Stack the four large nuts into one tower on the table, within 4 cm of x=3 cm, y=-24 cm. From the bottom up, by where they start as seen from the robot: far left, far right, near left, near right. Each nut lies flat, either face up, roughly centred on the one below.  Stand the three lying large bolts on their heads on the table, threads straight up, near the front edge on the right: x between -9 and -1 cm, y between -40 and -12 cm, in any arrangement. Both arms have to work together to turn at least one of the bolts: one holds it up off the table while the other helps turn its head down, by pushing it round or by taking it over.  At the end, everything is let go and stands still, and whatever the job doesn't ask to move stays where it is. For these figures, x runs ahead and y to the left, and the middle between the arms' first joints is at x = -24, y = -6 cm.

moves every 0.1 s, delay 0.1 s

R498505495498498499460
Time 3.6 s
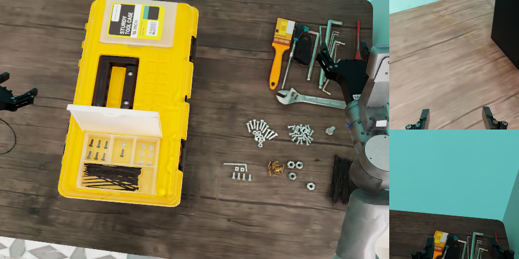C573 R568681348496529596600502503070e564704216 L398715341539560570587501451070e396694218

R496510491496496499460
R494521481493492497465
R492529473490490496484
R492536467488488494494
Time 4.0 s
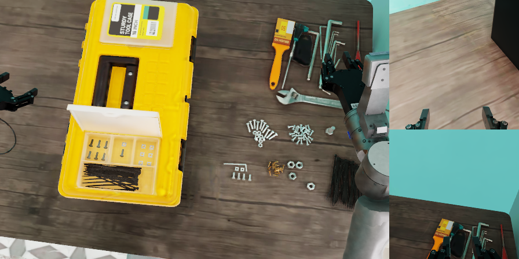C573 R565687342489537592599500512026e569703212 L398715341539560570587501451070e396694218

R490538465487486494500
R490540463486487494500
R490540463487487494500
R488540463487486494500
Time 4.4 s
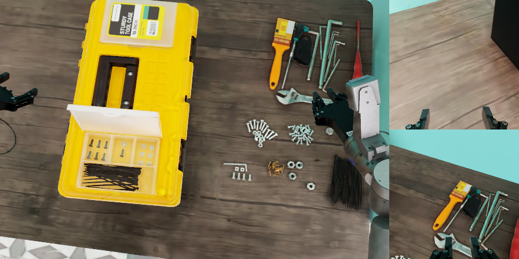C573 R561702328476554581595496531023e582699202 L398715341539560570587501451070e396694218

R489540463486486494500
R489540463486486494500
R490540463487486494500
R490538465487487495500
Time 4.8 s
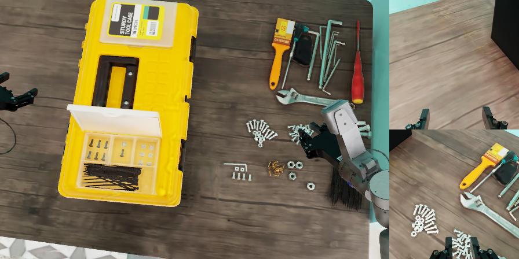C573 R556718313466570563586496551023e593692196 L398715341539560570587501451070e396694218

R491536467488488495500e524480499
R494526477491491496500e518484501
R497518484494494497500
R499508494498497499500
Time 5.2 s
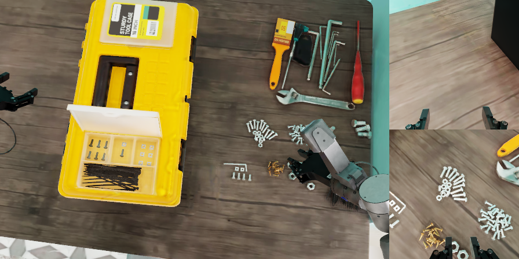C573 R553730302462580547578500563023e601686195 L398715341539560570587501451070e396694218

R500503498
hold
hold
hold
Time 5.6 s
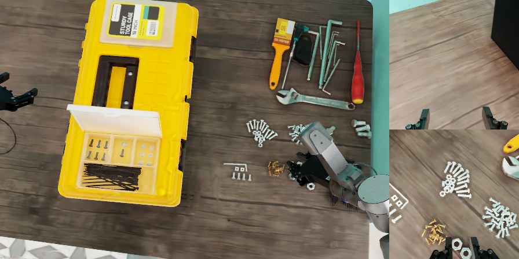C573 R553731301462581545576500564023e602685195 L398715341539560570587501451070e396694218

hold
R499503500
R498506500
R497507500
R497507500
R497507501
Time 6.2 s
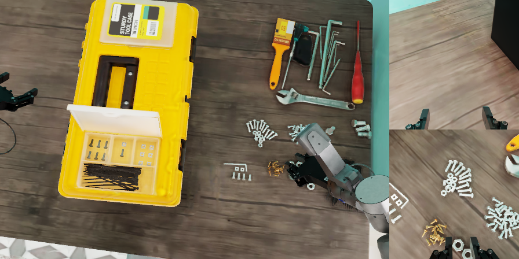C573 R552733301462581545576500565023e601686194 L398715341539560570587501451070e396694218

R497507500
R498506501
R499506501
R499506500
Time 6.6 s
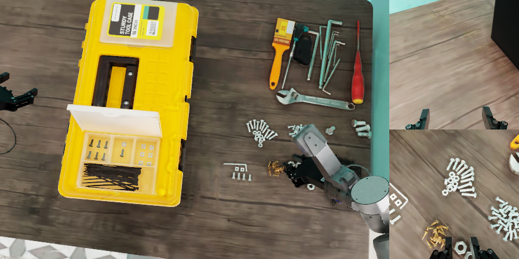C573 R551736301462581545576500565023e601686194 L398715341539560570587501451070e396694218

R499505500
R499505500e502498502
R500504500e503498503
R501504500
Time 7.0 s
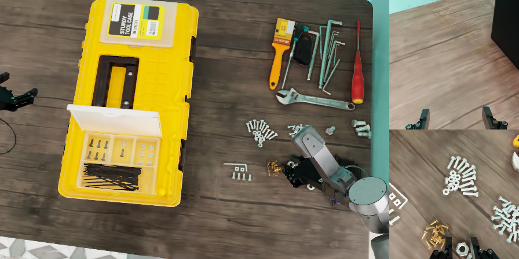C573 R551738301461581545576501565023e601687194 L398715341539560570587501451070e396694218

R501504501
R500505500
R500500500
R500500500
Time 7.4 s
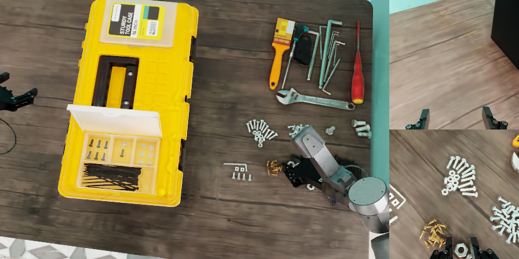C573 R551738301461580545576500565023e601686194 L398715341539560570587501451070e396694218

hold
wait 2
R500499500
R500498499
R500498499501500500487
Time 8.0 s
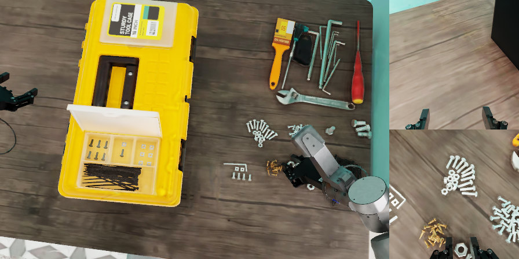C573 R551738301462581545576500565023e601686195 L398715341539560570587501451070e396694218

R500499500501500500487
R500500500501500500492
R500499501500500500494
R501499500500500500494
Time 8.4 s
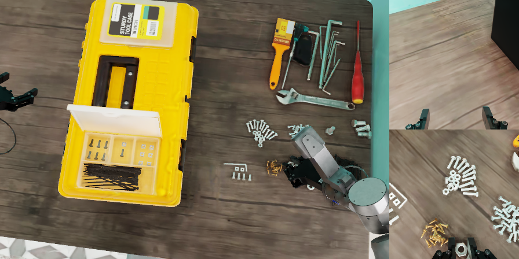C573 R551738301461580545576500565016e601686194 L398715341539560570587501451070e396694218

R500499501500500500494
hold
hold
hold
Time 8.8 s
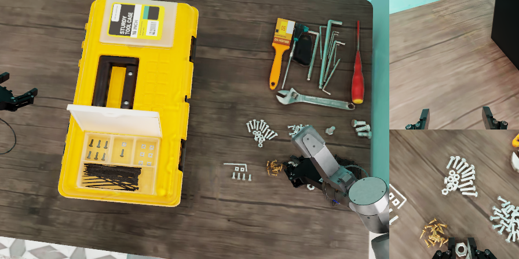C573 R551738301462580545576500565016e601686194 L398715341539560570587501451070e396694218

hold
R500498500
R500496500
R500492499
R500488499
R497490488
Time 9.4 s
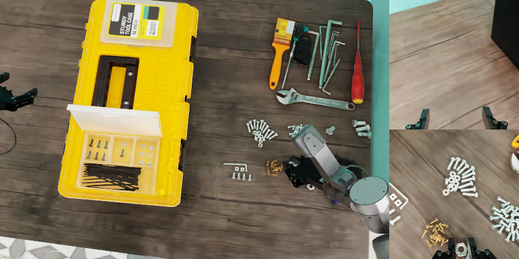C573 R551736300462581545576500565016e601686194 L398715341539560570587501451070e396694218

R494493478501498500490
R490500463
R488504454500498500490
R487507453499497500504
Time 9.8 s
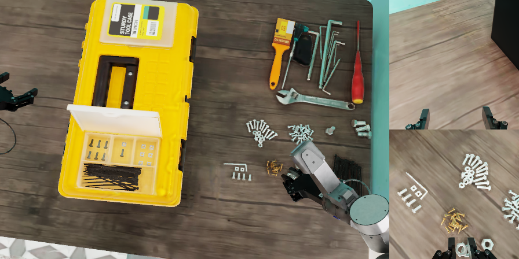C573 R548733290461580546575499566016e602683185 L398715341539560570587501451070e396694218

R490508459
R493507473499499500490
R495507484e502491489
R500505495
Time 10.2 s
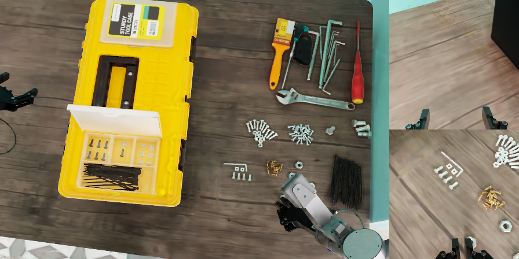C573 R544736277459580544573500568005e601678174 L398715341539560570587501451070e396694218

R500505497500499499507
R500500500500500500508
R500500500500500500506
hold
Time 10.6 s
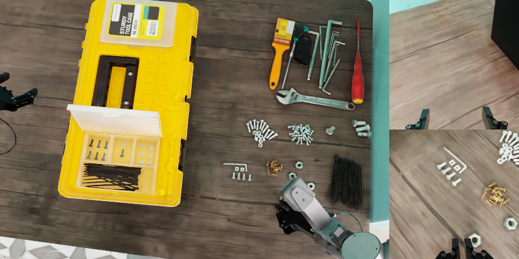C573 R544738276459580543573501568007e602677173 L398715341539560570587501451070e396694218

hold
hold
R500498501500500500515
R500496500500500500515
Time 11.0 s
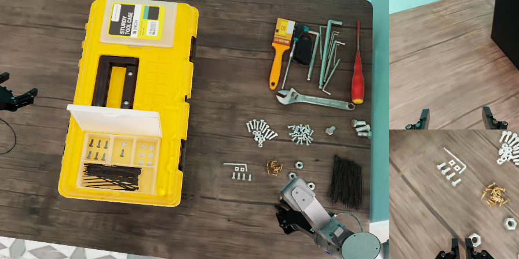C573 R544737276459580543573500568011e602677173 L398715341539560570587501451070e396694218

R500491500501500500509
R501488500
R503489501505499505500
R505491503510498510500
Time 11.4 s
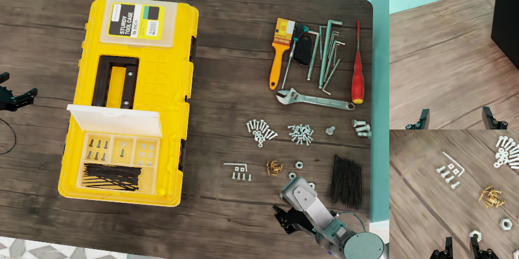C573 R544734277457578545573500569022e602676172 L398715341539560570587501451070e396694218

R512499500512499512500
R514503500514500515500
R513506499510500512500
R511506499506501507500
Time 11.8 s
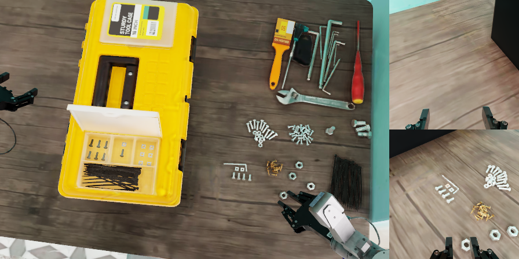C573 R546731278442558557570500571022e599672163 L398715341539560570587501451070e396694218

R505502500503501503500
R502502499
hold
hold
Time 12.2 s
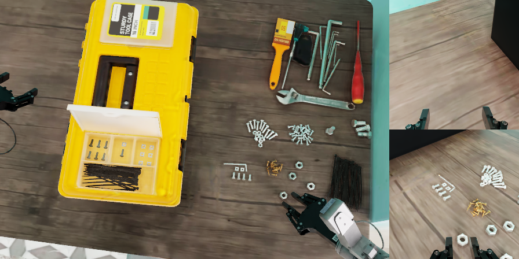C573 R548732278440553560571500571022e597673162 L398715341539560570587501451070e396694218

hold
R498503504
R496506507
R495508509501501500500
R495509510
R496508507500501501500
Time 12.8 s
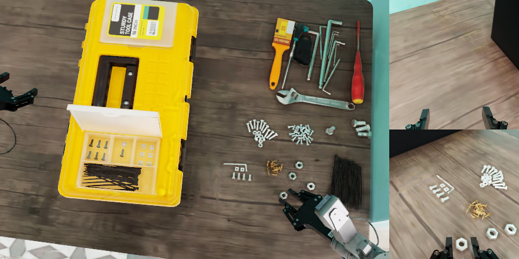C573 R547735281441553561571500570022e596675164 L398715341539560570587501451070e396694218

R499506505
R500504502500501500487
R500503501500501500487
R500501500500500500492
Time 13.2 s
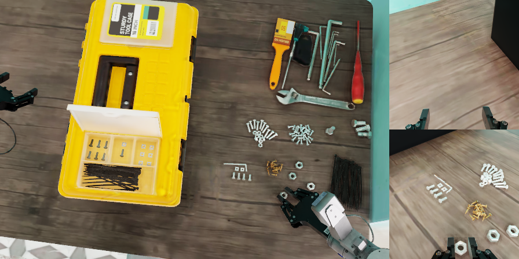C573 R546737282441553561572500569016e596677165 L398715341539560570587501451070e396694218

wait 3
R500499500500500500505
R500497500
R500492499500501500500
R499488497500502500500
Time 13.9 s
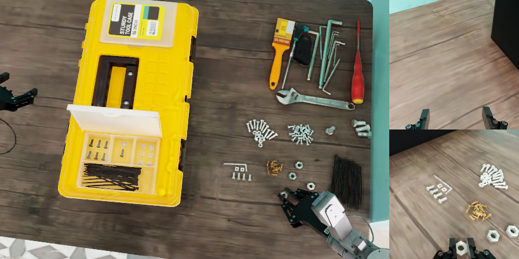C573 R546736282441553561572500569014e595677164 L398715341539560570587501451070e396694218

R498493491500508500500
R496499485500513500500
R494505482499511501500
R495507485499509501500
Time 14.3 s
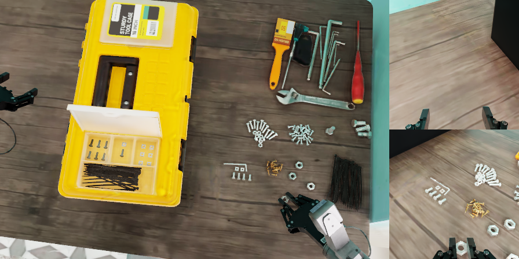C573 R546734279450553568580499560014e591675158 L398715341539560570587501451070e396694218

R497507492500505500500
R497505497
R500503500
hold
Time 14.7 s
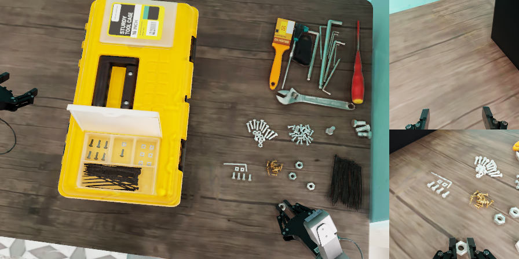C573 R545736276454553571583500555014e587674154 L398715341539560570587501451070e396694218

R500500500500501500514
R500500500500501500510
R499500500500500501505
hold
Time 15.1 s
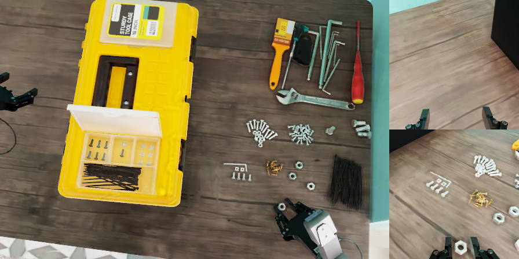C573 R545737276454553571584500554024e587674154 L398715341539560570587501451070e396694218

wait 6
R500498500
R500496500
R502491502500501499500
R503488504499502499500
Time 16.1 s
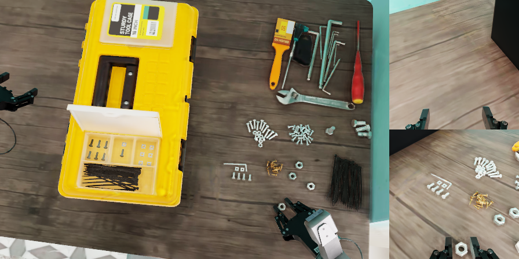C573 R545736276454553571584500554024e587674154 L398715341539560570587501451070e396694218

R511489517498509499500
R519492529497515498500
R522493540497520498500
R524494546496522498500
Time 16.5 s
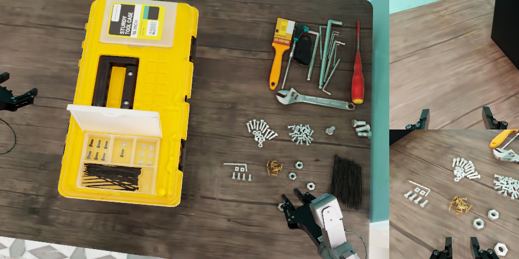C573 R551734284467558574592500540024e584679156 L398715341539560570587501451070e396694218

R517494538498517499500
R511493528500511500500
R506498513500505500500
R502497506
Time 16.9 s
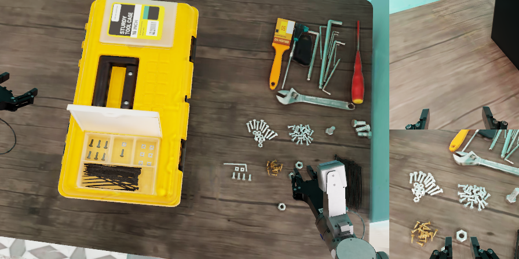C573 R557733296484562577598500520024e576690165 L398715341539560570587501451070e396694218

hold
hold
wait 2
R500503503
R499506506500502500500
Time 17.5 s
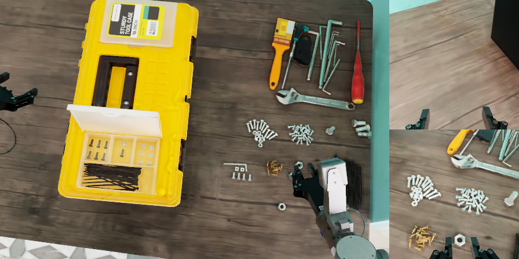C573 R558732297485561577598500519024e576691166 L398715341539560570587501451070e396694218

R499509508
R498510509
R499508507
R500506504
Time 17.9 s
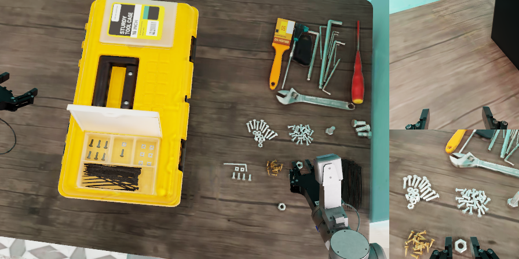C573 R557736300486561578598500517024e575693168 L398715341539560570587501451070e396694218

R500504501500501500486
R500502500500501500486
R499501500500500500492
hold
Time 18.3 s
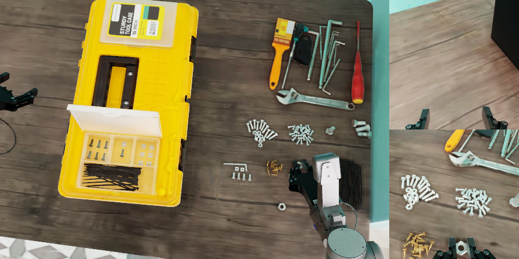C573 R557737301487561578599500517014e574694169 L398715341539560570587501451070e396694218

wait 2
R501498500500500500505
R501496500
R500492499
R499488498500499500500
R496489487500494500500
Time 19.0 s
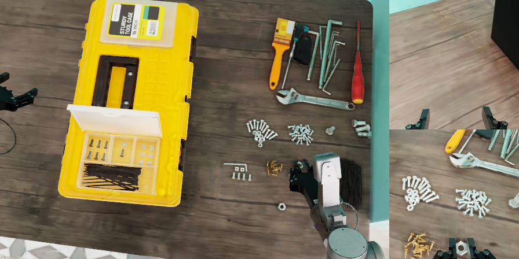C573 R557736300487562578599500517014e575693168 L398715341539560570587501451070e396694218

R493491477500491500500
R490497462499486499500
R486499452500482500500
R487503449499482499500
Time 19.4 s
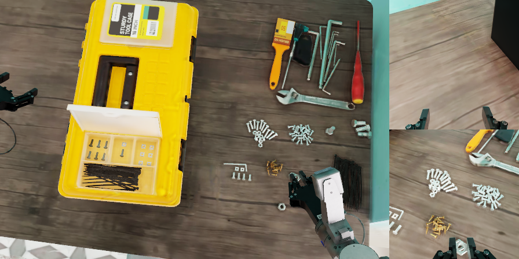C573 R553732292476561576595500530014e580687162 L398715341539560570587501451070e396694218

R488505450498483499500
R491503463498487499500
R495503475498492499500
R497500488500496500500
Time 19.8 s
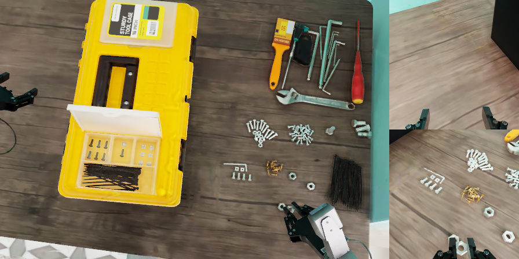C573 R548733273459562567585500552014e589670152 L398715341539560570587501451070e396694218

R499500496
hold
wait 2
R498500504
R495500508
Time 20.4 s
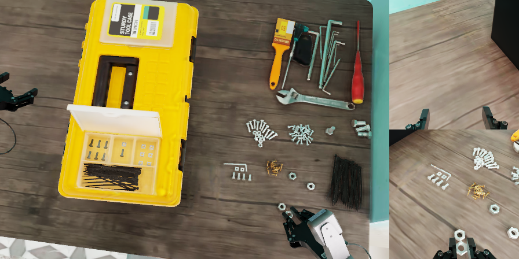C573 R548733272457562566584500554014e589669152 L398715341539560570587501451070e396694218

R493500510
R493501511
R495502508
R497503505
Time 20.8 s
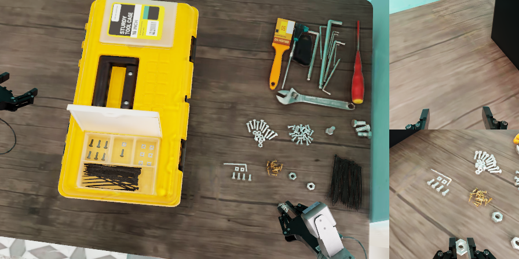C573 R545734275457562566584500554014e590672154 L398715341539560570587501451070e396694218

R499504502
R500503501
R500502501
R500502500
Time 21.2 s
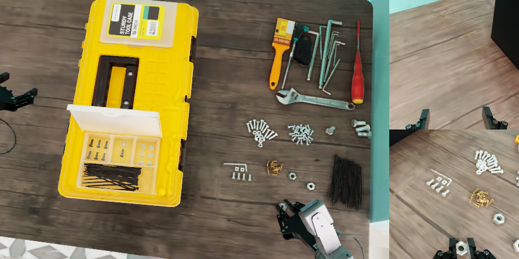C573 R545735276457562566584500554014e590673156 L398715341539560570587501451070e396694218

R500501500500500500514
R500500500500500500510
R500500500500500500505
hold
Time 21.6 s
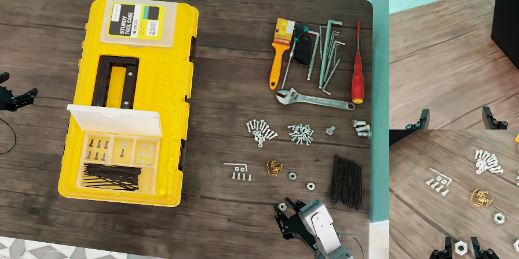C573 R545735276457562566584500554024e590674156 L398715341539560570587501451070e396694218

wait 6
R500498500
R500496500
R501492501
R501490502
R506491510502506501500
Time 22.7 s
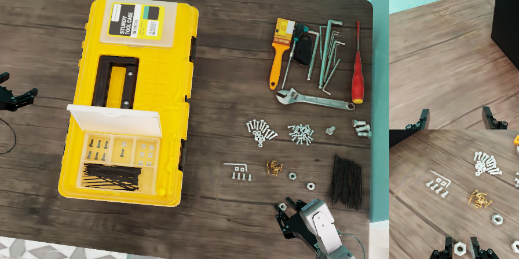C573 R545733276457562566584500554023e589674155 L398715341539560570587501451070e396694218

R510493517503512501500
R515497525505517502500
R517500531507520503500
R514503525505516503500
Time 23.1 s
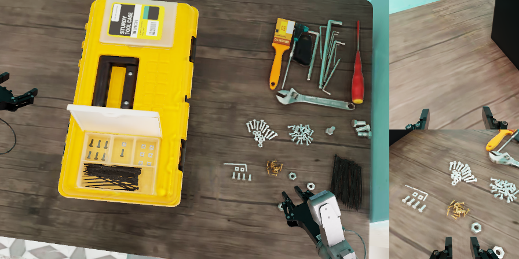C573 R549731283467558574591499541023e584677155 L398715341539560570587501451070e396694218

R508501518503511503500
R504500509502506501500
R500500503
hold
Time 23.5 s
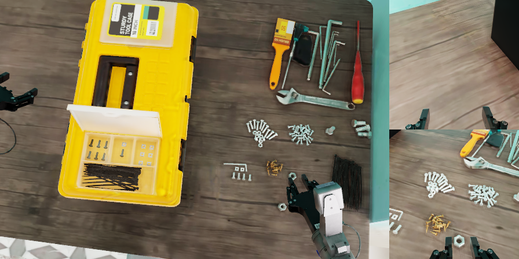C573 R554732290480553582597500524023e576684157 L398715341539560570587501451070e396694218

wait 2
R499503503
R498506506
R498508508
R498509509
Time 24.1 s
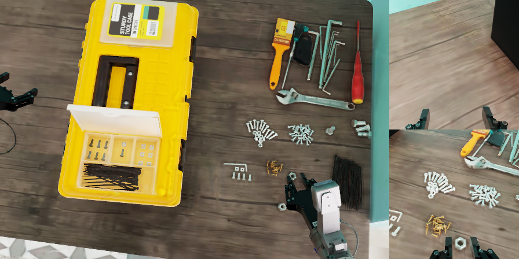C573 R553734292480553582597500524023e576685158 L398715341539560570587501451070e396694218

R499508506
R499506504
R499504502500500501486
R500501501500500501486
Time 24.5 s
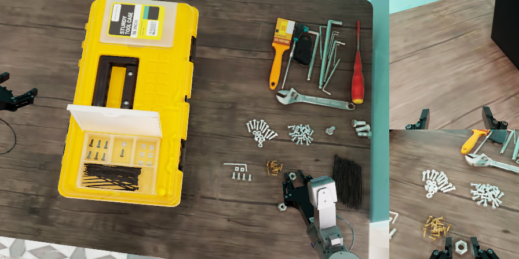C573 R553737294480553582597500524021e575688160 L398715341539560570587501451070e396694218

R500500500500500500492
hold
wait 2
R500497500500500500505
R500494500
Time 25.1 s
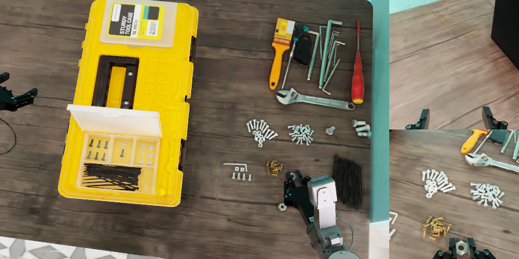C573 R552737294480553582597500524014e575688160 L398715341539560570587501451070e396694218

R500488498
R499484495500498500500
R496486482500492500500
R494489470501487500500
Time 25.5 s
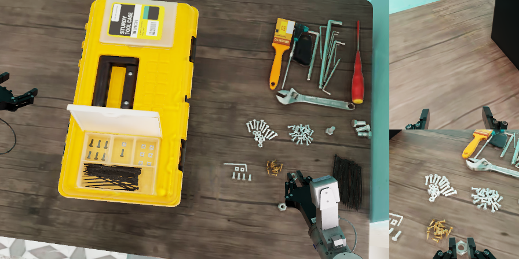C573 R552732292477553582596501527014e577685158 L398715341539560570587501451070e396694218

R494497456500483499500
R492502449499481499500
R495505458498485499500
R497504471498490499500
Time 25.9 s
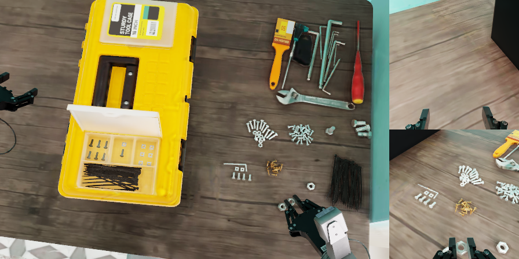C573 R548730276458552575587500549014e585671151 L398715341539560570587501451070e396694218

R499502486499495500500
R500501495
hold
hold
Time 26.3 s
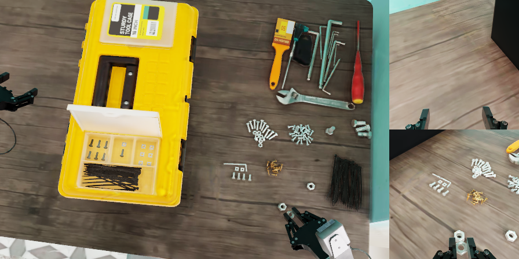C573 R548731271454553571584500554014e588667149 L398715341539560570587501451070e396694218

hold
R497500504
R494500509
R492501512
R493502512
R495502508
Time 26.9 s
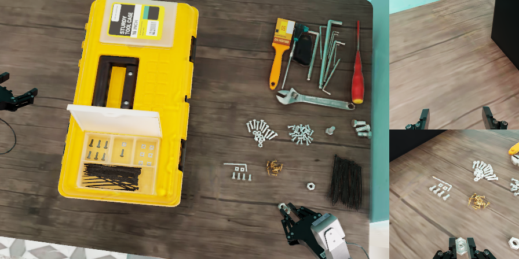C573 R546731274453553571584501554014e588669151 L398715341539560570587501451070e396694218

R497503505
R499504502
R500504501
R500503501
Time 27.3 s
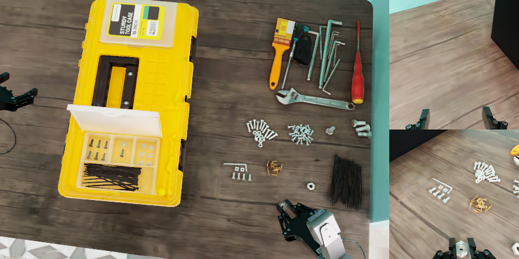C573 R545732275453553571584501555014e588672153 L398715341539560570587501451070e396694218

R500502501
R501501501500500500514
R501501500500500500509
R500500500500500500505
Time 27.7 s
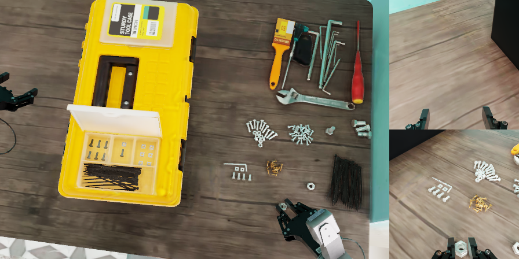C573 R545733276453553571584501555021e588672153 L398715341539560570587501451070e396694218

hold
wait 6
R500498500
R500496500
R501492500500501500500
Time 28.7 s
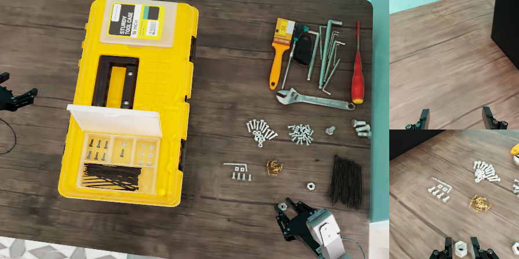C573 R545733276453553571584500555024e588672153 L398715341539560570587501451070e396694218

R501489500500502500500
R506491503500509500500
R511495506500515500500
R515500507500522500500
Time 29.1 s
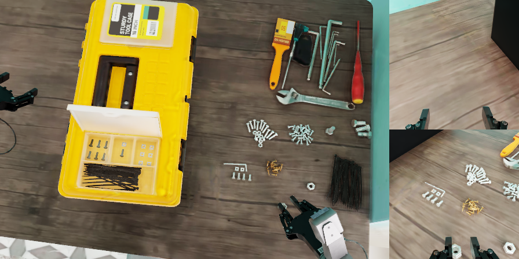C573 R547729277460553575588500547024e584672151 L398715341539560570587501451070e396694218

R519502509500527501500
R519504510500529502500
R520503511501530501500
R517503511501529501500
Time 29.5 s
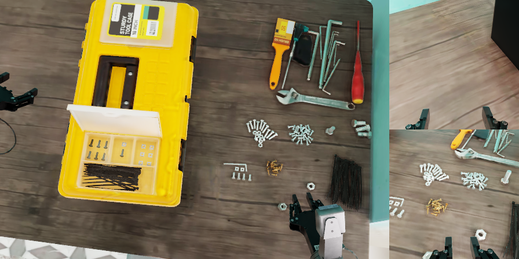C573 R556731281493554584600499509024e569677147 L398715341539560570587501451070e396694218

R516504510501527502500
R510503508501519502500
R506502506500512502500
R503501503500506501500e500506506
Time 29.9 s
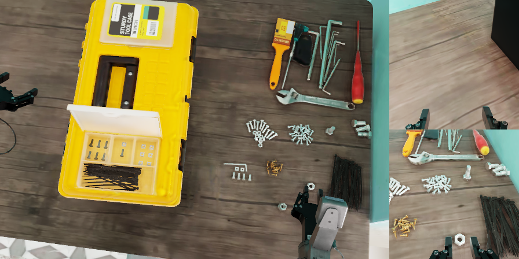C573 R563732284520553582597500476024e552683150 L398715341539560570587501451070e396694218

Re507503503
R498501501
hold
hold
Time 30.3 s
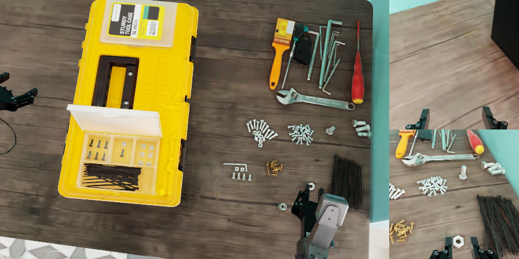C573 R563732284523553582596500473024e552685151 L398715341539560570587501451070e396694218

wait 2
R501503504
R501506507
R501508508
R502510508500499500500e515508509
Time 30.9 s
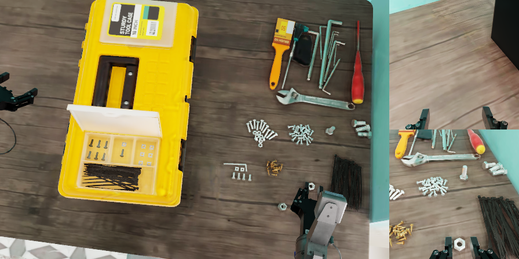C573 R563734286523553582596500473024e552686153 L398715341539560570587501451070e396694218

R501509506e518506507
R501506504
R499504502500499500486
R500502501500500500486
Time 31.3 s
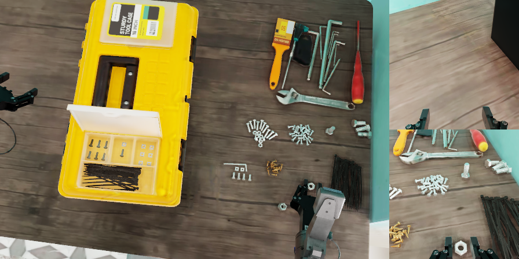C573 R564737288523553582596500474021e556688155 L398715341539560570587501451070e396694218

R500501500500500500492
hold
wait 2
R499497500500500500505
R499493500
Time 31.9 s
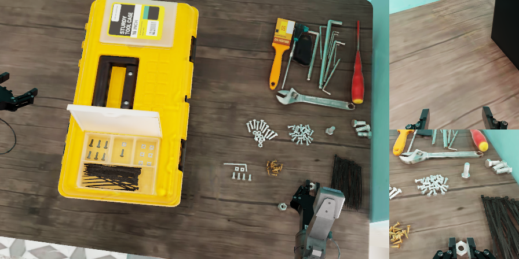C573 R564737288522553582596500474014e557688155 L398715341539560570587501451070e396694218

R499486499500499501500
R499481499
R496481495500492500500
R491484491500486500500e533481486
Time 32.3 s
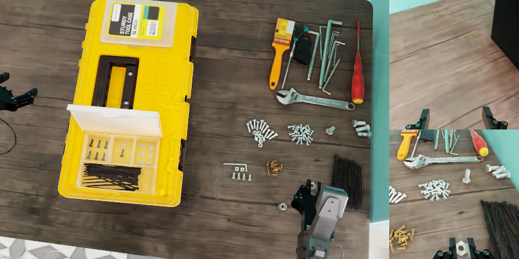C573 R563732288519553582597501477014e559686154 L398715341539560570587501451070e396694218

R488492483500478499500
R483497479500472499500
R484502475499471498500
R483501476499470498500
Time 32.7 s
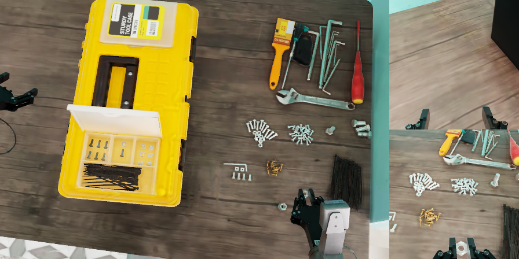C573 R556728282490552585599502510014e576675149 L398715341539560570587501451070e396694218

R484502477499472498500
R486503478499474498500
R490503484499481499500
R495502490500488499500
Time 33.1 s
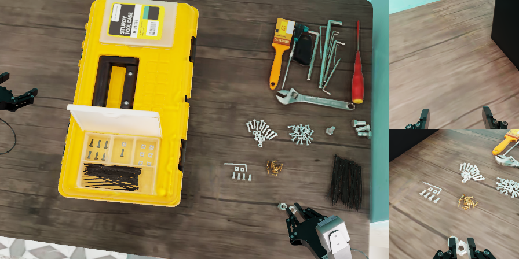C573 R548728273459553575588501548014e592663150 L398715341539560570587501451070e396694218

R498501495500494500500
R501501498
hold
hold
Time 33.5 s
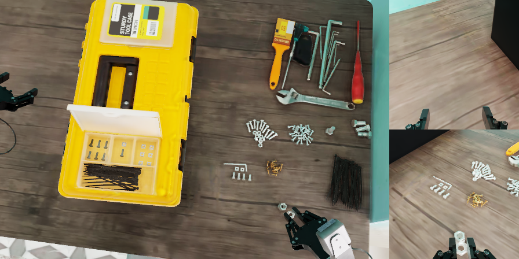C573 R548728271454553571584500554014e595661152 L398715341539560570587501451070e396694218

hold
R497500504
R494500509
R493501512
R493501512
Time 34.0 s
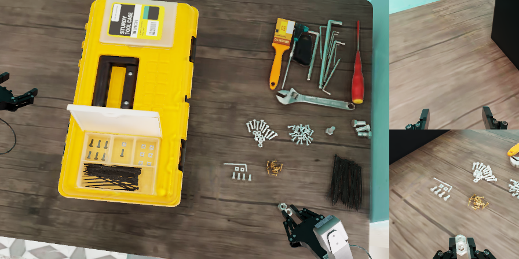C573 R546729273454553571584501554014e595663153 L398715341539560570587501451070e396694218

R495502508
R497502505
R499504503
R500504502
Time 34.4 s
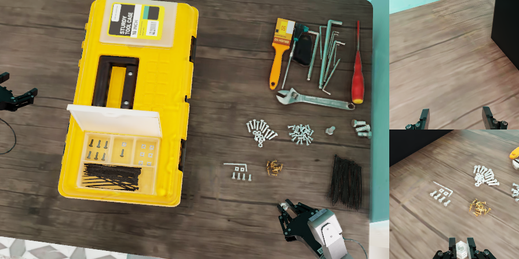C573 R544730275453553571584501555014e596666155 L398715341539560570587501451070e396694218

R501503501
R501502500
R500501500500500500514
R500501500500500500509
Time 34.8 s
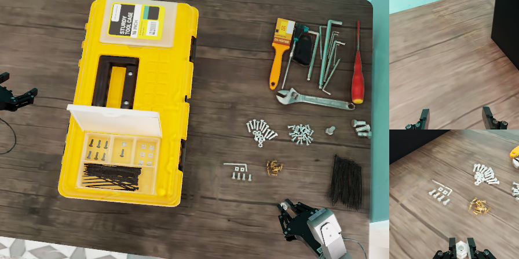C573 R544731276453553571584501555016e596667156 L398715341539560570587501451070e396694218

R500501500500500500505
hold
hold
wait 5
R500497500 L504492498500502499460
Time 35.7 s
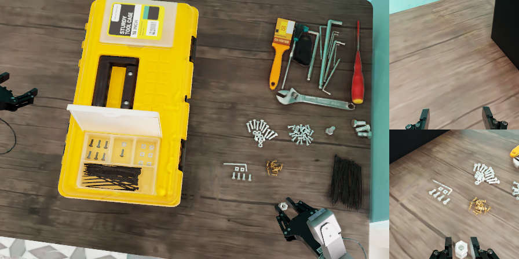C573 R544731276453553571584501555024e596667156 L398715341539560570587501451070e395694218

R500495500 L508483496500503497460
R502491502500502500500 L514464492499506495464
R504488503500503500500 L520451489499508493483e476481503
R515490513502511500518 L522440490500509492493e472476505
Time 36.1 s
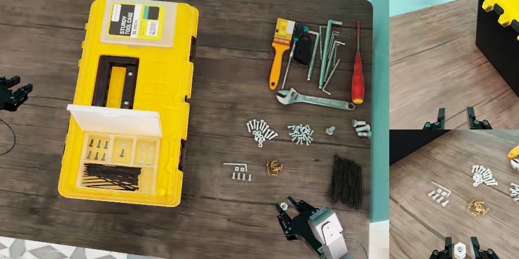C573 R545729276454553571585501553024e595667155 L404705338548558566583494445026e392692219

R526495521503518499518 L523442486499510493500
R536499529504525500511 L524439486499511492500
R542501534506530501500 L525437487499511491500
R544504536506531501500 L524436488500510492500e477470513
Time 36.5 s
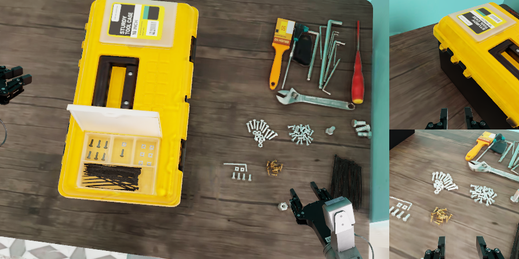C573 R558728286479550584597497526041e587674154 L415681332565552556572481433022e383682223

R544504537505531501500 L525437488500510492500e477467513
R544502538506531501500 L522445488499509493500
R543501539506531501500 L522447488499509492500
R541503537506530501500 L516460492500507495500
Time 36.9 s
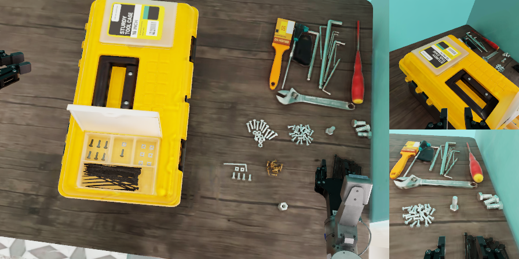C573 R578730300520544588598497480041e570691163 L426656327579542545558471424022e375672229

R539501536506528501500 L510472496500504497500e489479504
R528502527504520501500 L505487498e490482496
R518500520503513501500
R509500509502507500500 L499503501
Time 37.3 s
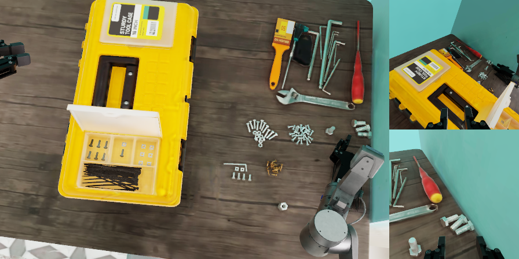C573 R592731312549538578585499447041e557702179 L430646325583539540553468421022e372665231

R503499504e503501506
Re506500501
hold
hold
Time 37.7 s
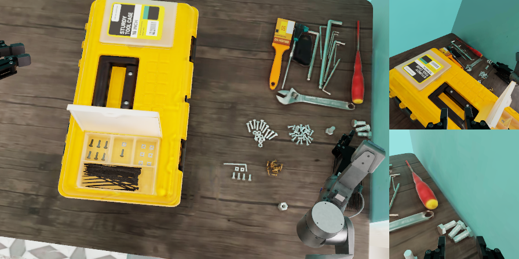C573 R593731314552537577583500444041e556703183 L430647325583539540553468421022e372665231

hold
R503503502500503500500
R505506505500505500500
R504509508500505501500
R504510508500505501500e506503515
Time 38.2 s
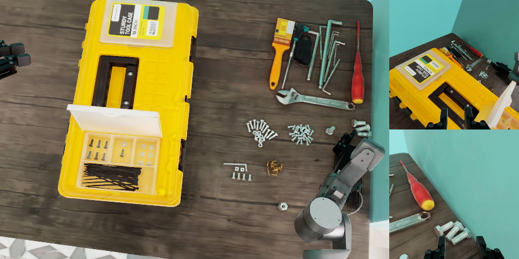C573 R595733315555537574580500440041e555704185 L429647325583539540553468421022e372665231

R502509505500503500500e511502510
R501506504
R501504504
R501502505
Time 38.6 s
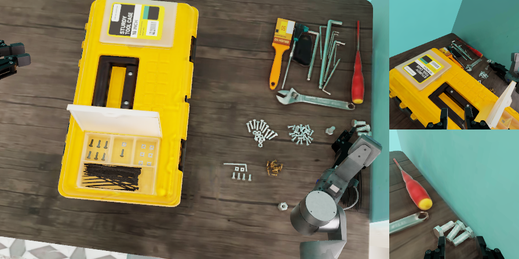C573 R596736317558537572578500437041e557705189 L429647325583539540553468421022e372665231

R498500506500496500500
R495500505500490500500e523496493
R495500503500486500500e531493487
R496499502500484499500
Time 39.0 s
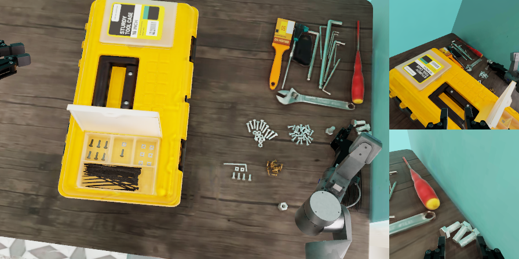C573 R595737319553538576582501443041e561704189 L429647325583539540553468421022e372665231

R496499501500484499500
R497499501499484499500
R498500500499487499500
R500499500500490499500
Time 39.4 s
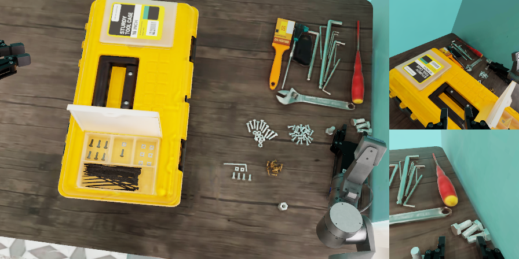C573 R592737320531538587594500466041e573700183 L429647325583539540553468421022e372665231

R500500500500495500500
R502500499
hold
hold
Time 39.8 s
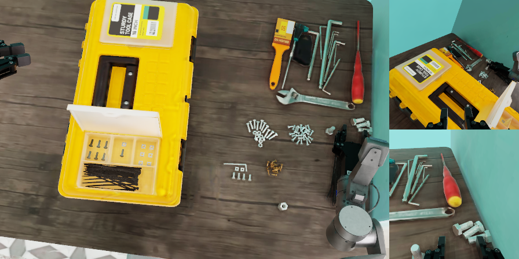C573 R591736321526538589596500472041e577698182 L429647325583539540553468421022e372665231

R500498499
R500495499
R501489499
R501484499
R501484501499505501500
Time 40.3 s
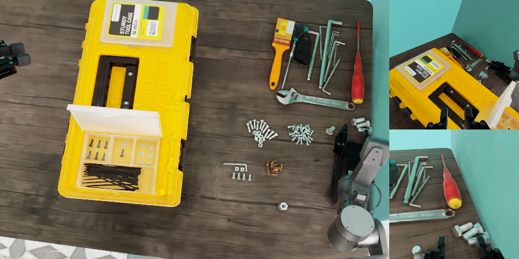C573 R591734320526538589596500472041e577699182 L429647325583539540553468421022e372665231

R500487502497510502500
R496491506495518505484
R494495508494523507484
R490496512494526508490
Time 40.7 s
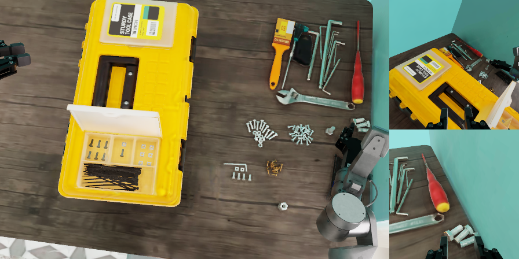C573 R593731320542546578588500453031e568702189 L429647325583539540553468421022e372665231

R492499511493528508500
R490499513494525509500
R492500512494523508500e468494557
R495500509496517505500e486493541
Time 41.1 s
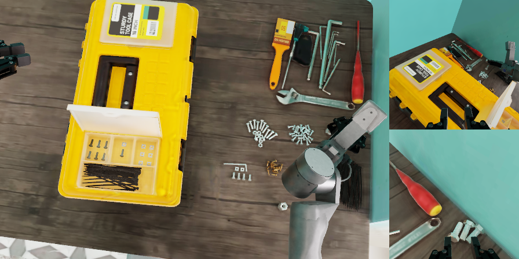C573 R591732322561557555567501425025e548706207 L429647325583539540553468421022e372665231

R496499509498510503500
R497501504499504502500
R498500502
hold
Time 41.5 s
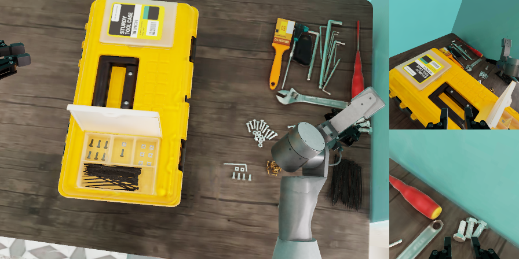C573 R590732324566563541552500415025e543704219 L429647325583539540553468421022e372665231

hold
R501503501
R502505502
R502505502
R502505502
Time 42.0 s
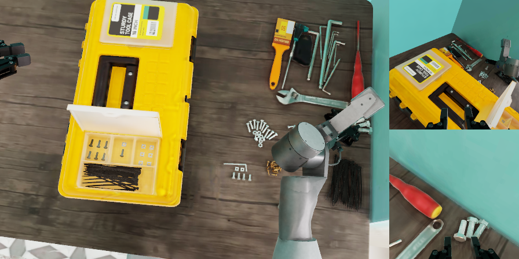C573 R590733325566563541552500415025e544704219 L429647325583539540553468421022e372665231

R502506502e512501502
R503506502e513501502
R503504502
R501505501
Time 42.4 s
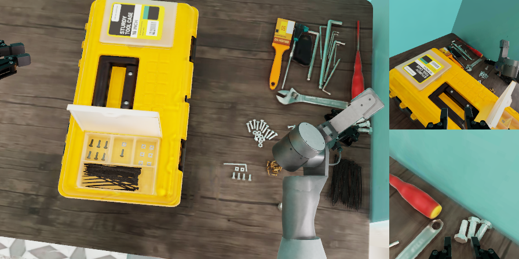C573 R591736325566563541552501415025e546704219 L429647325583539540553468421022e372665231

R502504502
R503503502
R504501503
R505500503e510499504
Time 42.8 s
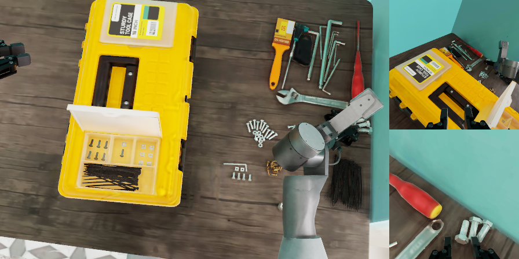C573 R591737326566563541552500415025e547704220 L429647325583539540553468421022e372665231

R504500502500501500484e510500503
R503499501500500499484
R501499501500500499490
R501499501500500499492
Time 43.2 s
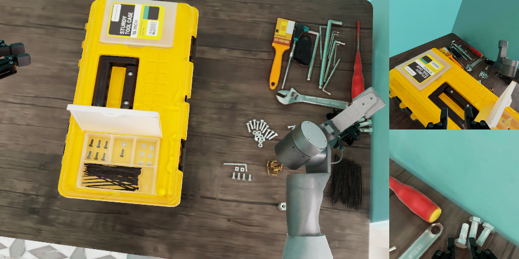C573 R593738326566563540552500415018e550704221 L429647325583539540553468421022e372665231

R500500501500500500492
R500499501500500500492
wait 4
R500497500 L508498494500503499500
R500494500 L516495488499505498500
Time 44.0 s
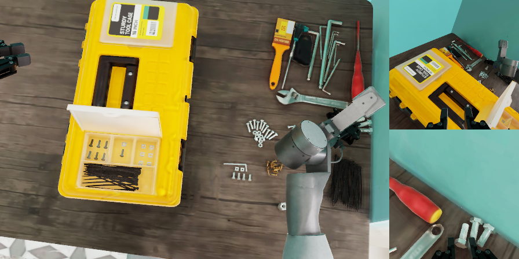C573 R593737327566563540552500415018e550704221 L430646325583539540552468421022e372665231

R499486499501499500490 L533490475498510497500
R498481498 L546485466497514496500e496491502
R494480490504492499490 L553483461496517495500e495487504
R489480483507486499490 L553486461496517496500
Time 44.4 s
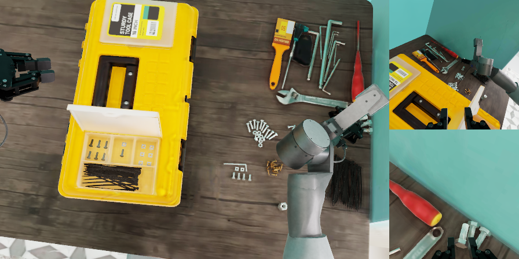C573 R592731326565562543555501416018e551704217 L445641314591534524537462415022e372663232

R485483469509479498490 L555485459496517495500
R480483463511474498490 L555483459497517496500e499485515
R479485457511472497490 L554484459497517496500e502486521
R478485457512472497490 L555484459497517496500
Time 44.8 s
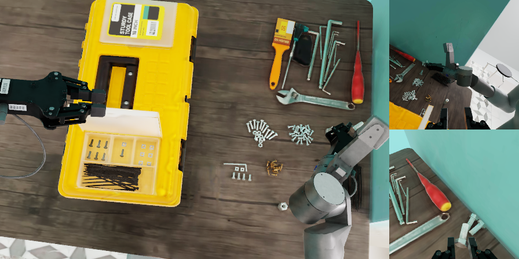C573 R585722316547552571578512439018e563703192 L468634297596527499512455412022e372659238

R479486456511472496490 L555485459497517495500
R479487455510472496490 L556485458497517495500e520502538
R479488455510472496490 L553502464495511498500e514498527
R479489456510472496490 L550518469494506501500
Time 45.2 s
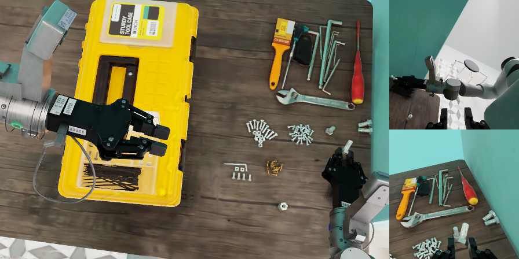C573 R575714300514533593596518479018e584684162 L490628282595519477490449415022e377659251

R478490456509472496490 L546538475491501505500
R479490456509472496490 L544549479490497506500
R480490457510472497490e510459486 L543555480490495507500e505505504
R482490458510473497490e507472492 L542556478489495507500e511510508
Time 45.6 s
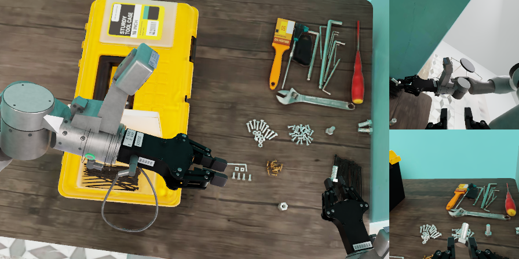C573 R564706284474515595596514524017e594660150 L509643275595522478496439421022e382662255

R483488459511473497490 L542557479490495508500
R481487460512473496490 L543555478489495507500
R482488463511474496490 L543554477488495507500
R482487465510475497490e509497507 L543555477488495507500
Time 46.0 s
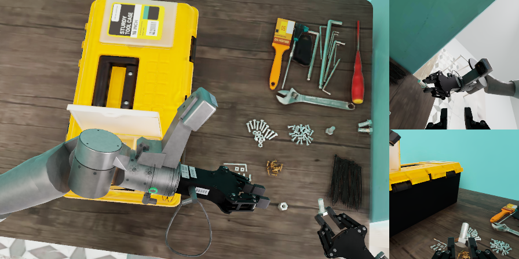C573 R557700268442502581581504558017e598652150 L525664270595529484509430429022e388668259

R487491475507482498490e502503503 L541552479489495506500
R494493487505490499490 L539550480489495506500e539537494
R497497494503495500490 L529537484492496504500e531529492
L520523487494498502500
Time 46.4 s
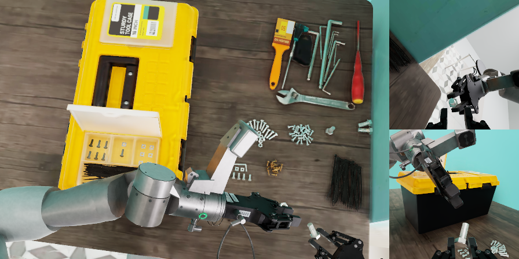C573 R551696257422495562562494578017e601651152 L542687264593536489524422443022e404682260

Re494505496 L510511494497499501500
Re494504496 L504503497
hold
hold
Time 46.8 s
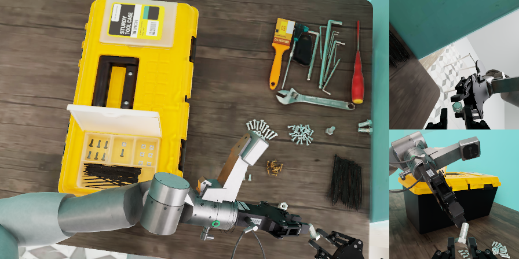C573 R551696257421495561562494579017e600653152 L546691262592537489526420446022e408686259

hold
L505501498
L509503498
L511504497
L511505497
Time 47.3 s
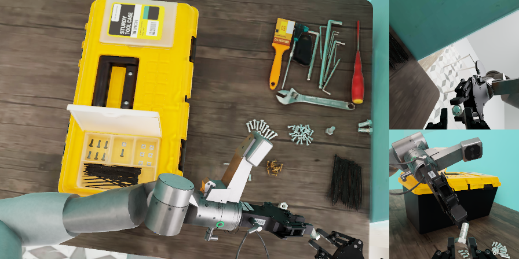C573 R551696257421495561562494579017e600653152 L548692261592537489526420446022e410687259

L508503497
L505502498
L503501499500500500485
L502501499500500500485
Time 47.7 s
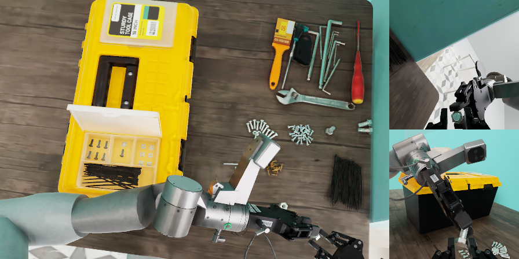C573 R551696257421495561562494579017e600653152 L551693261592537489526420446018e413688260

L501501499500500500492
L500501499500500500495
L500501499500500500495
L500501499500500500495
R500499500500500500514
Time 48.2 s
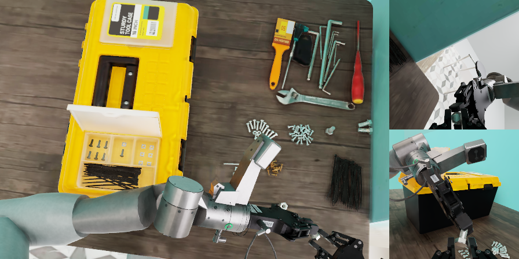C573 R551696257421495561562494579017e600653152 L551693261592537489526420446012e413688260

R500499500500500500509
R500500500500500500506
hold
hold
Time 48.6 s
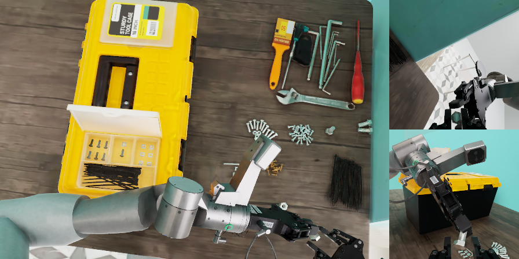C573 R551695257421495561561494579026e600653152 L551694260592537489526420446012e413688260

hold
R501501499 L500499501
R501501498 L499498501
R506501495 L497496504
R511501492 L496494508
R516503492498504500500e485500487 L494500507506503502490
R519504493496507500500e479501483 L492507504511506504490
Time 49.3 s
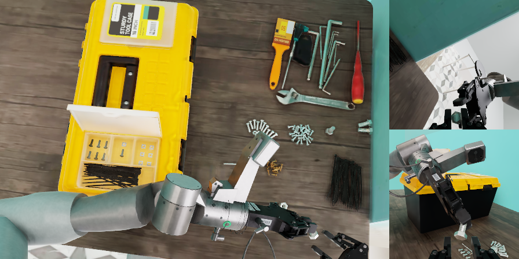C573 R554695255421495562562494578026e599651151 L550693261592538488525420445012e412687260

R523504498495512500500 L490522496518510506490
R524506501494515500500 L490533490524513507490
R521507504493516501500e469502481 L490539485525514508490
R518507506493515501500e465507482 L490539483526515508490
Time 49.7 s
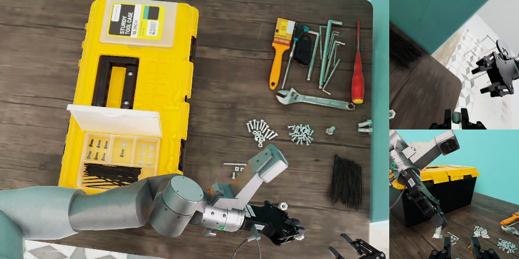C573 R563698254433500574574500567026e590651144 L547703260586549488522442421012e411684264

R516505514495515500500 L490540482526516509490
R512507519495514499500 L489540482526516509490e506497506
R508508521495513500500 L491537483524515508490e508499505
R506508521495513500500e476517496 L492536482521513508490
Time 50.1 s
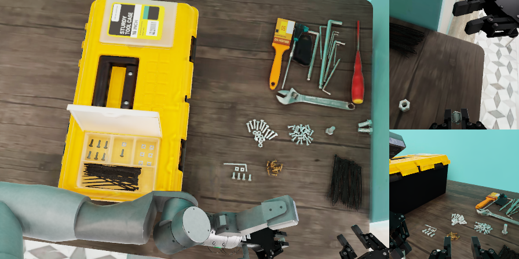C573 R569702261451508587587505549026e580654139 L543719254577564493507480402012e412681266

R505508522495512499500e475520497 L494530487515509505490
R507506524496513499500 L496524492509506503490
R507507523496513500500 L498517497504503502490
R506507522495512500500 L500512499
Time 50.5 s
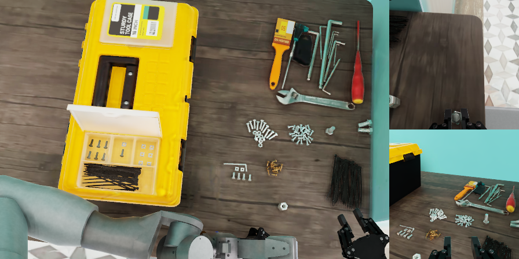C573 R572706270468516593595507531026e573660139 L540731250572570497497500400012e414681268

R505508523495512500500 L501507501
R505507524495512499500 L500505500
R505507523495512499500 L501502499500500500514
R505506523496512500500 L500501499500500500510
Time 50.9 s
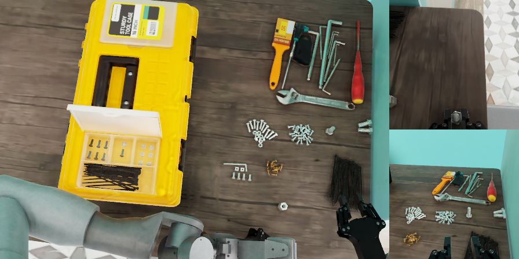C573 R575711277484525596599507515026e570666140 L540734250571570497496500400012e415681268

R504507523496512500500 L500501500500500500507
R504507524496512499500
R505506524496512499500 L500497500
R505506525496512500500 L500494500
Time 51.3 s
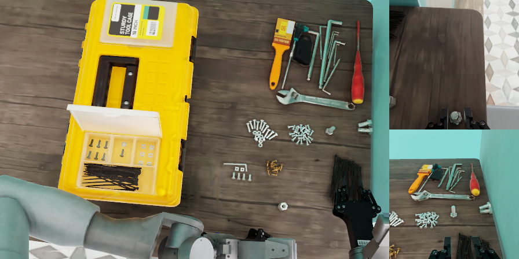C573 R578716287505533594600505493026e566677147 L540734250571570497496500400021e415681268

R505506525496512500500 L500487501
R505506525496512500500 L500483502
R505507524495513500500 L490481504
R505507525495513499500 L479482505
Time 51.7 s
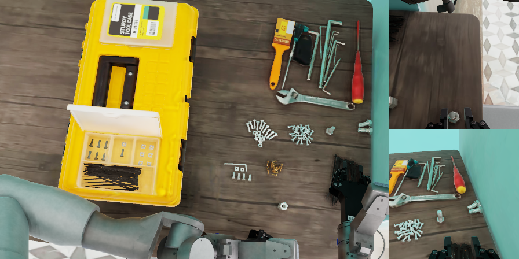C573 R581720296522541588597503474026e561689158 L540729249571570497496500400021e413680268

R505507524496513500500 L466486507500500499500
R506507523497514501500 L458488507500500498500e449479486
R507507521497516503500 L464493507e458482484
R508507520497517504500e485517543 L475495503
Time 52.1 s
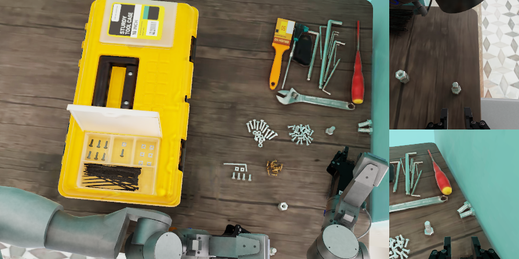C573 R585724305540547579589500454026e552699173 L526724251572569497495500400021e400674266

R508507519497518504500e489514544 L488497502
R509507519497517502500 L496499502
R508507519498517503500
R508508518497518504500
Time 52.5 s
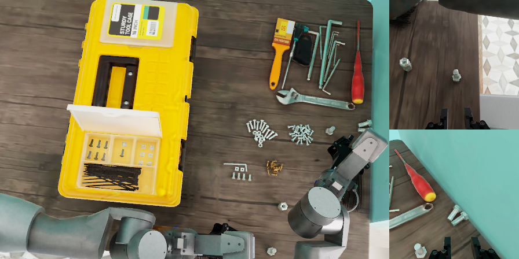C573 R589728311557553563574500433026e545705191 L522723252572569497496500400021e394671263

R509507517497518504500e494502547
R508506517498516503500e503500545
R508503514498511501500
R503503510499507502500
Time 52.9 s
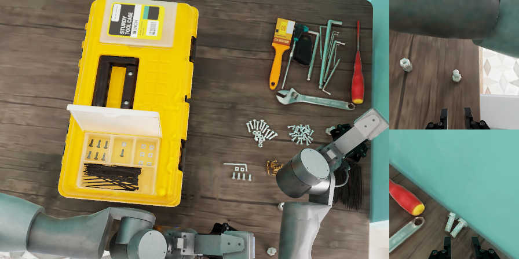C573 R593731317568558545556500417026e541705208 L522723252572569497496500400021e394671263

R502501505500504501500e507500511
Re509501503
R502499500
hold
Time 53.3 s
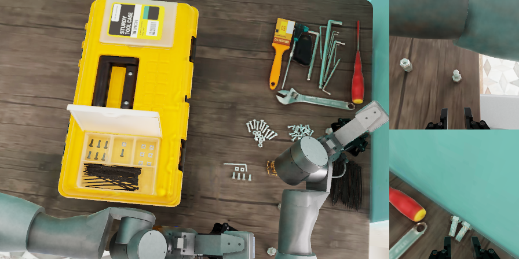C573 R593731319569559542551501414026e541705213 L522723252572569497496500400021e394670263

hold
R503503500499500499493
R504505501499500499493
R505505502
R504503502e516502501
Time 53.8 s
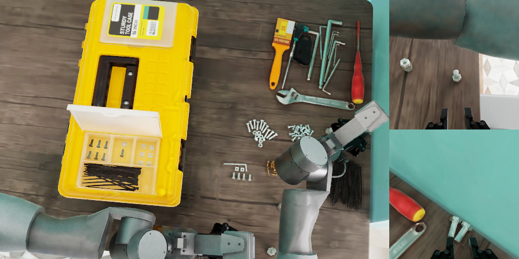C573 R594733319570559542551500414020e542705213 L522723252572569497496500400021e394670263

R503504501e518502500
R504504502
R503506502
R503505502
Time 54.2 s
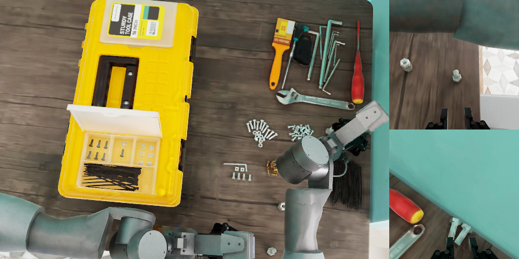C573 R595735320570559541551500414020e547705213 L522723252572569497496500400021e394670263

R502506501
R502507501e510500500
R502505500e511500500
R503501499
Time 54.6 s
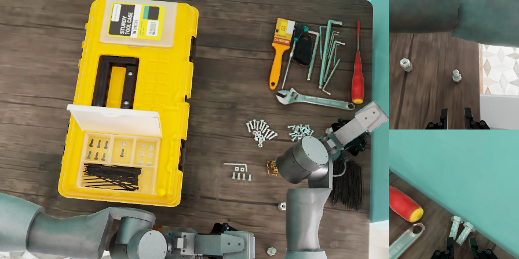C573 R596737320569559542551500414020e549705214 L522723252572569497496500400021e394670263

R502500499
R503500497
R503500495
R504501495
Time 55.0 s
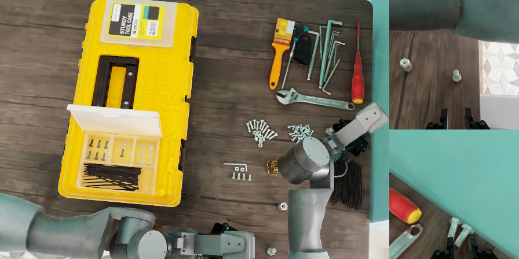C573 R597737320570558542551500414020e550705213 L522723252572569497496500400021e394670263

R504501495
R504500495
R503500495
R502501497
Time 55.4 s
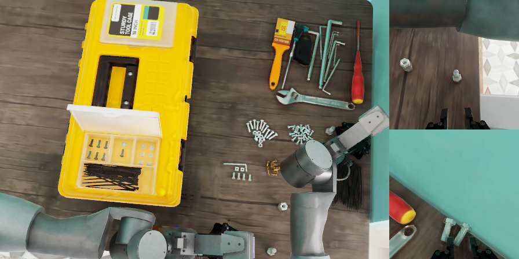C573 R598737318570558542551500414020e551706212 L522723252572569497496500400021e394670263

R502501499
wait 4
R500500501
R499500502
R501500503
R503500503
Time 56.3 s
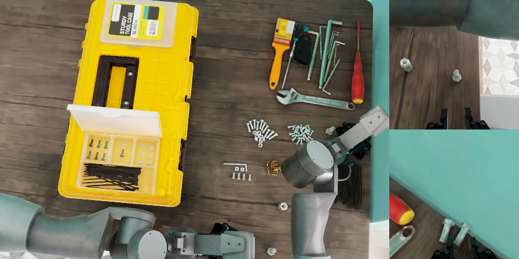C573 R598737318570559541551500414020e551706212 L522723252572569497496500400021e394670263

R503500502
R502500501
R500500498
R499500496
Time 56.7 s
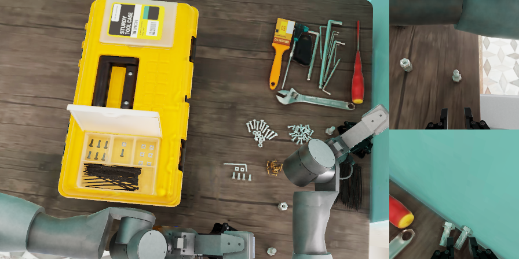C573 R599737319570559541551500414020e551706212 L522723252572569497496500400021e394670263

R498500494
R498500494
R499500494
R499500494
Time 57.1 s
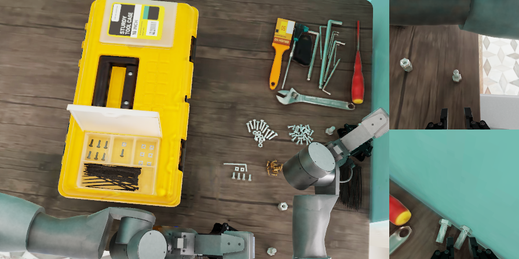C573 R599737317570559542551500414020e551706210 L522723252572569497496500400021e394670263

R500500494
R501500495e506500495
R501500497e506500497
hold
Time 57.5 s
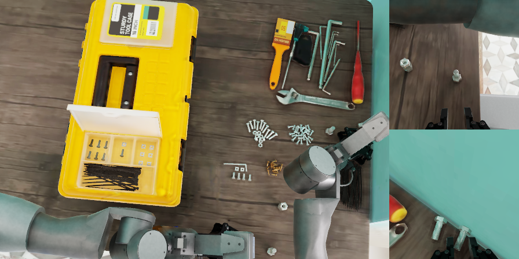C573 R599737315569559541551500414020e552706209 L522723252572569497496500400021e394670263

hold
hold
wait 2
R501500501500500500486
R502500501500500500486
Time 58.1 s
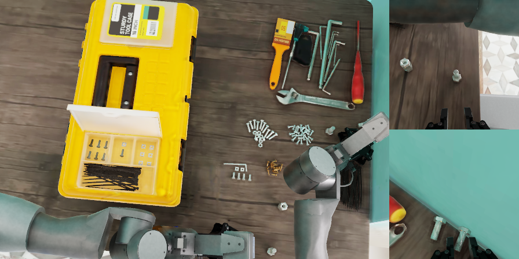C573 R599737315570559541551500414016e553706209 L522723252572569497496500400021e394670263

R502500501500500500493
hold
hold
hold
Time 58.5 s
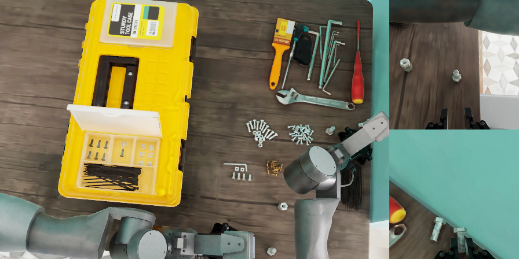C573 R599737315570559542551500414010e553706208 L522723252572569497496500400021e394670263

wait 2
R498500498500499500491
R496499497500497500491
R489499494500494500491
R482499493500492500491
R474500492500489500491
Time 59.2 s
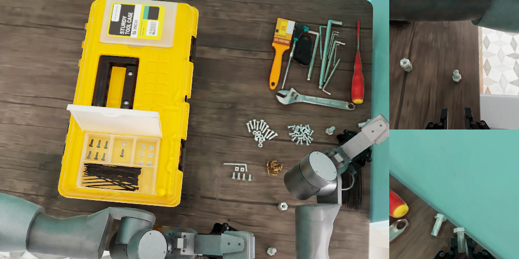C573 R597737314567558545556500417010e554706205 L522723252572569497496500400021e394670263

R470499493500488500491
R464500492499488500491
R460500492499487501491
R459501487500489501491
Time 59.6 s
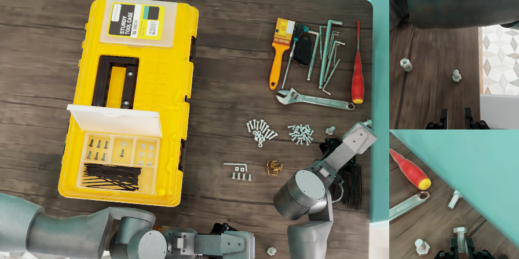C573 R585736311559559556569499428010e555706196 L522723252572569497496500400021e394670263

R461501481500491500491
R460502476500492500491
R461502474500494501491
R468504477499495501491
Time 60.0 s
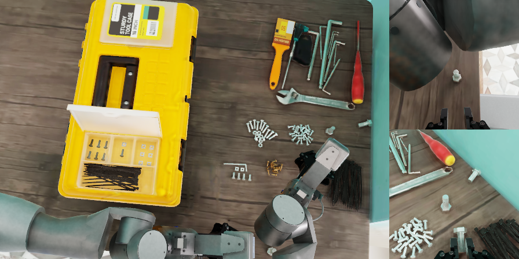C573 R570736304552558563577500436010e555704186 L522723252572569497496500400021e394670263

R474503481499496501491
R484502489
R491502494
R496501498500500500514
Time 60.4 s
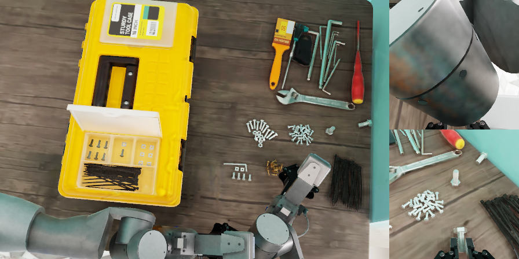C573 R562737298549559564580499440010e555702180 L522723252572569497496500400021e394670263

R497501499500499500509
R498501499500499500506
R498501499e495499497
R497500500e494499498
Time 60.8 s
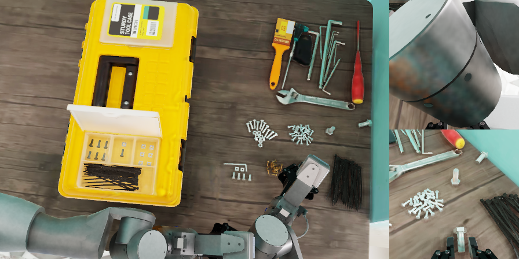C573 R562737297549558565580499440019e555702179 L522723252572569497496500400021e394670263

R498501499
hold
hold
R498500499
R498500499
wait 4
R499498500
R499496500
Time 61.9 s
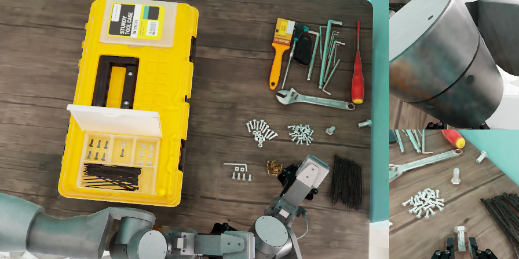C573 R561737297549559565580499440019e554702179 L522723252572569497496500400021e394670263

R500492500
R500488500500498500500
R501489500502490501522
R502492500503483500522
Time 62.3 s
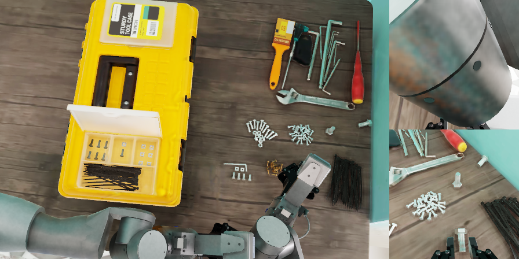C573 R560734297545559567583501444023e557701177 L522723252572569497496500400021e394670263

R507496497503477498514
R506498497503471498500
R509499495503469497500
R509499496504469498500
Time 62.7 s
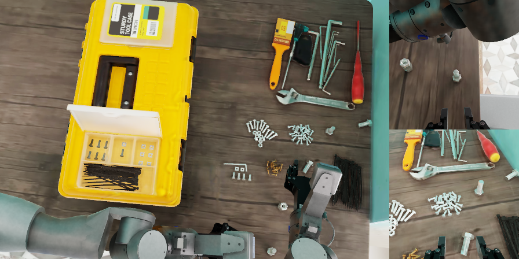C573 R560732298516555582598504478040e579691170 L522723252572569497496500400021e394670263

R510500496504469497500
R511502495503469496500e549454503
R510503495503471497500e538462509
R511502497503474498500
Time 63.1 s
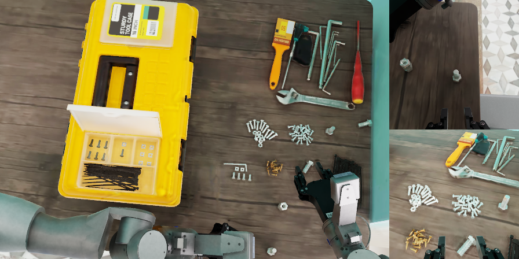C573 R560731296476549584597503525040e602673169 L522723252572569497496500400021e394670263

R510503498502481498500
R509502500501488497500
R504501501501494499500
R504499503
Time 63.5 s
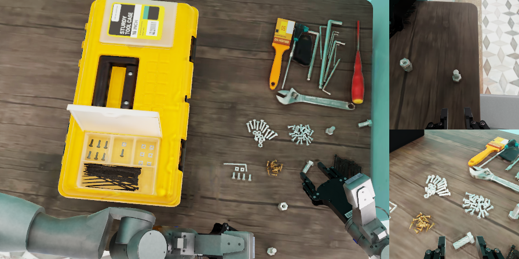C573 R562731295456547577587501549040e610665174 L522723252572569497496500400021e394670263

R502500501
hold
hold
R500502503
R499504506500501499500
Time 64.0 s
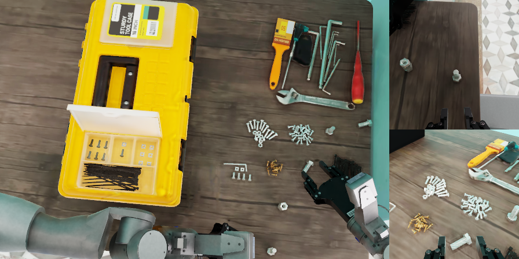C573 R563731296456547577587501549040e610666175 L522723252572569497496500400021e394670263

R499507507
R498508507
R500509504
R500508503
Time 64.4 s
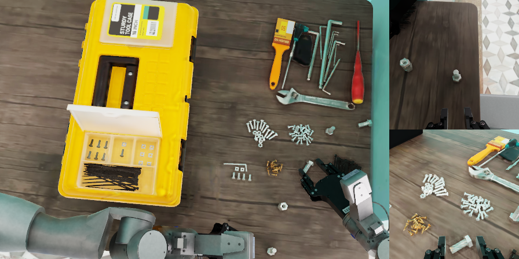C573 R562734298457547577587500549040e609669176 L522723252572569497496500400021e394670263

R500506502
R500503501
R501502501500501500481
R501501500500501500481
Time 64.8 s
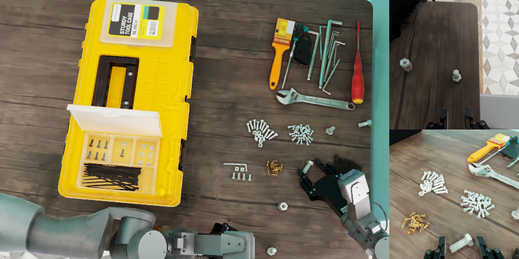C573 R562736298457547577587500549037e609670177 L522723252572569497496500400021e394670263

R501501500500500500488
R501501500500500500490
R501500501500500500490
R501500501500500500490
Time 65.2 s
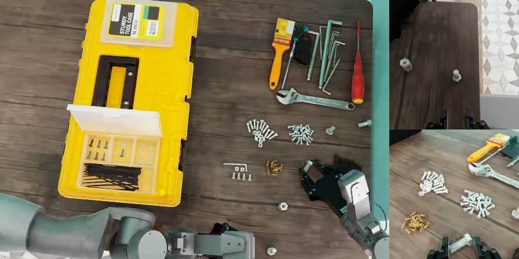C573 R562737298457547577587501548032e608670176 L522723252572569497496500400021e394670263

R501498500
R501495500
R501490499500501499490
R501486499
R502488489500508500490
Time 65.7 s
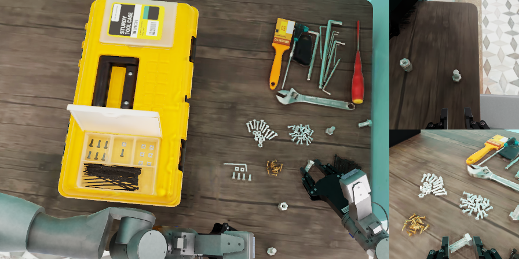C573 R562734298458547577588500548032e608669175 L522723252572569497496500400021e394670263

R504491481500515500490
R502499465499521501490
R504503458500527501490
R503506452499529502490
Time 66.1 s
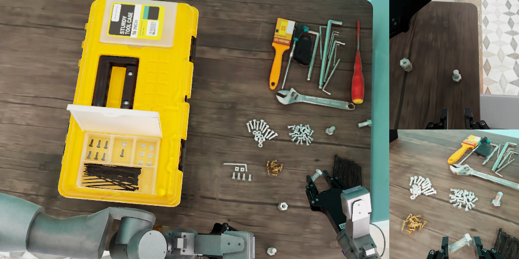C573 R565731289480546586597498524032e603666164 L522723252572569497496500400021e394670263

R502506452499530502490
R503505453499530502490e444502460
R502506453499530503490e440502466
R503506460499526502490
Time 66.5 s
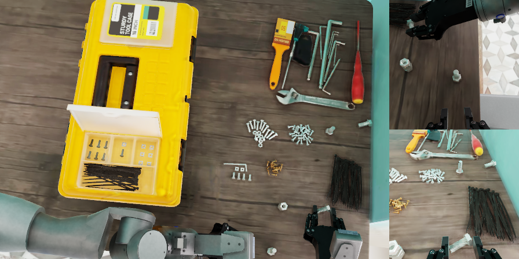C573 R568732271518546587598499480032e584667147 L522723252572569497496500400021e394670263

R501508467499522502490
R501508480500513501490
R499510490499506501490
R501507496
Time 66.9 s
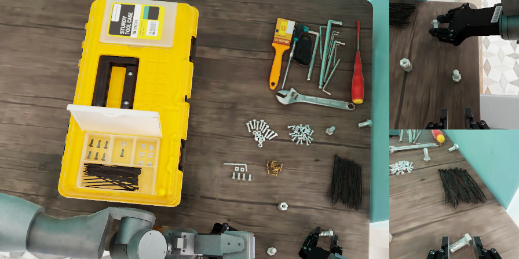C573 R569735260539547579590500456032e570667141 L522723252572569497496500400021e394670263

R500505499
R500502500501500500514
R500501500501500500509
R500501500500500500505
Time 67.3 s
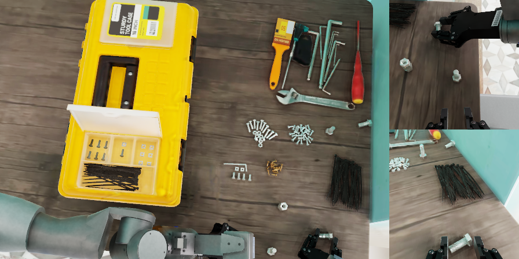C573 R569736259540547579589500454037e568668141 L522723252572569497496500400021e394670263

hold
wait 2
R500498501
R500495500
R500490500500499500500
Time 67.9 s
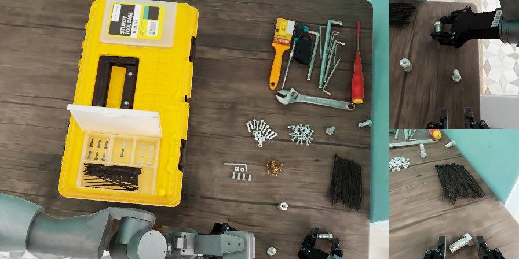C573 R569736259540547579589500455040e569668141 L522723252572569497496500400021e394670263

R501488500500497500500
R502490500500490500486
R502493500500482499486
R504496499500474498491
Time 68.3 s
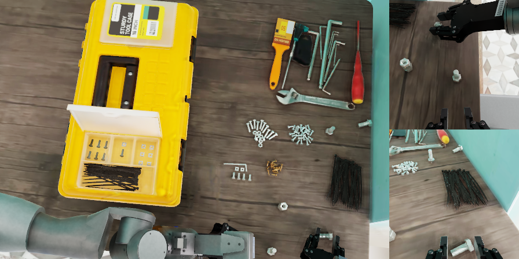C573 R569732259531547583593502464032e576662141 L522723252572569497496500400021e394670263

R504498498499469498500
R505500497499467498500
R505502497499467498500
R507503497499467497500e528474519
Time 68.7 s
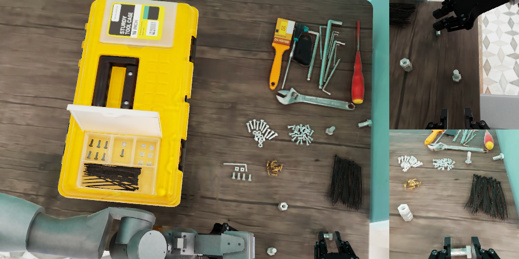C573 R569731260492546588600502508026e597646148 L522723252572569497496500400021e394670263

R507502498500467498500e517487514
R511501499500469498500
R510501500500469497500
R507501500501468498500e518510525
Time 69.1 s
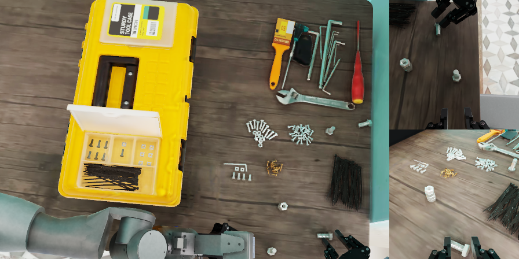C573 R570731258452547574584502554026e608640157 L522723252572569497496500400021e394670263

R507501500501468499500e516517526
R511499506502471499500
R509499506501472498500
R506501503500479498500e516504536
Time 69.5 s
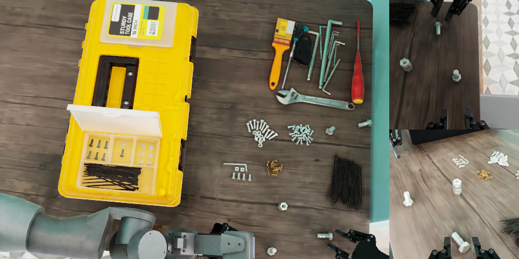C573 R571731257424546545552501586026e616643170 L522723252572569497496500400021e394670263

R504501502500486499500e509504525
R502500503501494500500
R502500503
hold
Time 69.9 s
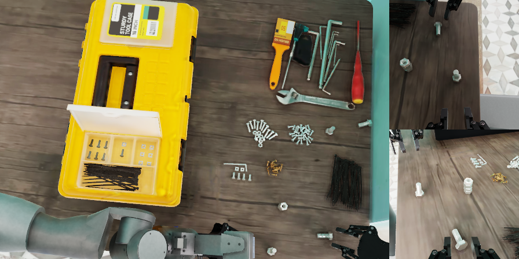C573 R572731257418547532536501593026e620644181 L522723252572569497496500400021e394670263

hold
hold
R498502502
R495505503500499500500
R494507503
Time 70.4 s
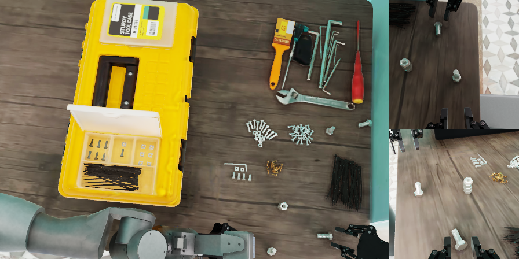C573 R572732258417547532536501593026e621643182 L522723252572569497496500400021e394670263

R495509503500498499500
R497509502
R499508501
R501506500
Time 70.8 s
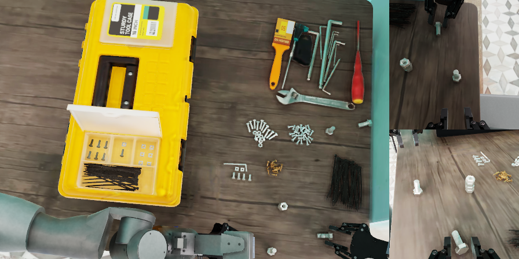C573 R570736258417547530534501594026e623641190 L522723252572569497496500400021e394670263

R501503502
R500501502501500500483
R500501501500500500483
R500501501500500500490
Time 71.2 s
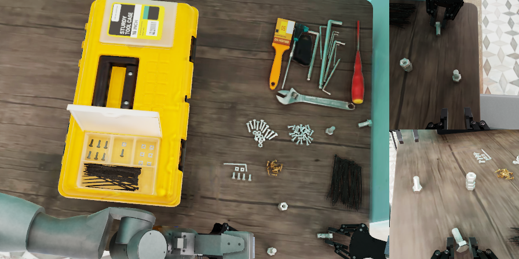C573 R570737259417547530534500594019e622643190 L522723252572569497496500400021e394670263

R500501500500501500492
R500501500500501500492
R500501499500500500492
hold
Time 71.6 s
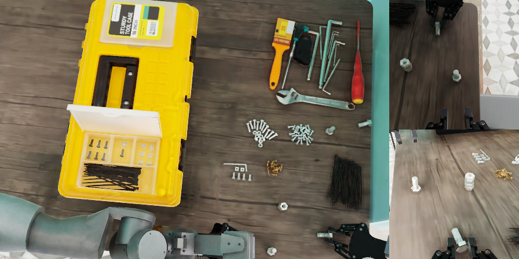C573 R570737259417547531535500594018e622643189 L522723252572569497496500400021e394670263

hold
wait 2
R501497499 L504495501496497498500
R501494499 L508491502493495497500
R498486500500500500490 L517483506486489495500
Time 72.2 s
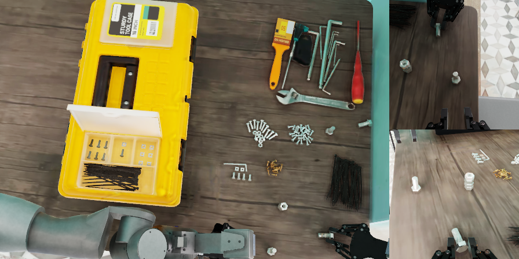C573 R571736259417547531535499594018e622643189 L523722252573568496498496400021e394672263

R496481497500501501490 L525475508480485493500
R496472503507510504490 L529470510478483491500
R493469506512514506490 L530469511477483491500
R490466507516520509490 L530470514476482491500
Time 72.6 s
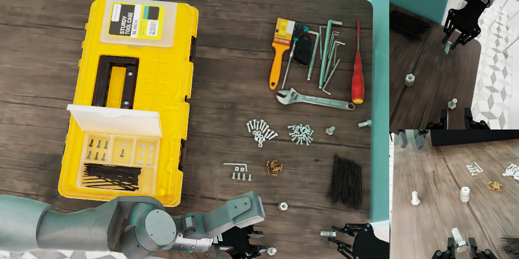C573 R569728260418543539541495591018e617646175 L532712255581559494518466408021e399678260

R488465509520523510490e455524440 L529470517476482491500e524529486
R486465507520524510490e447528444 L527473520475482492500e525527485
R487462511521525511490 L527474522475482491500
R487462510521525511490 L525476524477483492500
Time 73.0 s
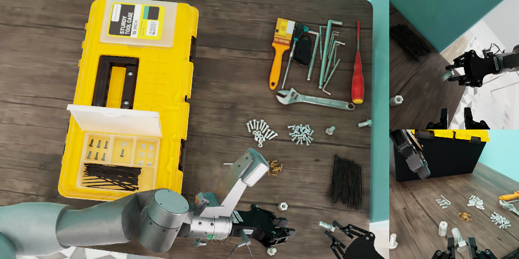C573 R564714263433518572569480570018e600654153 L543700262589546497533433433021e408688256

R487463509520525511490 L523478522478484493500
R488464509520523511490 L517483516484488494500
R490465509520522511490 L511489509489492496500
R493474507514517508490e437524496 L505496505494496498500
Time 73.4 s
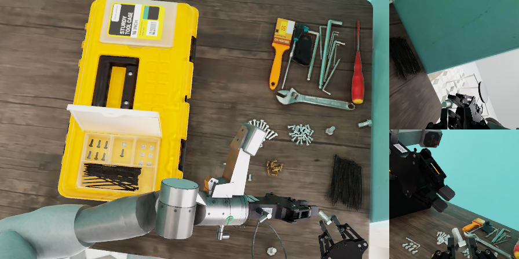C573 R559700266460486591590476536018e575665142 L551692270592538504536416461021e416694253

R496482505509512506490e454515500 L502499501
R500490503505506503490
R501495502502502501490
R501497501
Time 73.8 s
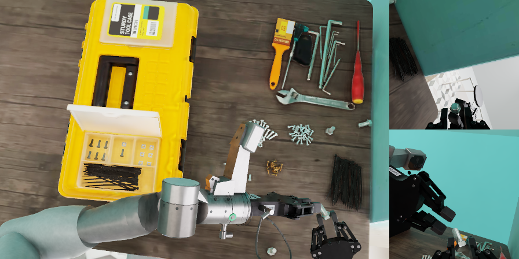C573 R557695267474474593596480521018e558671141 L552692270593537505536414464021e417695253

R501498500
R502498500
R502498500
R502498500
R502498500
R502498500
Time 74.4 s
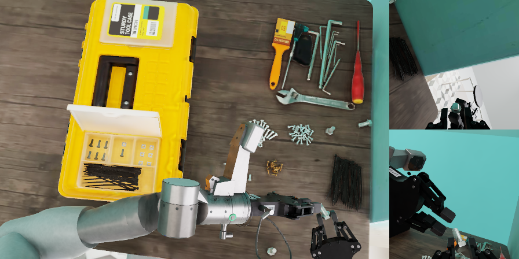C573 R557695267474474593596480521018e558671141 L552692270593537505536414464021e417695252

hold
hold
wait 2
L505501500
L509503500
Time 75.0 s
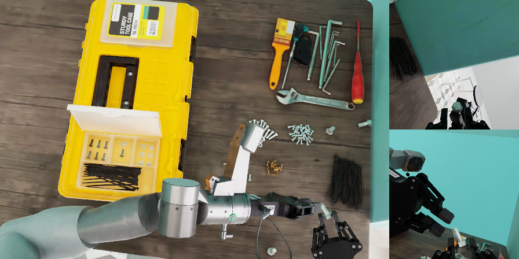C573 R558694267475473593596479520018e558671141 L552692271593537505536414465021e418695252

L511504499
L511504499
L509502499
L506502499
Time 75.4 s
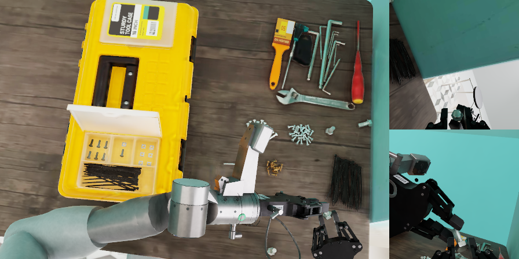C573 R558694267475473593596479520018e558671141 L556693271593537505536414465021e421696253

L503501500501500500485
L501500500501500500485
L500500499500501501492
L500500500500501501495
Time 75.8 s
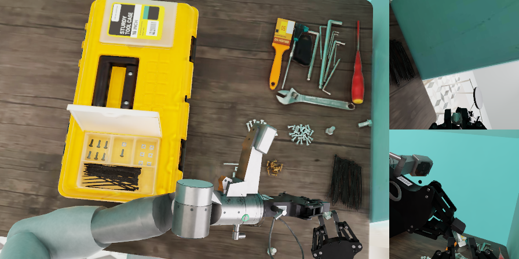C573 R558694267475473593596479520018e558671141 L557693271593537505536414465012e422696253

L500500500501500500495
L500500500501500500495
hold
hold
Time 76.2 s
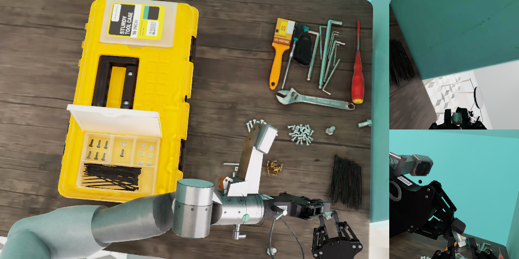C573 R558694267475473593596479520018e558671141 L557693271593537505536414464012e423696253

hold
R499500500500500500514
R499500500500500500509
R500500500500500500506
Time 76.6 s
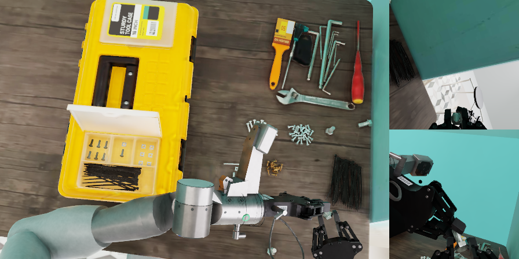C573 R558694267475473593596479520023e558671141 L557693271593537505536414464012e423696253

R500501500
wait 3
R500501498 L499500501
R502502493 L496498503
R504505488 L494495506
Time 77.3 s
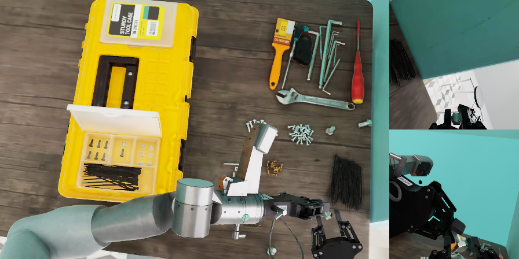C573 R558694267475473593596479520026e558670141 L557693271593537505536414464012e422695254

R508508487498502501500 L489500505505504502490
R512508489496505502500 L485506501510507503490
R518507494495509504500 L482518493518511506490
R522506499494511505500 L481528483522516508490
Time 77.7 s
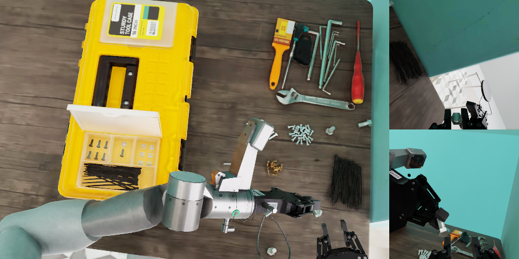C573 R562697263480475595597482516026e557667139 L552695271592540502536420452012e417693256

R520506504493510505500 L480532479523518509490
R518507508493510504500 L479533480524518509490
R514508514492509504500 L479533478524519509490
R511509519492508504500e501504502 L479534478524519509490
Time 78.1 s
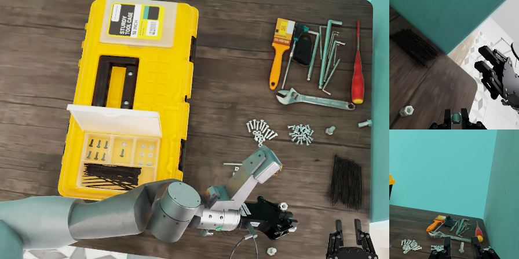C573 R570701265496486599599490503026e552666138 L544708264585552496528448419012e410687259

R508508522493507503500e508507504 L479533478525519509490e490489506
R504509524492506503500 L479534477524519510490e493490507
R505509525492506504500 L482531478520517508490
R506508524493506504500e507514509 L484529481519515507490
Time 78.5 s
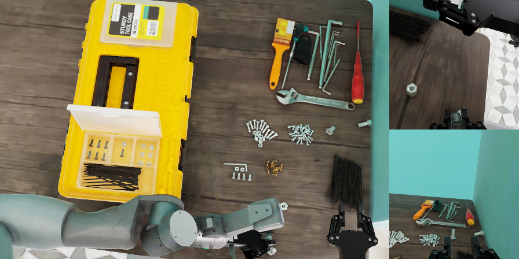C573 R574706274507499600600494493026e553669140 L536722256576565496508484402012e406682262

R506508524493507503500e512515510 L488525487512510505490
R504508525492506503500 L493520489505506503490
R504507525492506504500 L497515497503502501490
R506507525493506503500 L499511499
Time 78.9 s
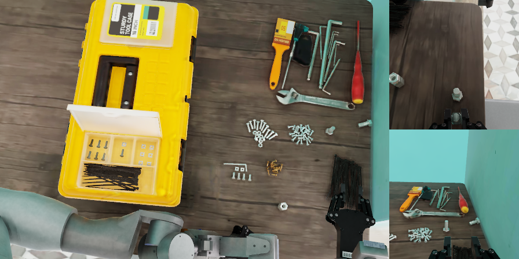C573 R577712284517514598599498483026e555676144 L532731251571570497496500400012e405679265

R506507526493506503500e508524520 L500507499
R506508526493507504500e510525523 L500505499
R504506526493506503500 L500502498499500500514
R505507526493506503500 L500501498499500500510
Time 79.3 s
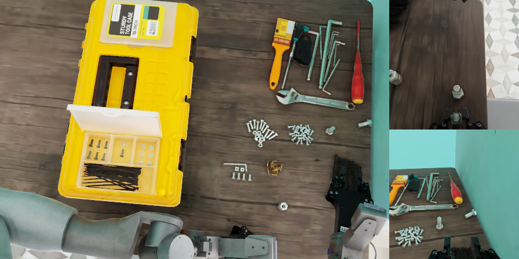C573 R580717293526527593596499473026e556686153 L532733251571570498496501400013e405679265

R506508526493506504500 L501500499499500500507
R506509526492507504500e503525536
R508507526493509503500e502523538 L501496499
R507506526495509503500 L501492499
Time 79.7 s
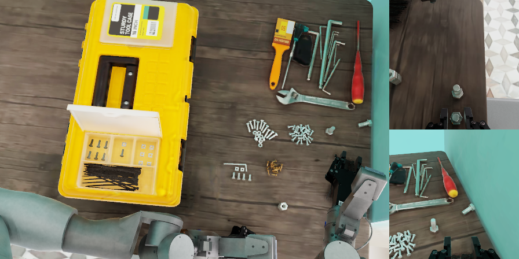C573 R583722302534541585593500463026e554696166 L532734251571571497496500400022e405679265

R508507524497514503500 L500485499
R509507521498517503500 L498480501
R507508521498518504500e487513546 L487479503501500498500
R509508521498519503500e492510548 L478481505501500497500
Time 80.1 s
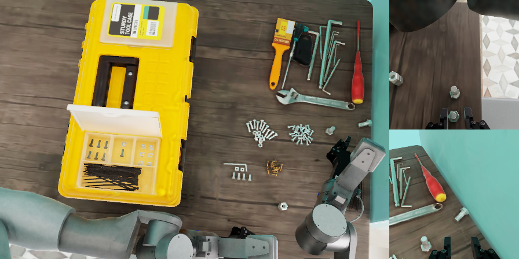C573 R587726310550547573582500443026e547703183 L530728251571570497496499400022e404678264

R509506523499518502500 L477487504e471486489
R508507522499519503500 L480491503500500498500e475489488
R509508519498519503500e491500551 L489496500
R509507519499518503500e500498549 L496500500
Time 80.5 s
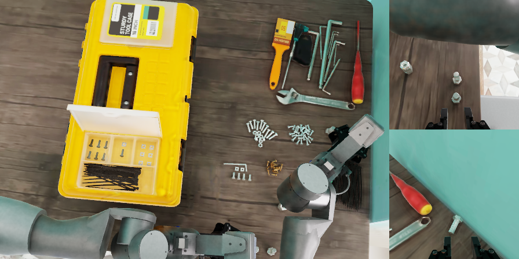C573 R592730317567551554562500422026e541705202 L522723252573568497496500400022e394673261

R507503516499512501500 L501500498
R503502512499508501500
R502501506500504500500e506499512
R500500503e509501503
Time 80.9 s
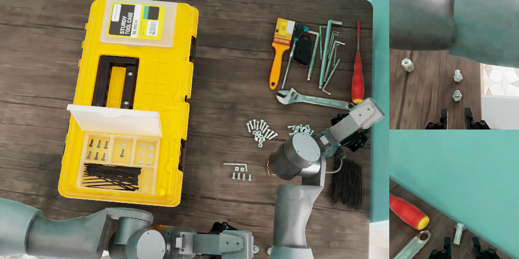C573 R595732322574553541549500413026e540704215 L522723252573568497496500400022e393672261

hold
hold
hold
hold
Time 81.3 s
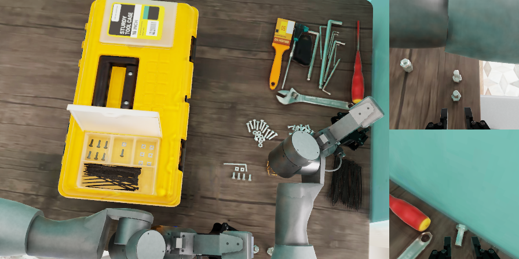C573 R595732323574553541548500412026e542704216 L522723252573568497496500400022e393672261

hold
R504503502
R508507504
R509509504
R509511504e518501504
R507510503e519501503
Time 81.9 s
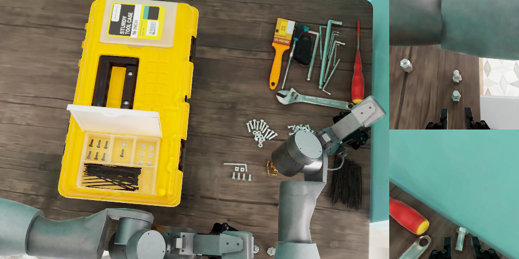C573 R597735324574553541548501412026e544704217 L522723252573568497496500400022e393672261

R506505503
R502503502499500500480
R500502501499500501480
R500500500500500500489
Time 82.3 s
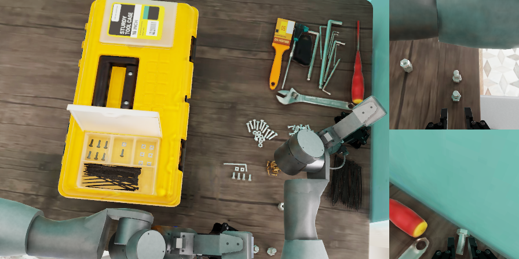C573 R599737325574553541548500412014e549704218 L522723252573568497496500400022e393672261

R500500500500500500495e506500499
R500500500500500500495e506500499
R500500500500500500495
hold
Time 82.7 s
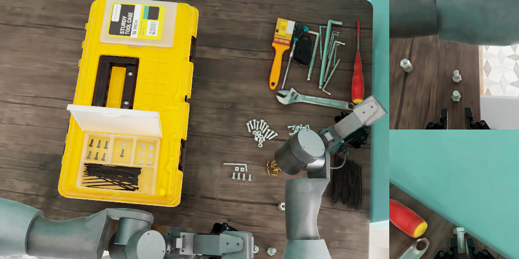C573 R599737325574553541548500412011e550705218 L522723252573568497496500400022e393672261

hold
R500498498500498500490
R499496497500497500490
R498493490500492500490
R496491485500488500490
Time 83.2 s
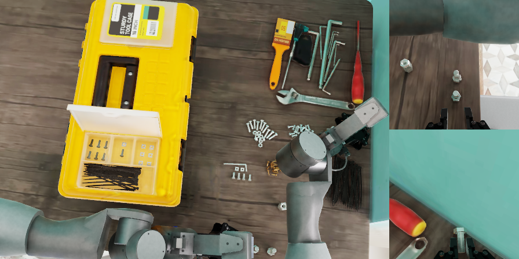C573 R598736324572553544552500414011e551705215 L522723252573568497496500400022e393672261

R493493475500486499490
R488495471500483500490
R476500473499485500490e519497453
R469502478500489499490
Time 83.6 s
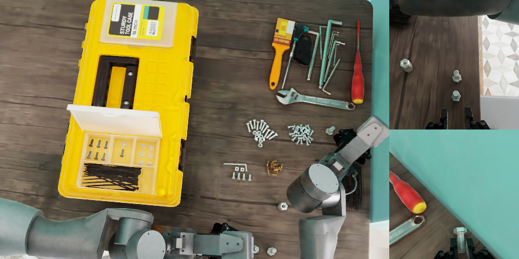C573 R594733315562553558568501427011e557706198 L522723252573568497496500400022e393672261

R458505485500491500490
R454506487499493500490
R452506482499492500490
R453506477500492501490
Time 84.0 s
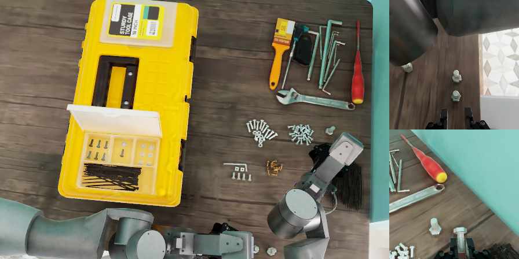C573 R580734309556553564576499435011e558705189 L522723252573568497496500400022e393672261

R462507476500493501490
R469506479499494500490
R482504487499496500490
R490503493
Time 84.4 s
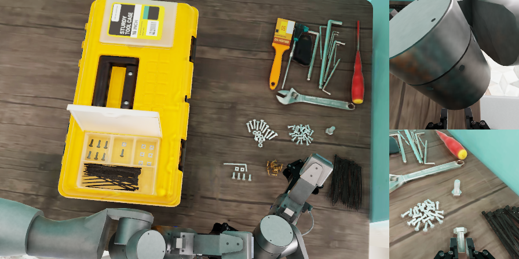C573 R564737300548553569582500443011e558702179 L522723252573568497496500400022e393672261

R497500498501499500514
R498500499500499500509
R500500500500499500506
hold
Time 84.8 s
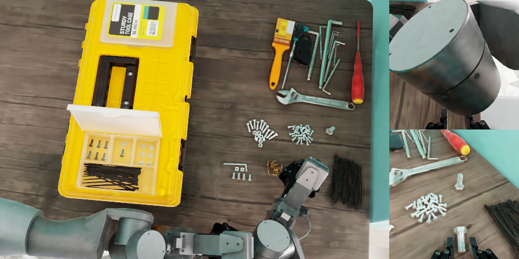C573 R562737299547553570583500444020e558701178 L522723252573568497496500400022e393672261

hold
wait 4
R500498500
R500496500
R500492499
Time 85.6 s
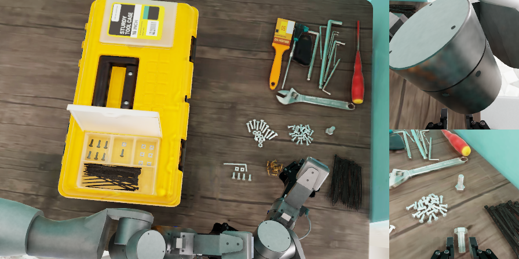C573 R562737299547553571583500445020e559701177 L522723252573568497496500400022e393672261

R500489499500499500500
R501490499500492500521
R502492499501486500521
R505495498502479499513
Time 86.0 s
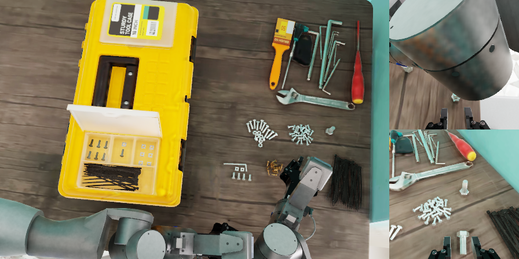C573 R562733299540553575588501452033e564699175 L522723252573568497496500400022e393672261

R504497497502473499500
R507498495502471497500
R507499495502471497500
R508501495501471497500
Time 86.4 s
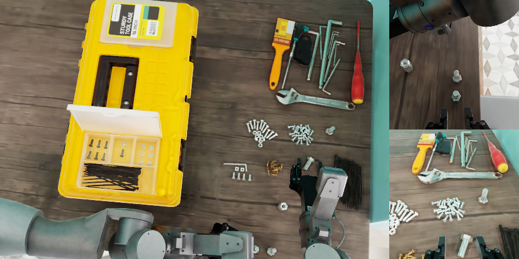C573 R561731299507550586599503490040e587687170 L522723252573568497496500400022e393672261

R509501495501470497500
R509502495501472497500
R510503496501475497500e527471512
R508503497501482498500e515484509
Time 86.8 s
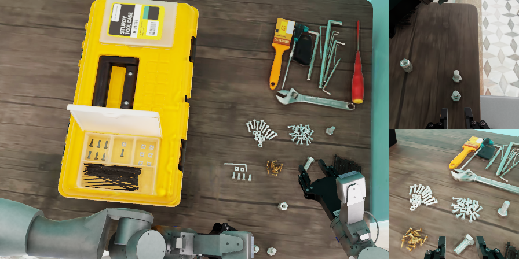C573 R562730297470547583594502533040e606670172 L522723252573568497496500400022e393672261

R509502500501489498500
R504502500500495499500
R504501501
hold
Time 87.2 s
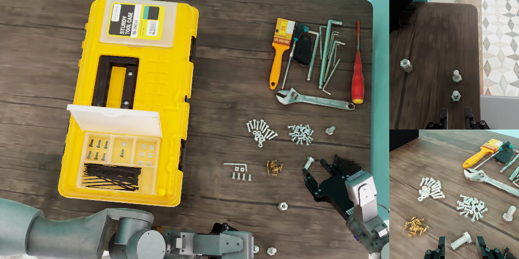C573 R563731297459547578589500546040e610666175 L522723252573568497496500400022e393672261

hold
R500503503
R499506506
R498508507
R498509506
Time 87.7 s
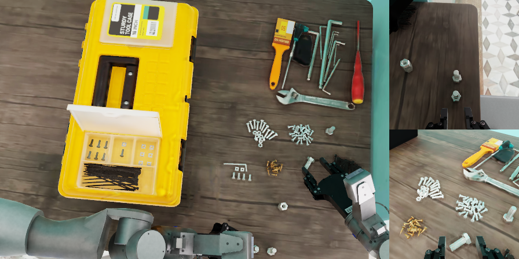C573 R563732298459547578589500546040e610668176 L522723252573568497496500400022e393672261

R499509504
R499509503
R499507501
R499505500
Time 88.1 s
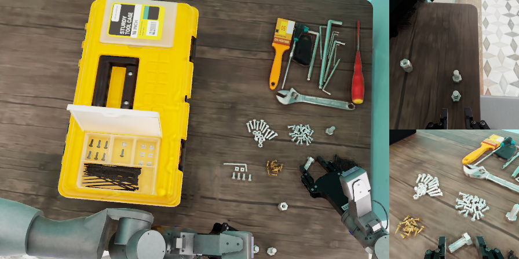C573 R563736300459547578589500546040e608671177 L522723252573568497496500400022e393672261

R500503500500501500481
R500501501500501500481
R500501500500500500488
R499501500500500500490
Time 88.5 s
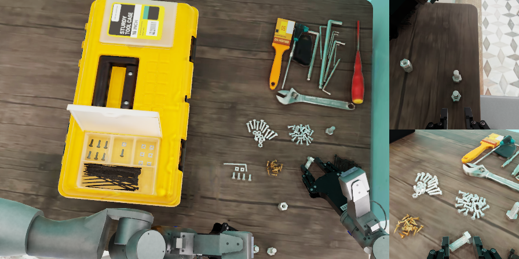C573 R563737300460547579589500546031e608671177 L522723252573568497496500400022e393672261

R499501500500500500491
R500501500499500500491
hold
hold
hold
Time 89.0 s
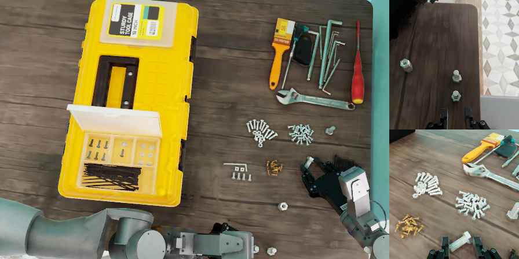C573 R563737300460547578589500546031e608671177 L522723252573568497496500400022e393672261

hold
R500498500
R500495500
R500489497501502500490
R501484495501503500490
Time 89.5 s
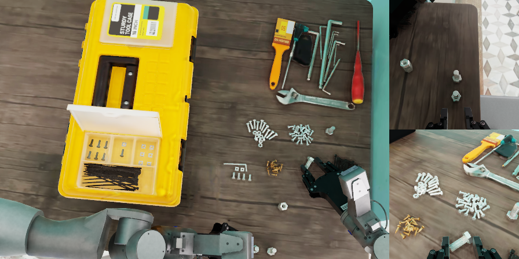C573 R563735300460547578589500545031e608670176 L522723252573568497496500400022e393672261

R501488480500511500490
R503493467500520500490
R500502448499526502490
R503505441499531502490
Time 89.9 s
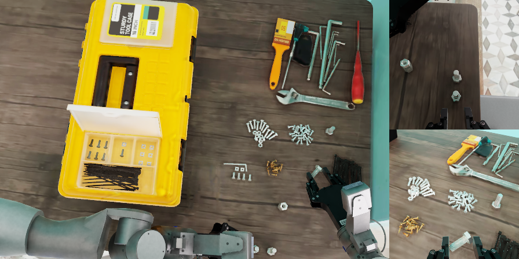C573 R565731291479546586597498525031e604666166 L522723252573568497496500400022e393672261

R502507437499533502490
R501506437499533503490e436495451
R501507442499531503490e437495460
R502508447499529503490
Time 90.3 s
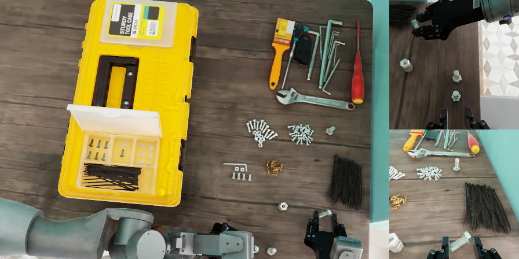C573 R569732267520546587598498478031e584664146 L522723252573568497496500400022e393672261

R500509464499519502490
R499511479499511502490
R500508491500505501490
R500506497
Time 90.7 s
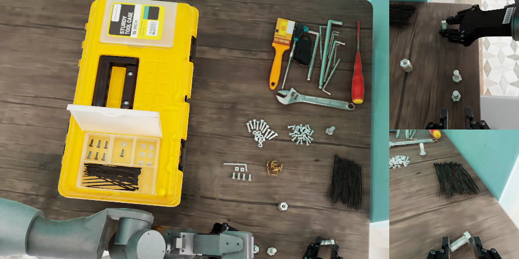C573 R569736254539547579590500456031e570664139 L522723252573568497496500400022e393672261

R500502500500501500514
R500501500500501500509
R500500500500500500505
hold
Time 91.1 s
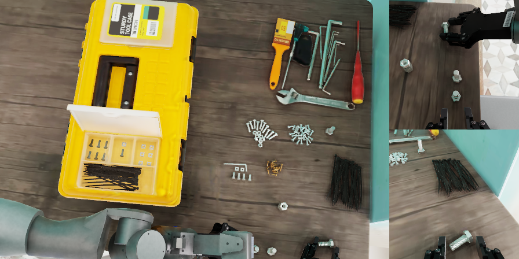C573 R569737254540547579589500455040e569664139 L522723252573568497496500400022e393672261

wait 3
R500498500
R500496500
R500492500
R500488500500499500500
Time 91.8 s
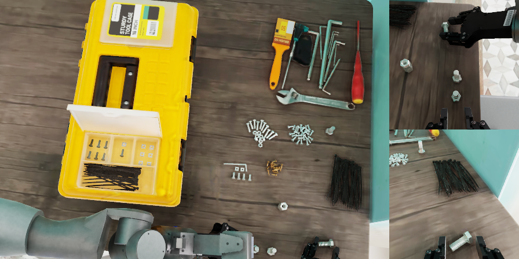C573 R569736254539548579589500455040e570663139 L522723252573568497496500400022e393672261

R500489500500492500488
R498492500500485499488
R498496500500477499492
R497499500500472500500
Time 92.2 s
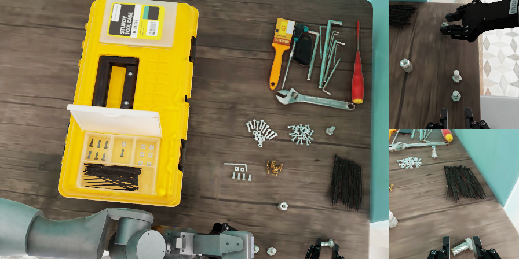C573 R568732255526547584595501470029e579656140 L522723252573568497496500400022e393672261

R498500499500469498500
R497502498499468498500
R498502498499469498500
R498501499500469498500
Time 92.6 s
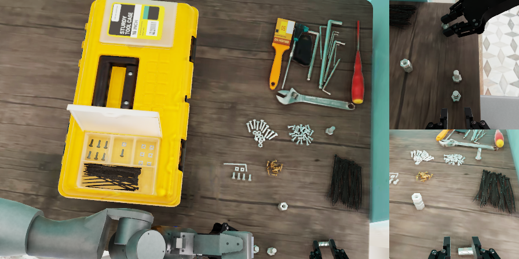C573 R565731255487546588599502514028e600643149 L522723252573568497496500400022e393672261

R498502498500469498500e510492510
R501502499500470498500e507500508
R504501502501472498500
R502500504501470498500
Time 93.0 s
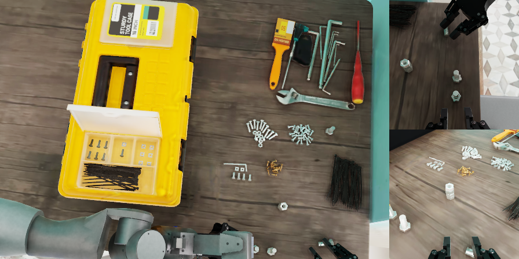C573 R563732254449547572582502557028e607639157 L522723252573568497496500400022e393672261

R503500502500470499500e517512525
R506500502501472499500e513517524
R519499506502479499500
R526500503501482499500
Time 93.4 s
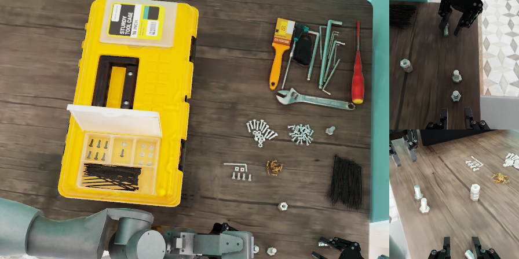C573 R563731253424546545552502586028e615642168 L522723252573568497496500400022e393672261

R526502501501489498500e505510513
R522502501501494498500e499513501
R512500503
R505500504
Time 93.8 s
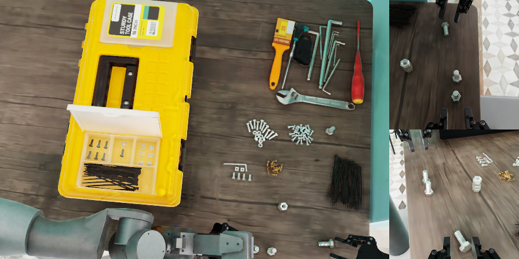C573 R572732253418547533538500593028e617645174 L522723252573568497496500400022e393672261

hold
hold
hold
R499502501500497500500
R496504503500493500500
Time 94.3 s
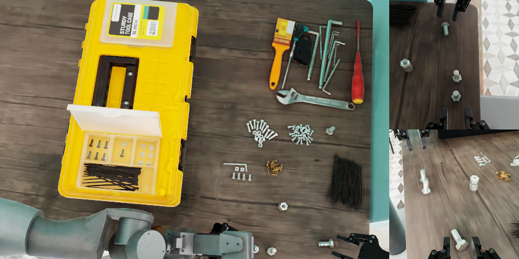C573 R572732253418547533537500593028e618645176 L522723252573568497496500400022e393672261

R496507504500492500500
R497509504500492500500
R498510501499495499500
R501510501499497498500e500507506
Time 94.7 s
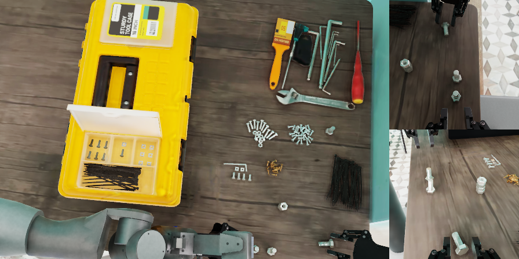C573 R570734254415546525528500596028e622643187 L522723252573568497496500400022e393672261

R500507501e497514493
R500502505
R500501503501500501482
R500501500500500500482
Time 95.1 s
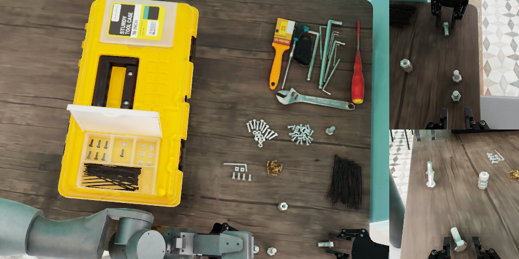C573 R570737254415547523526500597024e622645188 L522723252573568497496500400022e393672261

R500500501500501500489
R500500499500500500492
R499500500500500500492
R499501500500500500492
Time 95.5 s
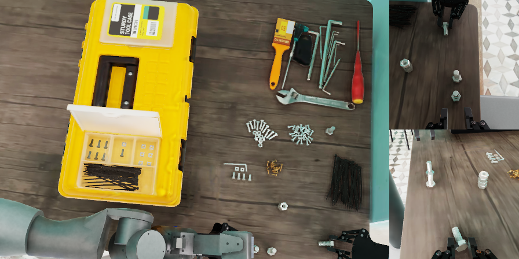C573 R571737255415547523526500596018e622645188 L522723252573568497496500400022e393672261

hold
hold
hold
hold
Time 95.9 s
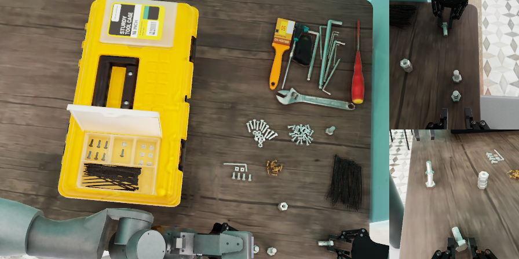C573 R570737255415547523526500596018e622645188 L522723252573568497496500400022e393673261

R500497499 L504495501496497499500
R500493499 L508491502493494498500
R499486500501501500490 L517482507487490495500
R498481498501501501490 L524476508480486493500
R495475500505508504490e482516449 L528470512478483492500
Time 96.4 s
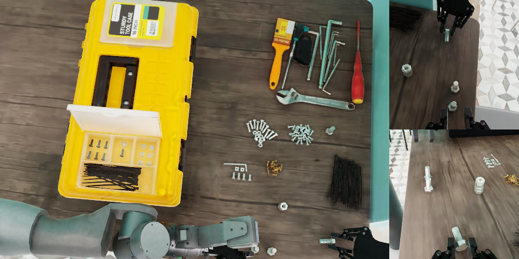C573 R570733255415547524527499596018e621642187 L526718253577564494506483402022e396676259

R493471506510514507490 L529469512476482492500
R490467510515520510490 L529469515476482492500
R488466513518524511490 L529471518476482491500e526530483
R487466511518525511490e451524445 L527473521476481491500e527528482
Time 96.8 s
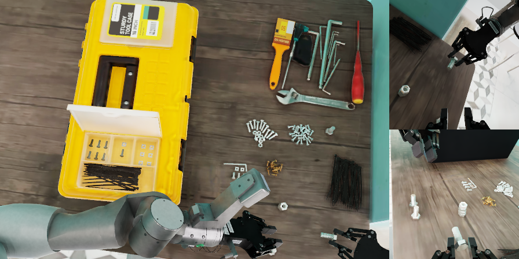C573 R567721258419532549548488587018e611649166 L538705258585553494526449418022e404686255

R487465511518525512490e445527450 L525475523475481492500
R487463513519526512490 L524477523477483492500
R487463513519525512490 L523478523478484492500
R488464512518524512490 L516485516484488495500
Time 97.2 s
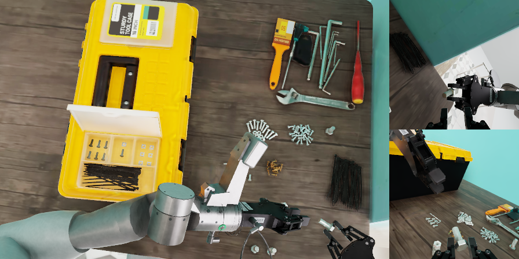C573 R562707263440503580578478559018e590659147 L548695267591541501536421450022e414695250

R489467512517523511490 L510489511490492497500
R492475509513517509490 L505495505495497498500
R496481506509512506490 L501499502
R499490503505506503490e476508500 L500501501
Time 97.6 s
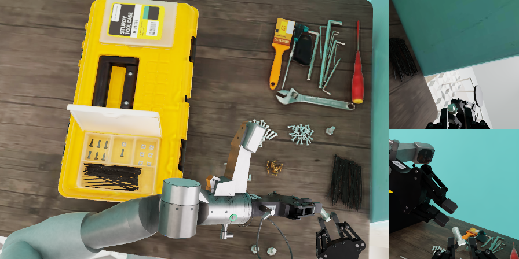C573 R558696267465480591593480531018e568668141 L552691270593537505536414464022e420698248

R500496501502502501490e490504501
R501499501
R502499500
R502499500
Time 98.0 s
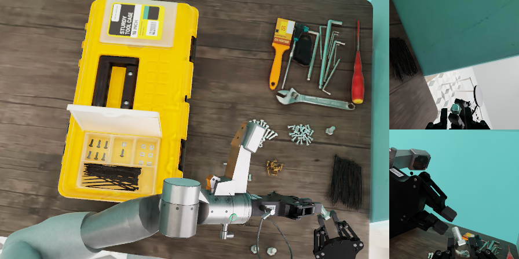C573 R557695267468477592594481528018e562670141 L552692270593537505536414464022e420698248

R502499500
hold
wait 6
L504501500
L508503500
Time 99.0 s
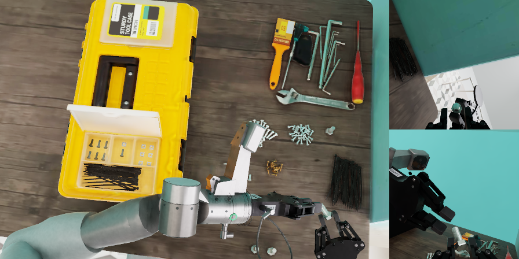C573 R558695267469476592594481527018e562670141 L552692271593537505536414464022e420698248

L511504498
L511504498
L509502498
L506501499
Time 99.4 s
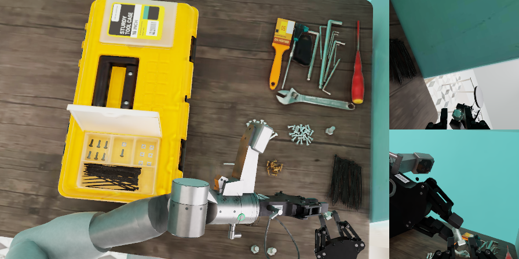C573 R558695267469476592594481527018e562670141 L556693271593537505536414464022e423698249

L504501499500500500485
L502500499500500500485
L501500499500500500492
L500501500500500501495
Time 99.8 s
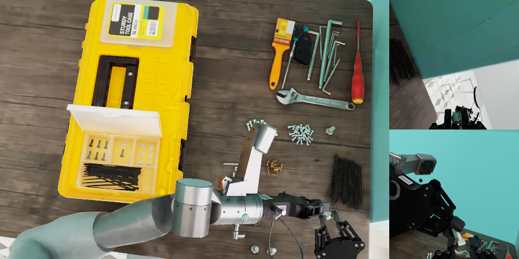C573 R558695267469476592594481527018e562670141 L557693271593537505536414464012e424698249

L500500500500500501495
L500500500500500500495
hold
hold
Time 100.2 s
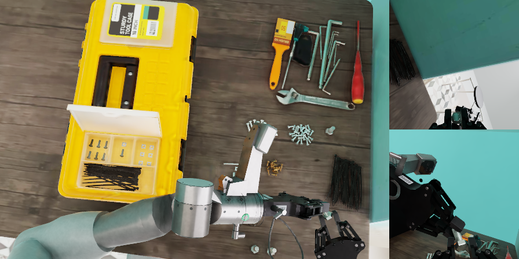C573 R558695267469476592594481527018e562670141 L557693271593537505536414464012e425698249

R500500500500500500514
R500500500500500500509
R500500500500500500506
hold
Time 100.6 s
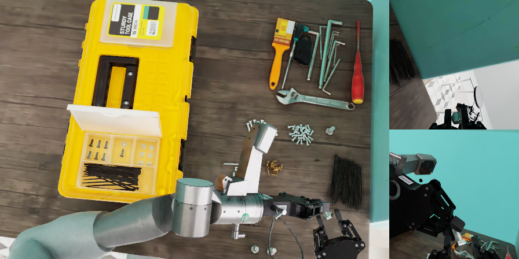C573 R558695267469476592594481527026e562670141 L557693271593537505536414464012e424698249

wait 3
R500501499 L499500500
R501502495 L496498503
R503503490 L494495506
R505506485 L487499501506504502490
R505507482 L482505495511507504490
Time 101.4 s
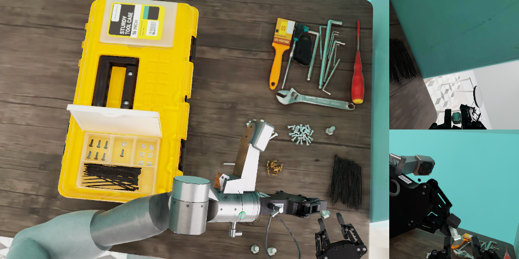C573 R559695265469475592594481527026e563668140 L555693271593538504536414463012e422697249

R504507485 L476516484518512506490
R503506489e494497497 L473525473523517508490
R501503495e490501499 L471530468524518510490
R501501499 L470530469524519509490
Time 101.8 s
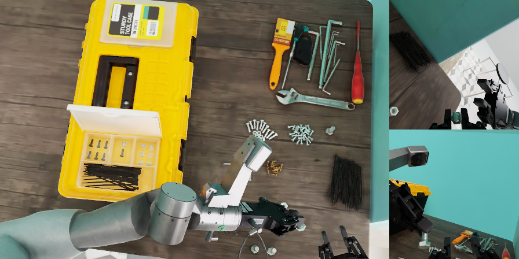C573 R560696259468476592594481527026e563666139 L545701264589546499534433435012e412693251

L471532474524519509490
L471534482525518510490e478483506
L472534487524519510490
Re491504501 L473535490524519510490
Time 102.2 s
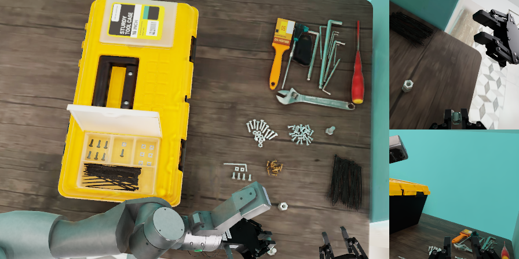C573 R561697259469476592594481527026e561666138 L534714255580559495519466408012e402686254

Re489504501 L475534495522517509490
L477532493519515508490
L485525497512509505490
L492520496505505503490
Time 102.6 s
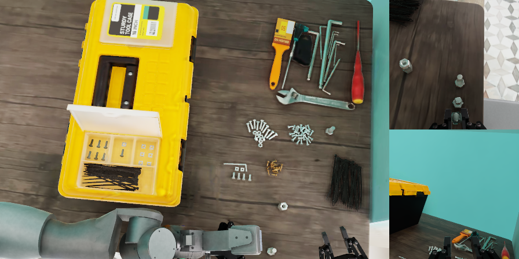C573 R561697259469476592594481527026e559667139 L525727252572569497499497400012e397678258

L496515501503502501490
L498511501
Re493503501 L499507502
Re492503501 L500504501
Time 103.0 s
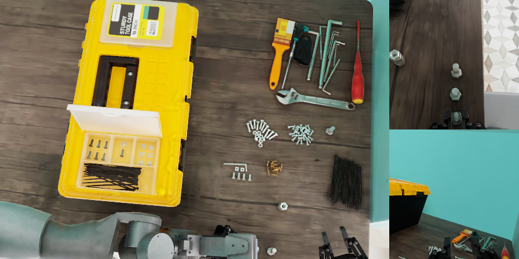C573 R560697259468476592594481527026e558667139 L523733252571571497496500400012e396677259

L500502500500500500514
L500502500500500501510
L500502500500500501507
hold
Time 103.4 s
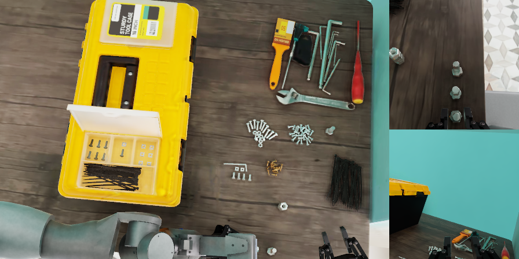C573 R561697259469476592594481527026e557668139 L523734252570571497496500400021e396677259

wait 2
L501497501
L501494501
L500487501
L500481502
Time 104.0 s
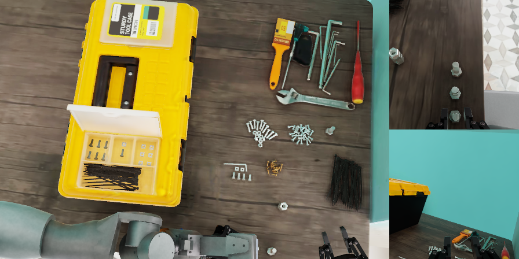C573 R561697259469476592594481527026e557668139 L523733251570571497496499400021e396677259

L494478504501500497500
L489477506501500495500
L485484507500500495519
L486487507500500495519
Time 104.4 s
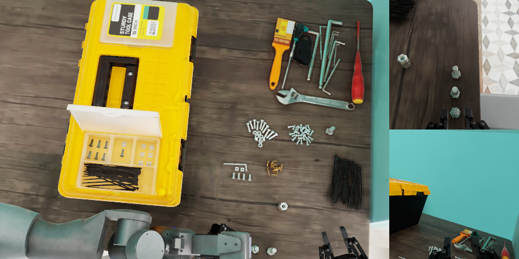C573 R561697259469476592594481527026e557668139 L520724252574568497496499400024e391673258

L491495505500499498512
L497498502
hold
hold
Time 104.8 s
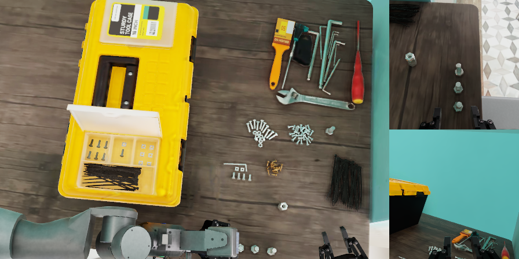C573 R561697259469476592594481527026e557668139 L517722253576565497496499400039e387670256

hold
hold
hold
hold
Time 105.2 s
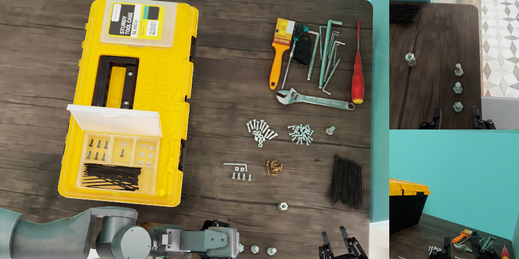C573 R561697259469476592594481527026e557668139 L517722253576565497496499400039e387670256

hold
hold
hold
hold
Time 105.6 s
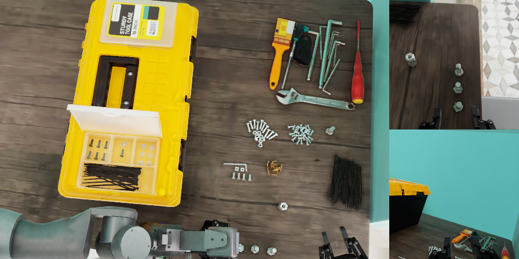C573 R561697259469476592594481527026e557668139 L517722253576565497496499400039e387670256

hold
hold
hold
hold
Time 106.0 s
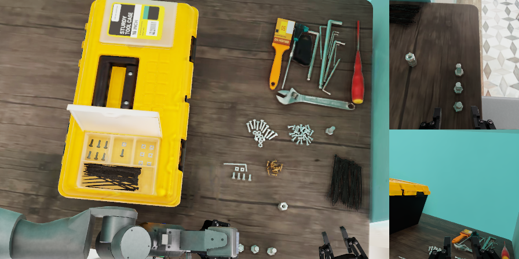C573 R561697259469476592594481527026e557668139 L517722253576565497496500400039e387670256

done
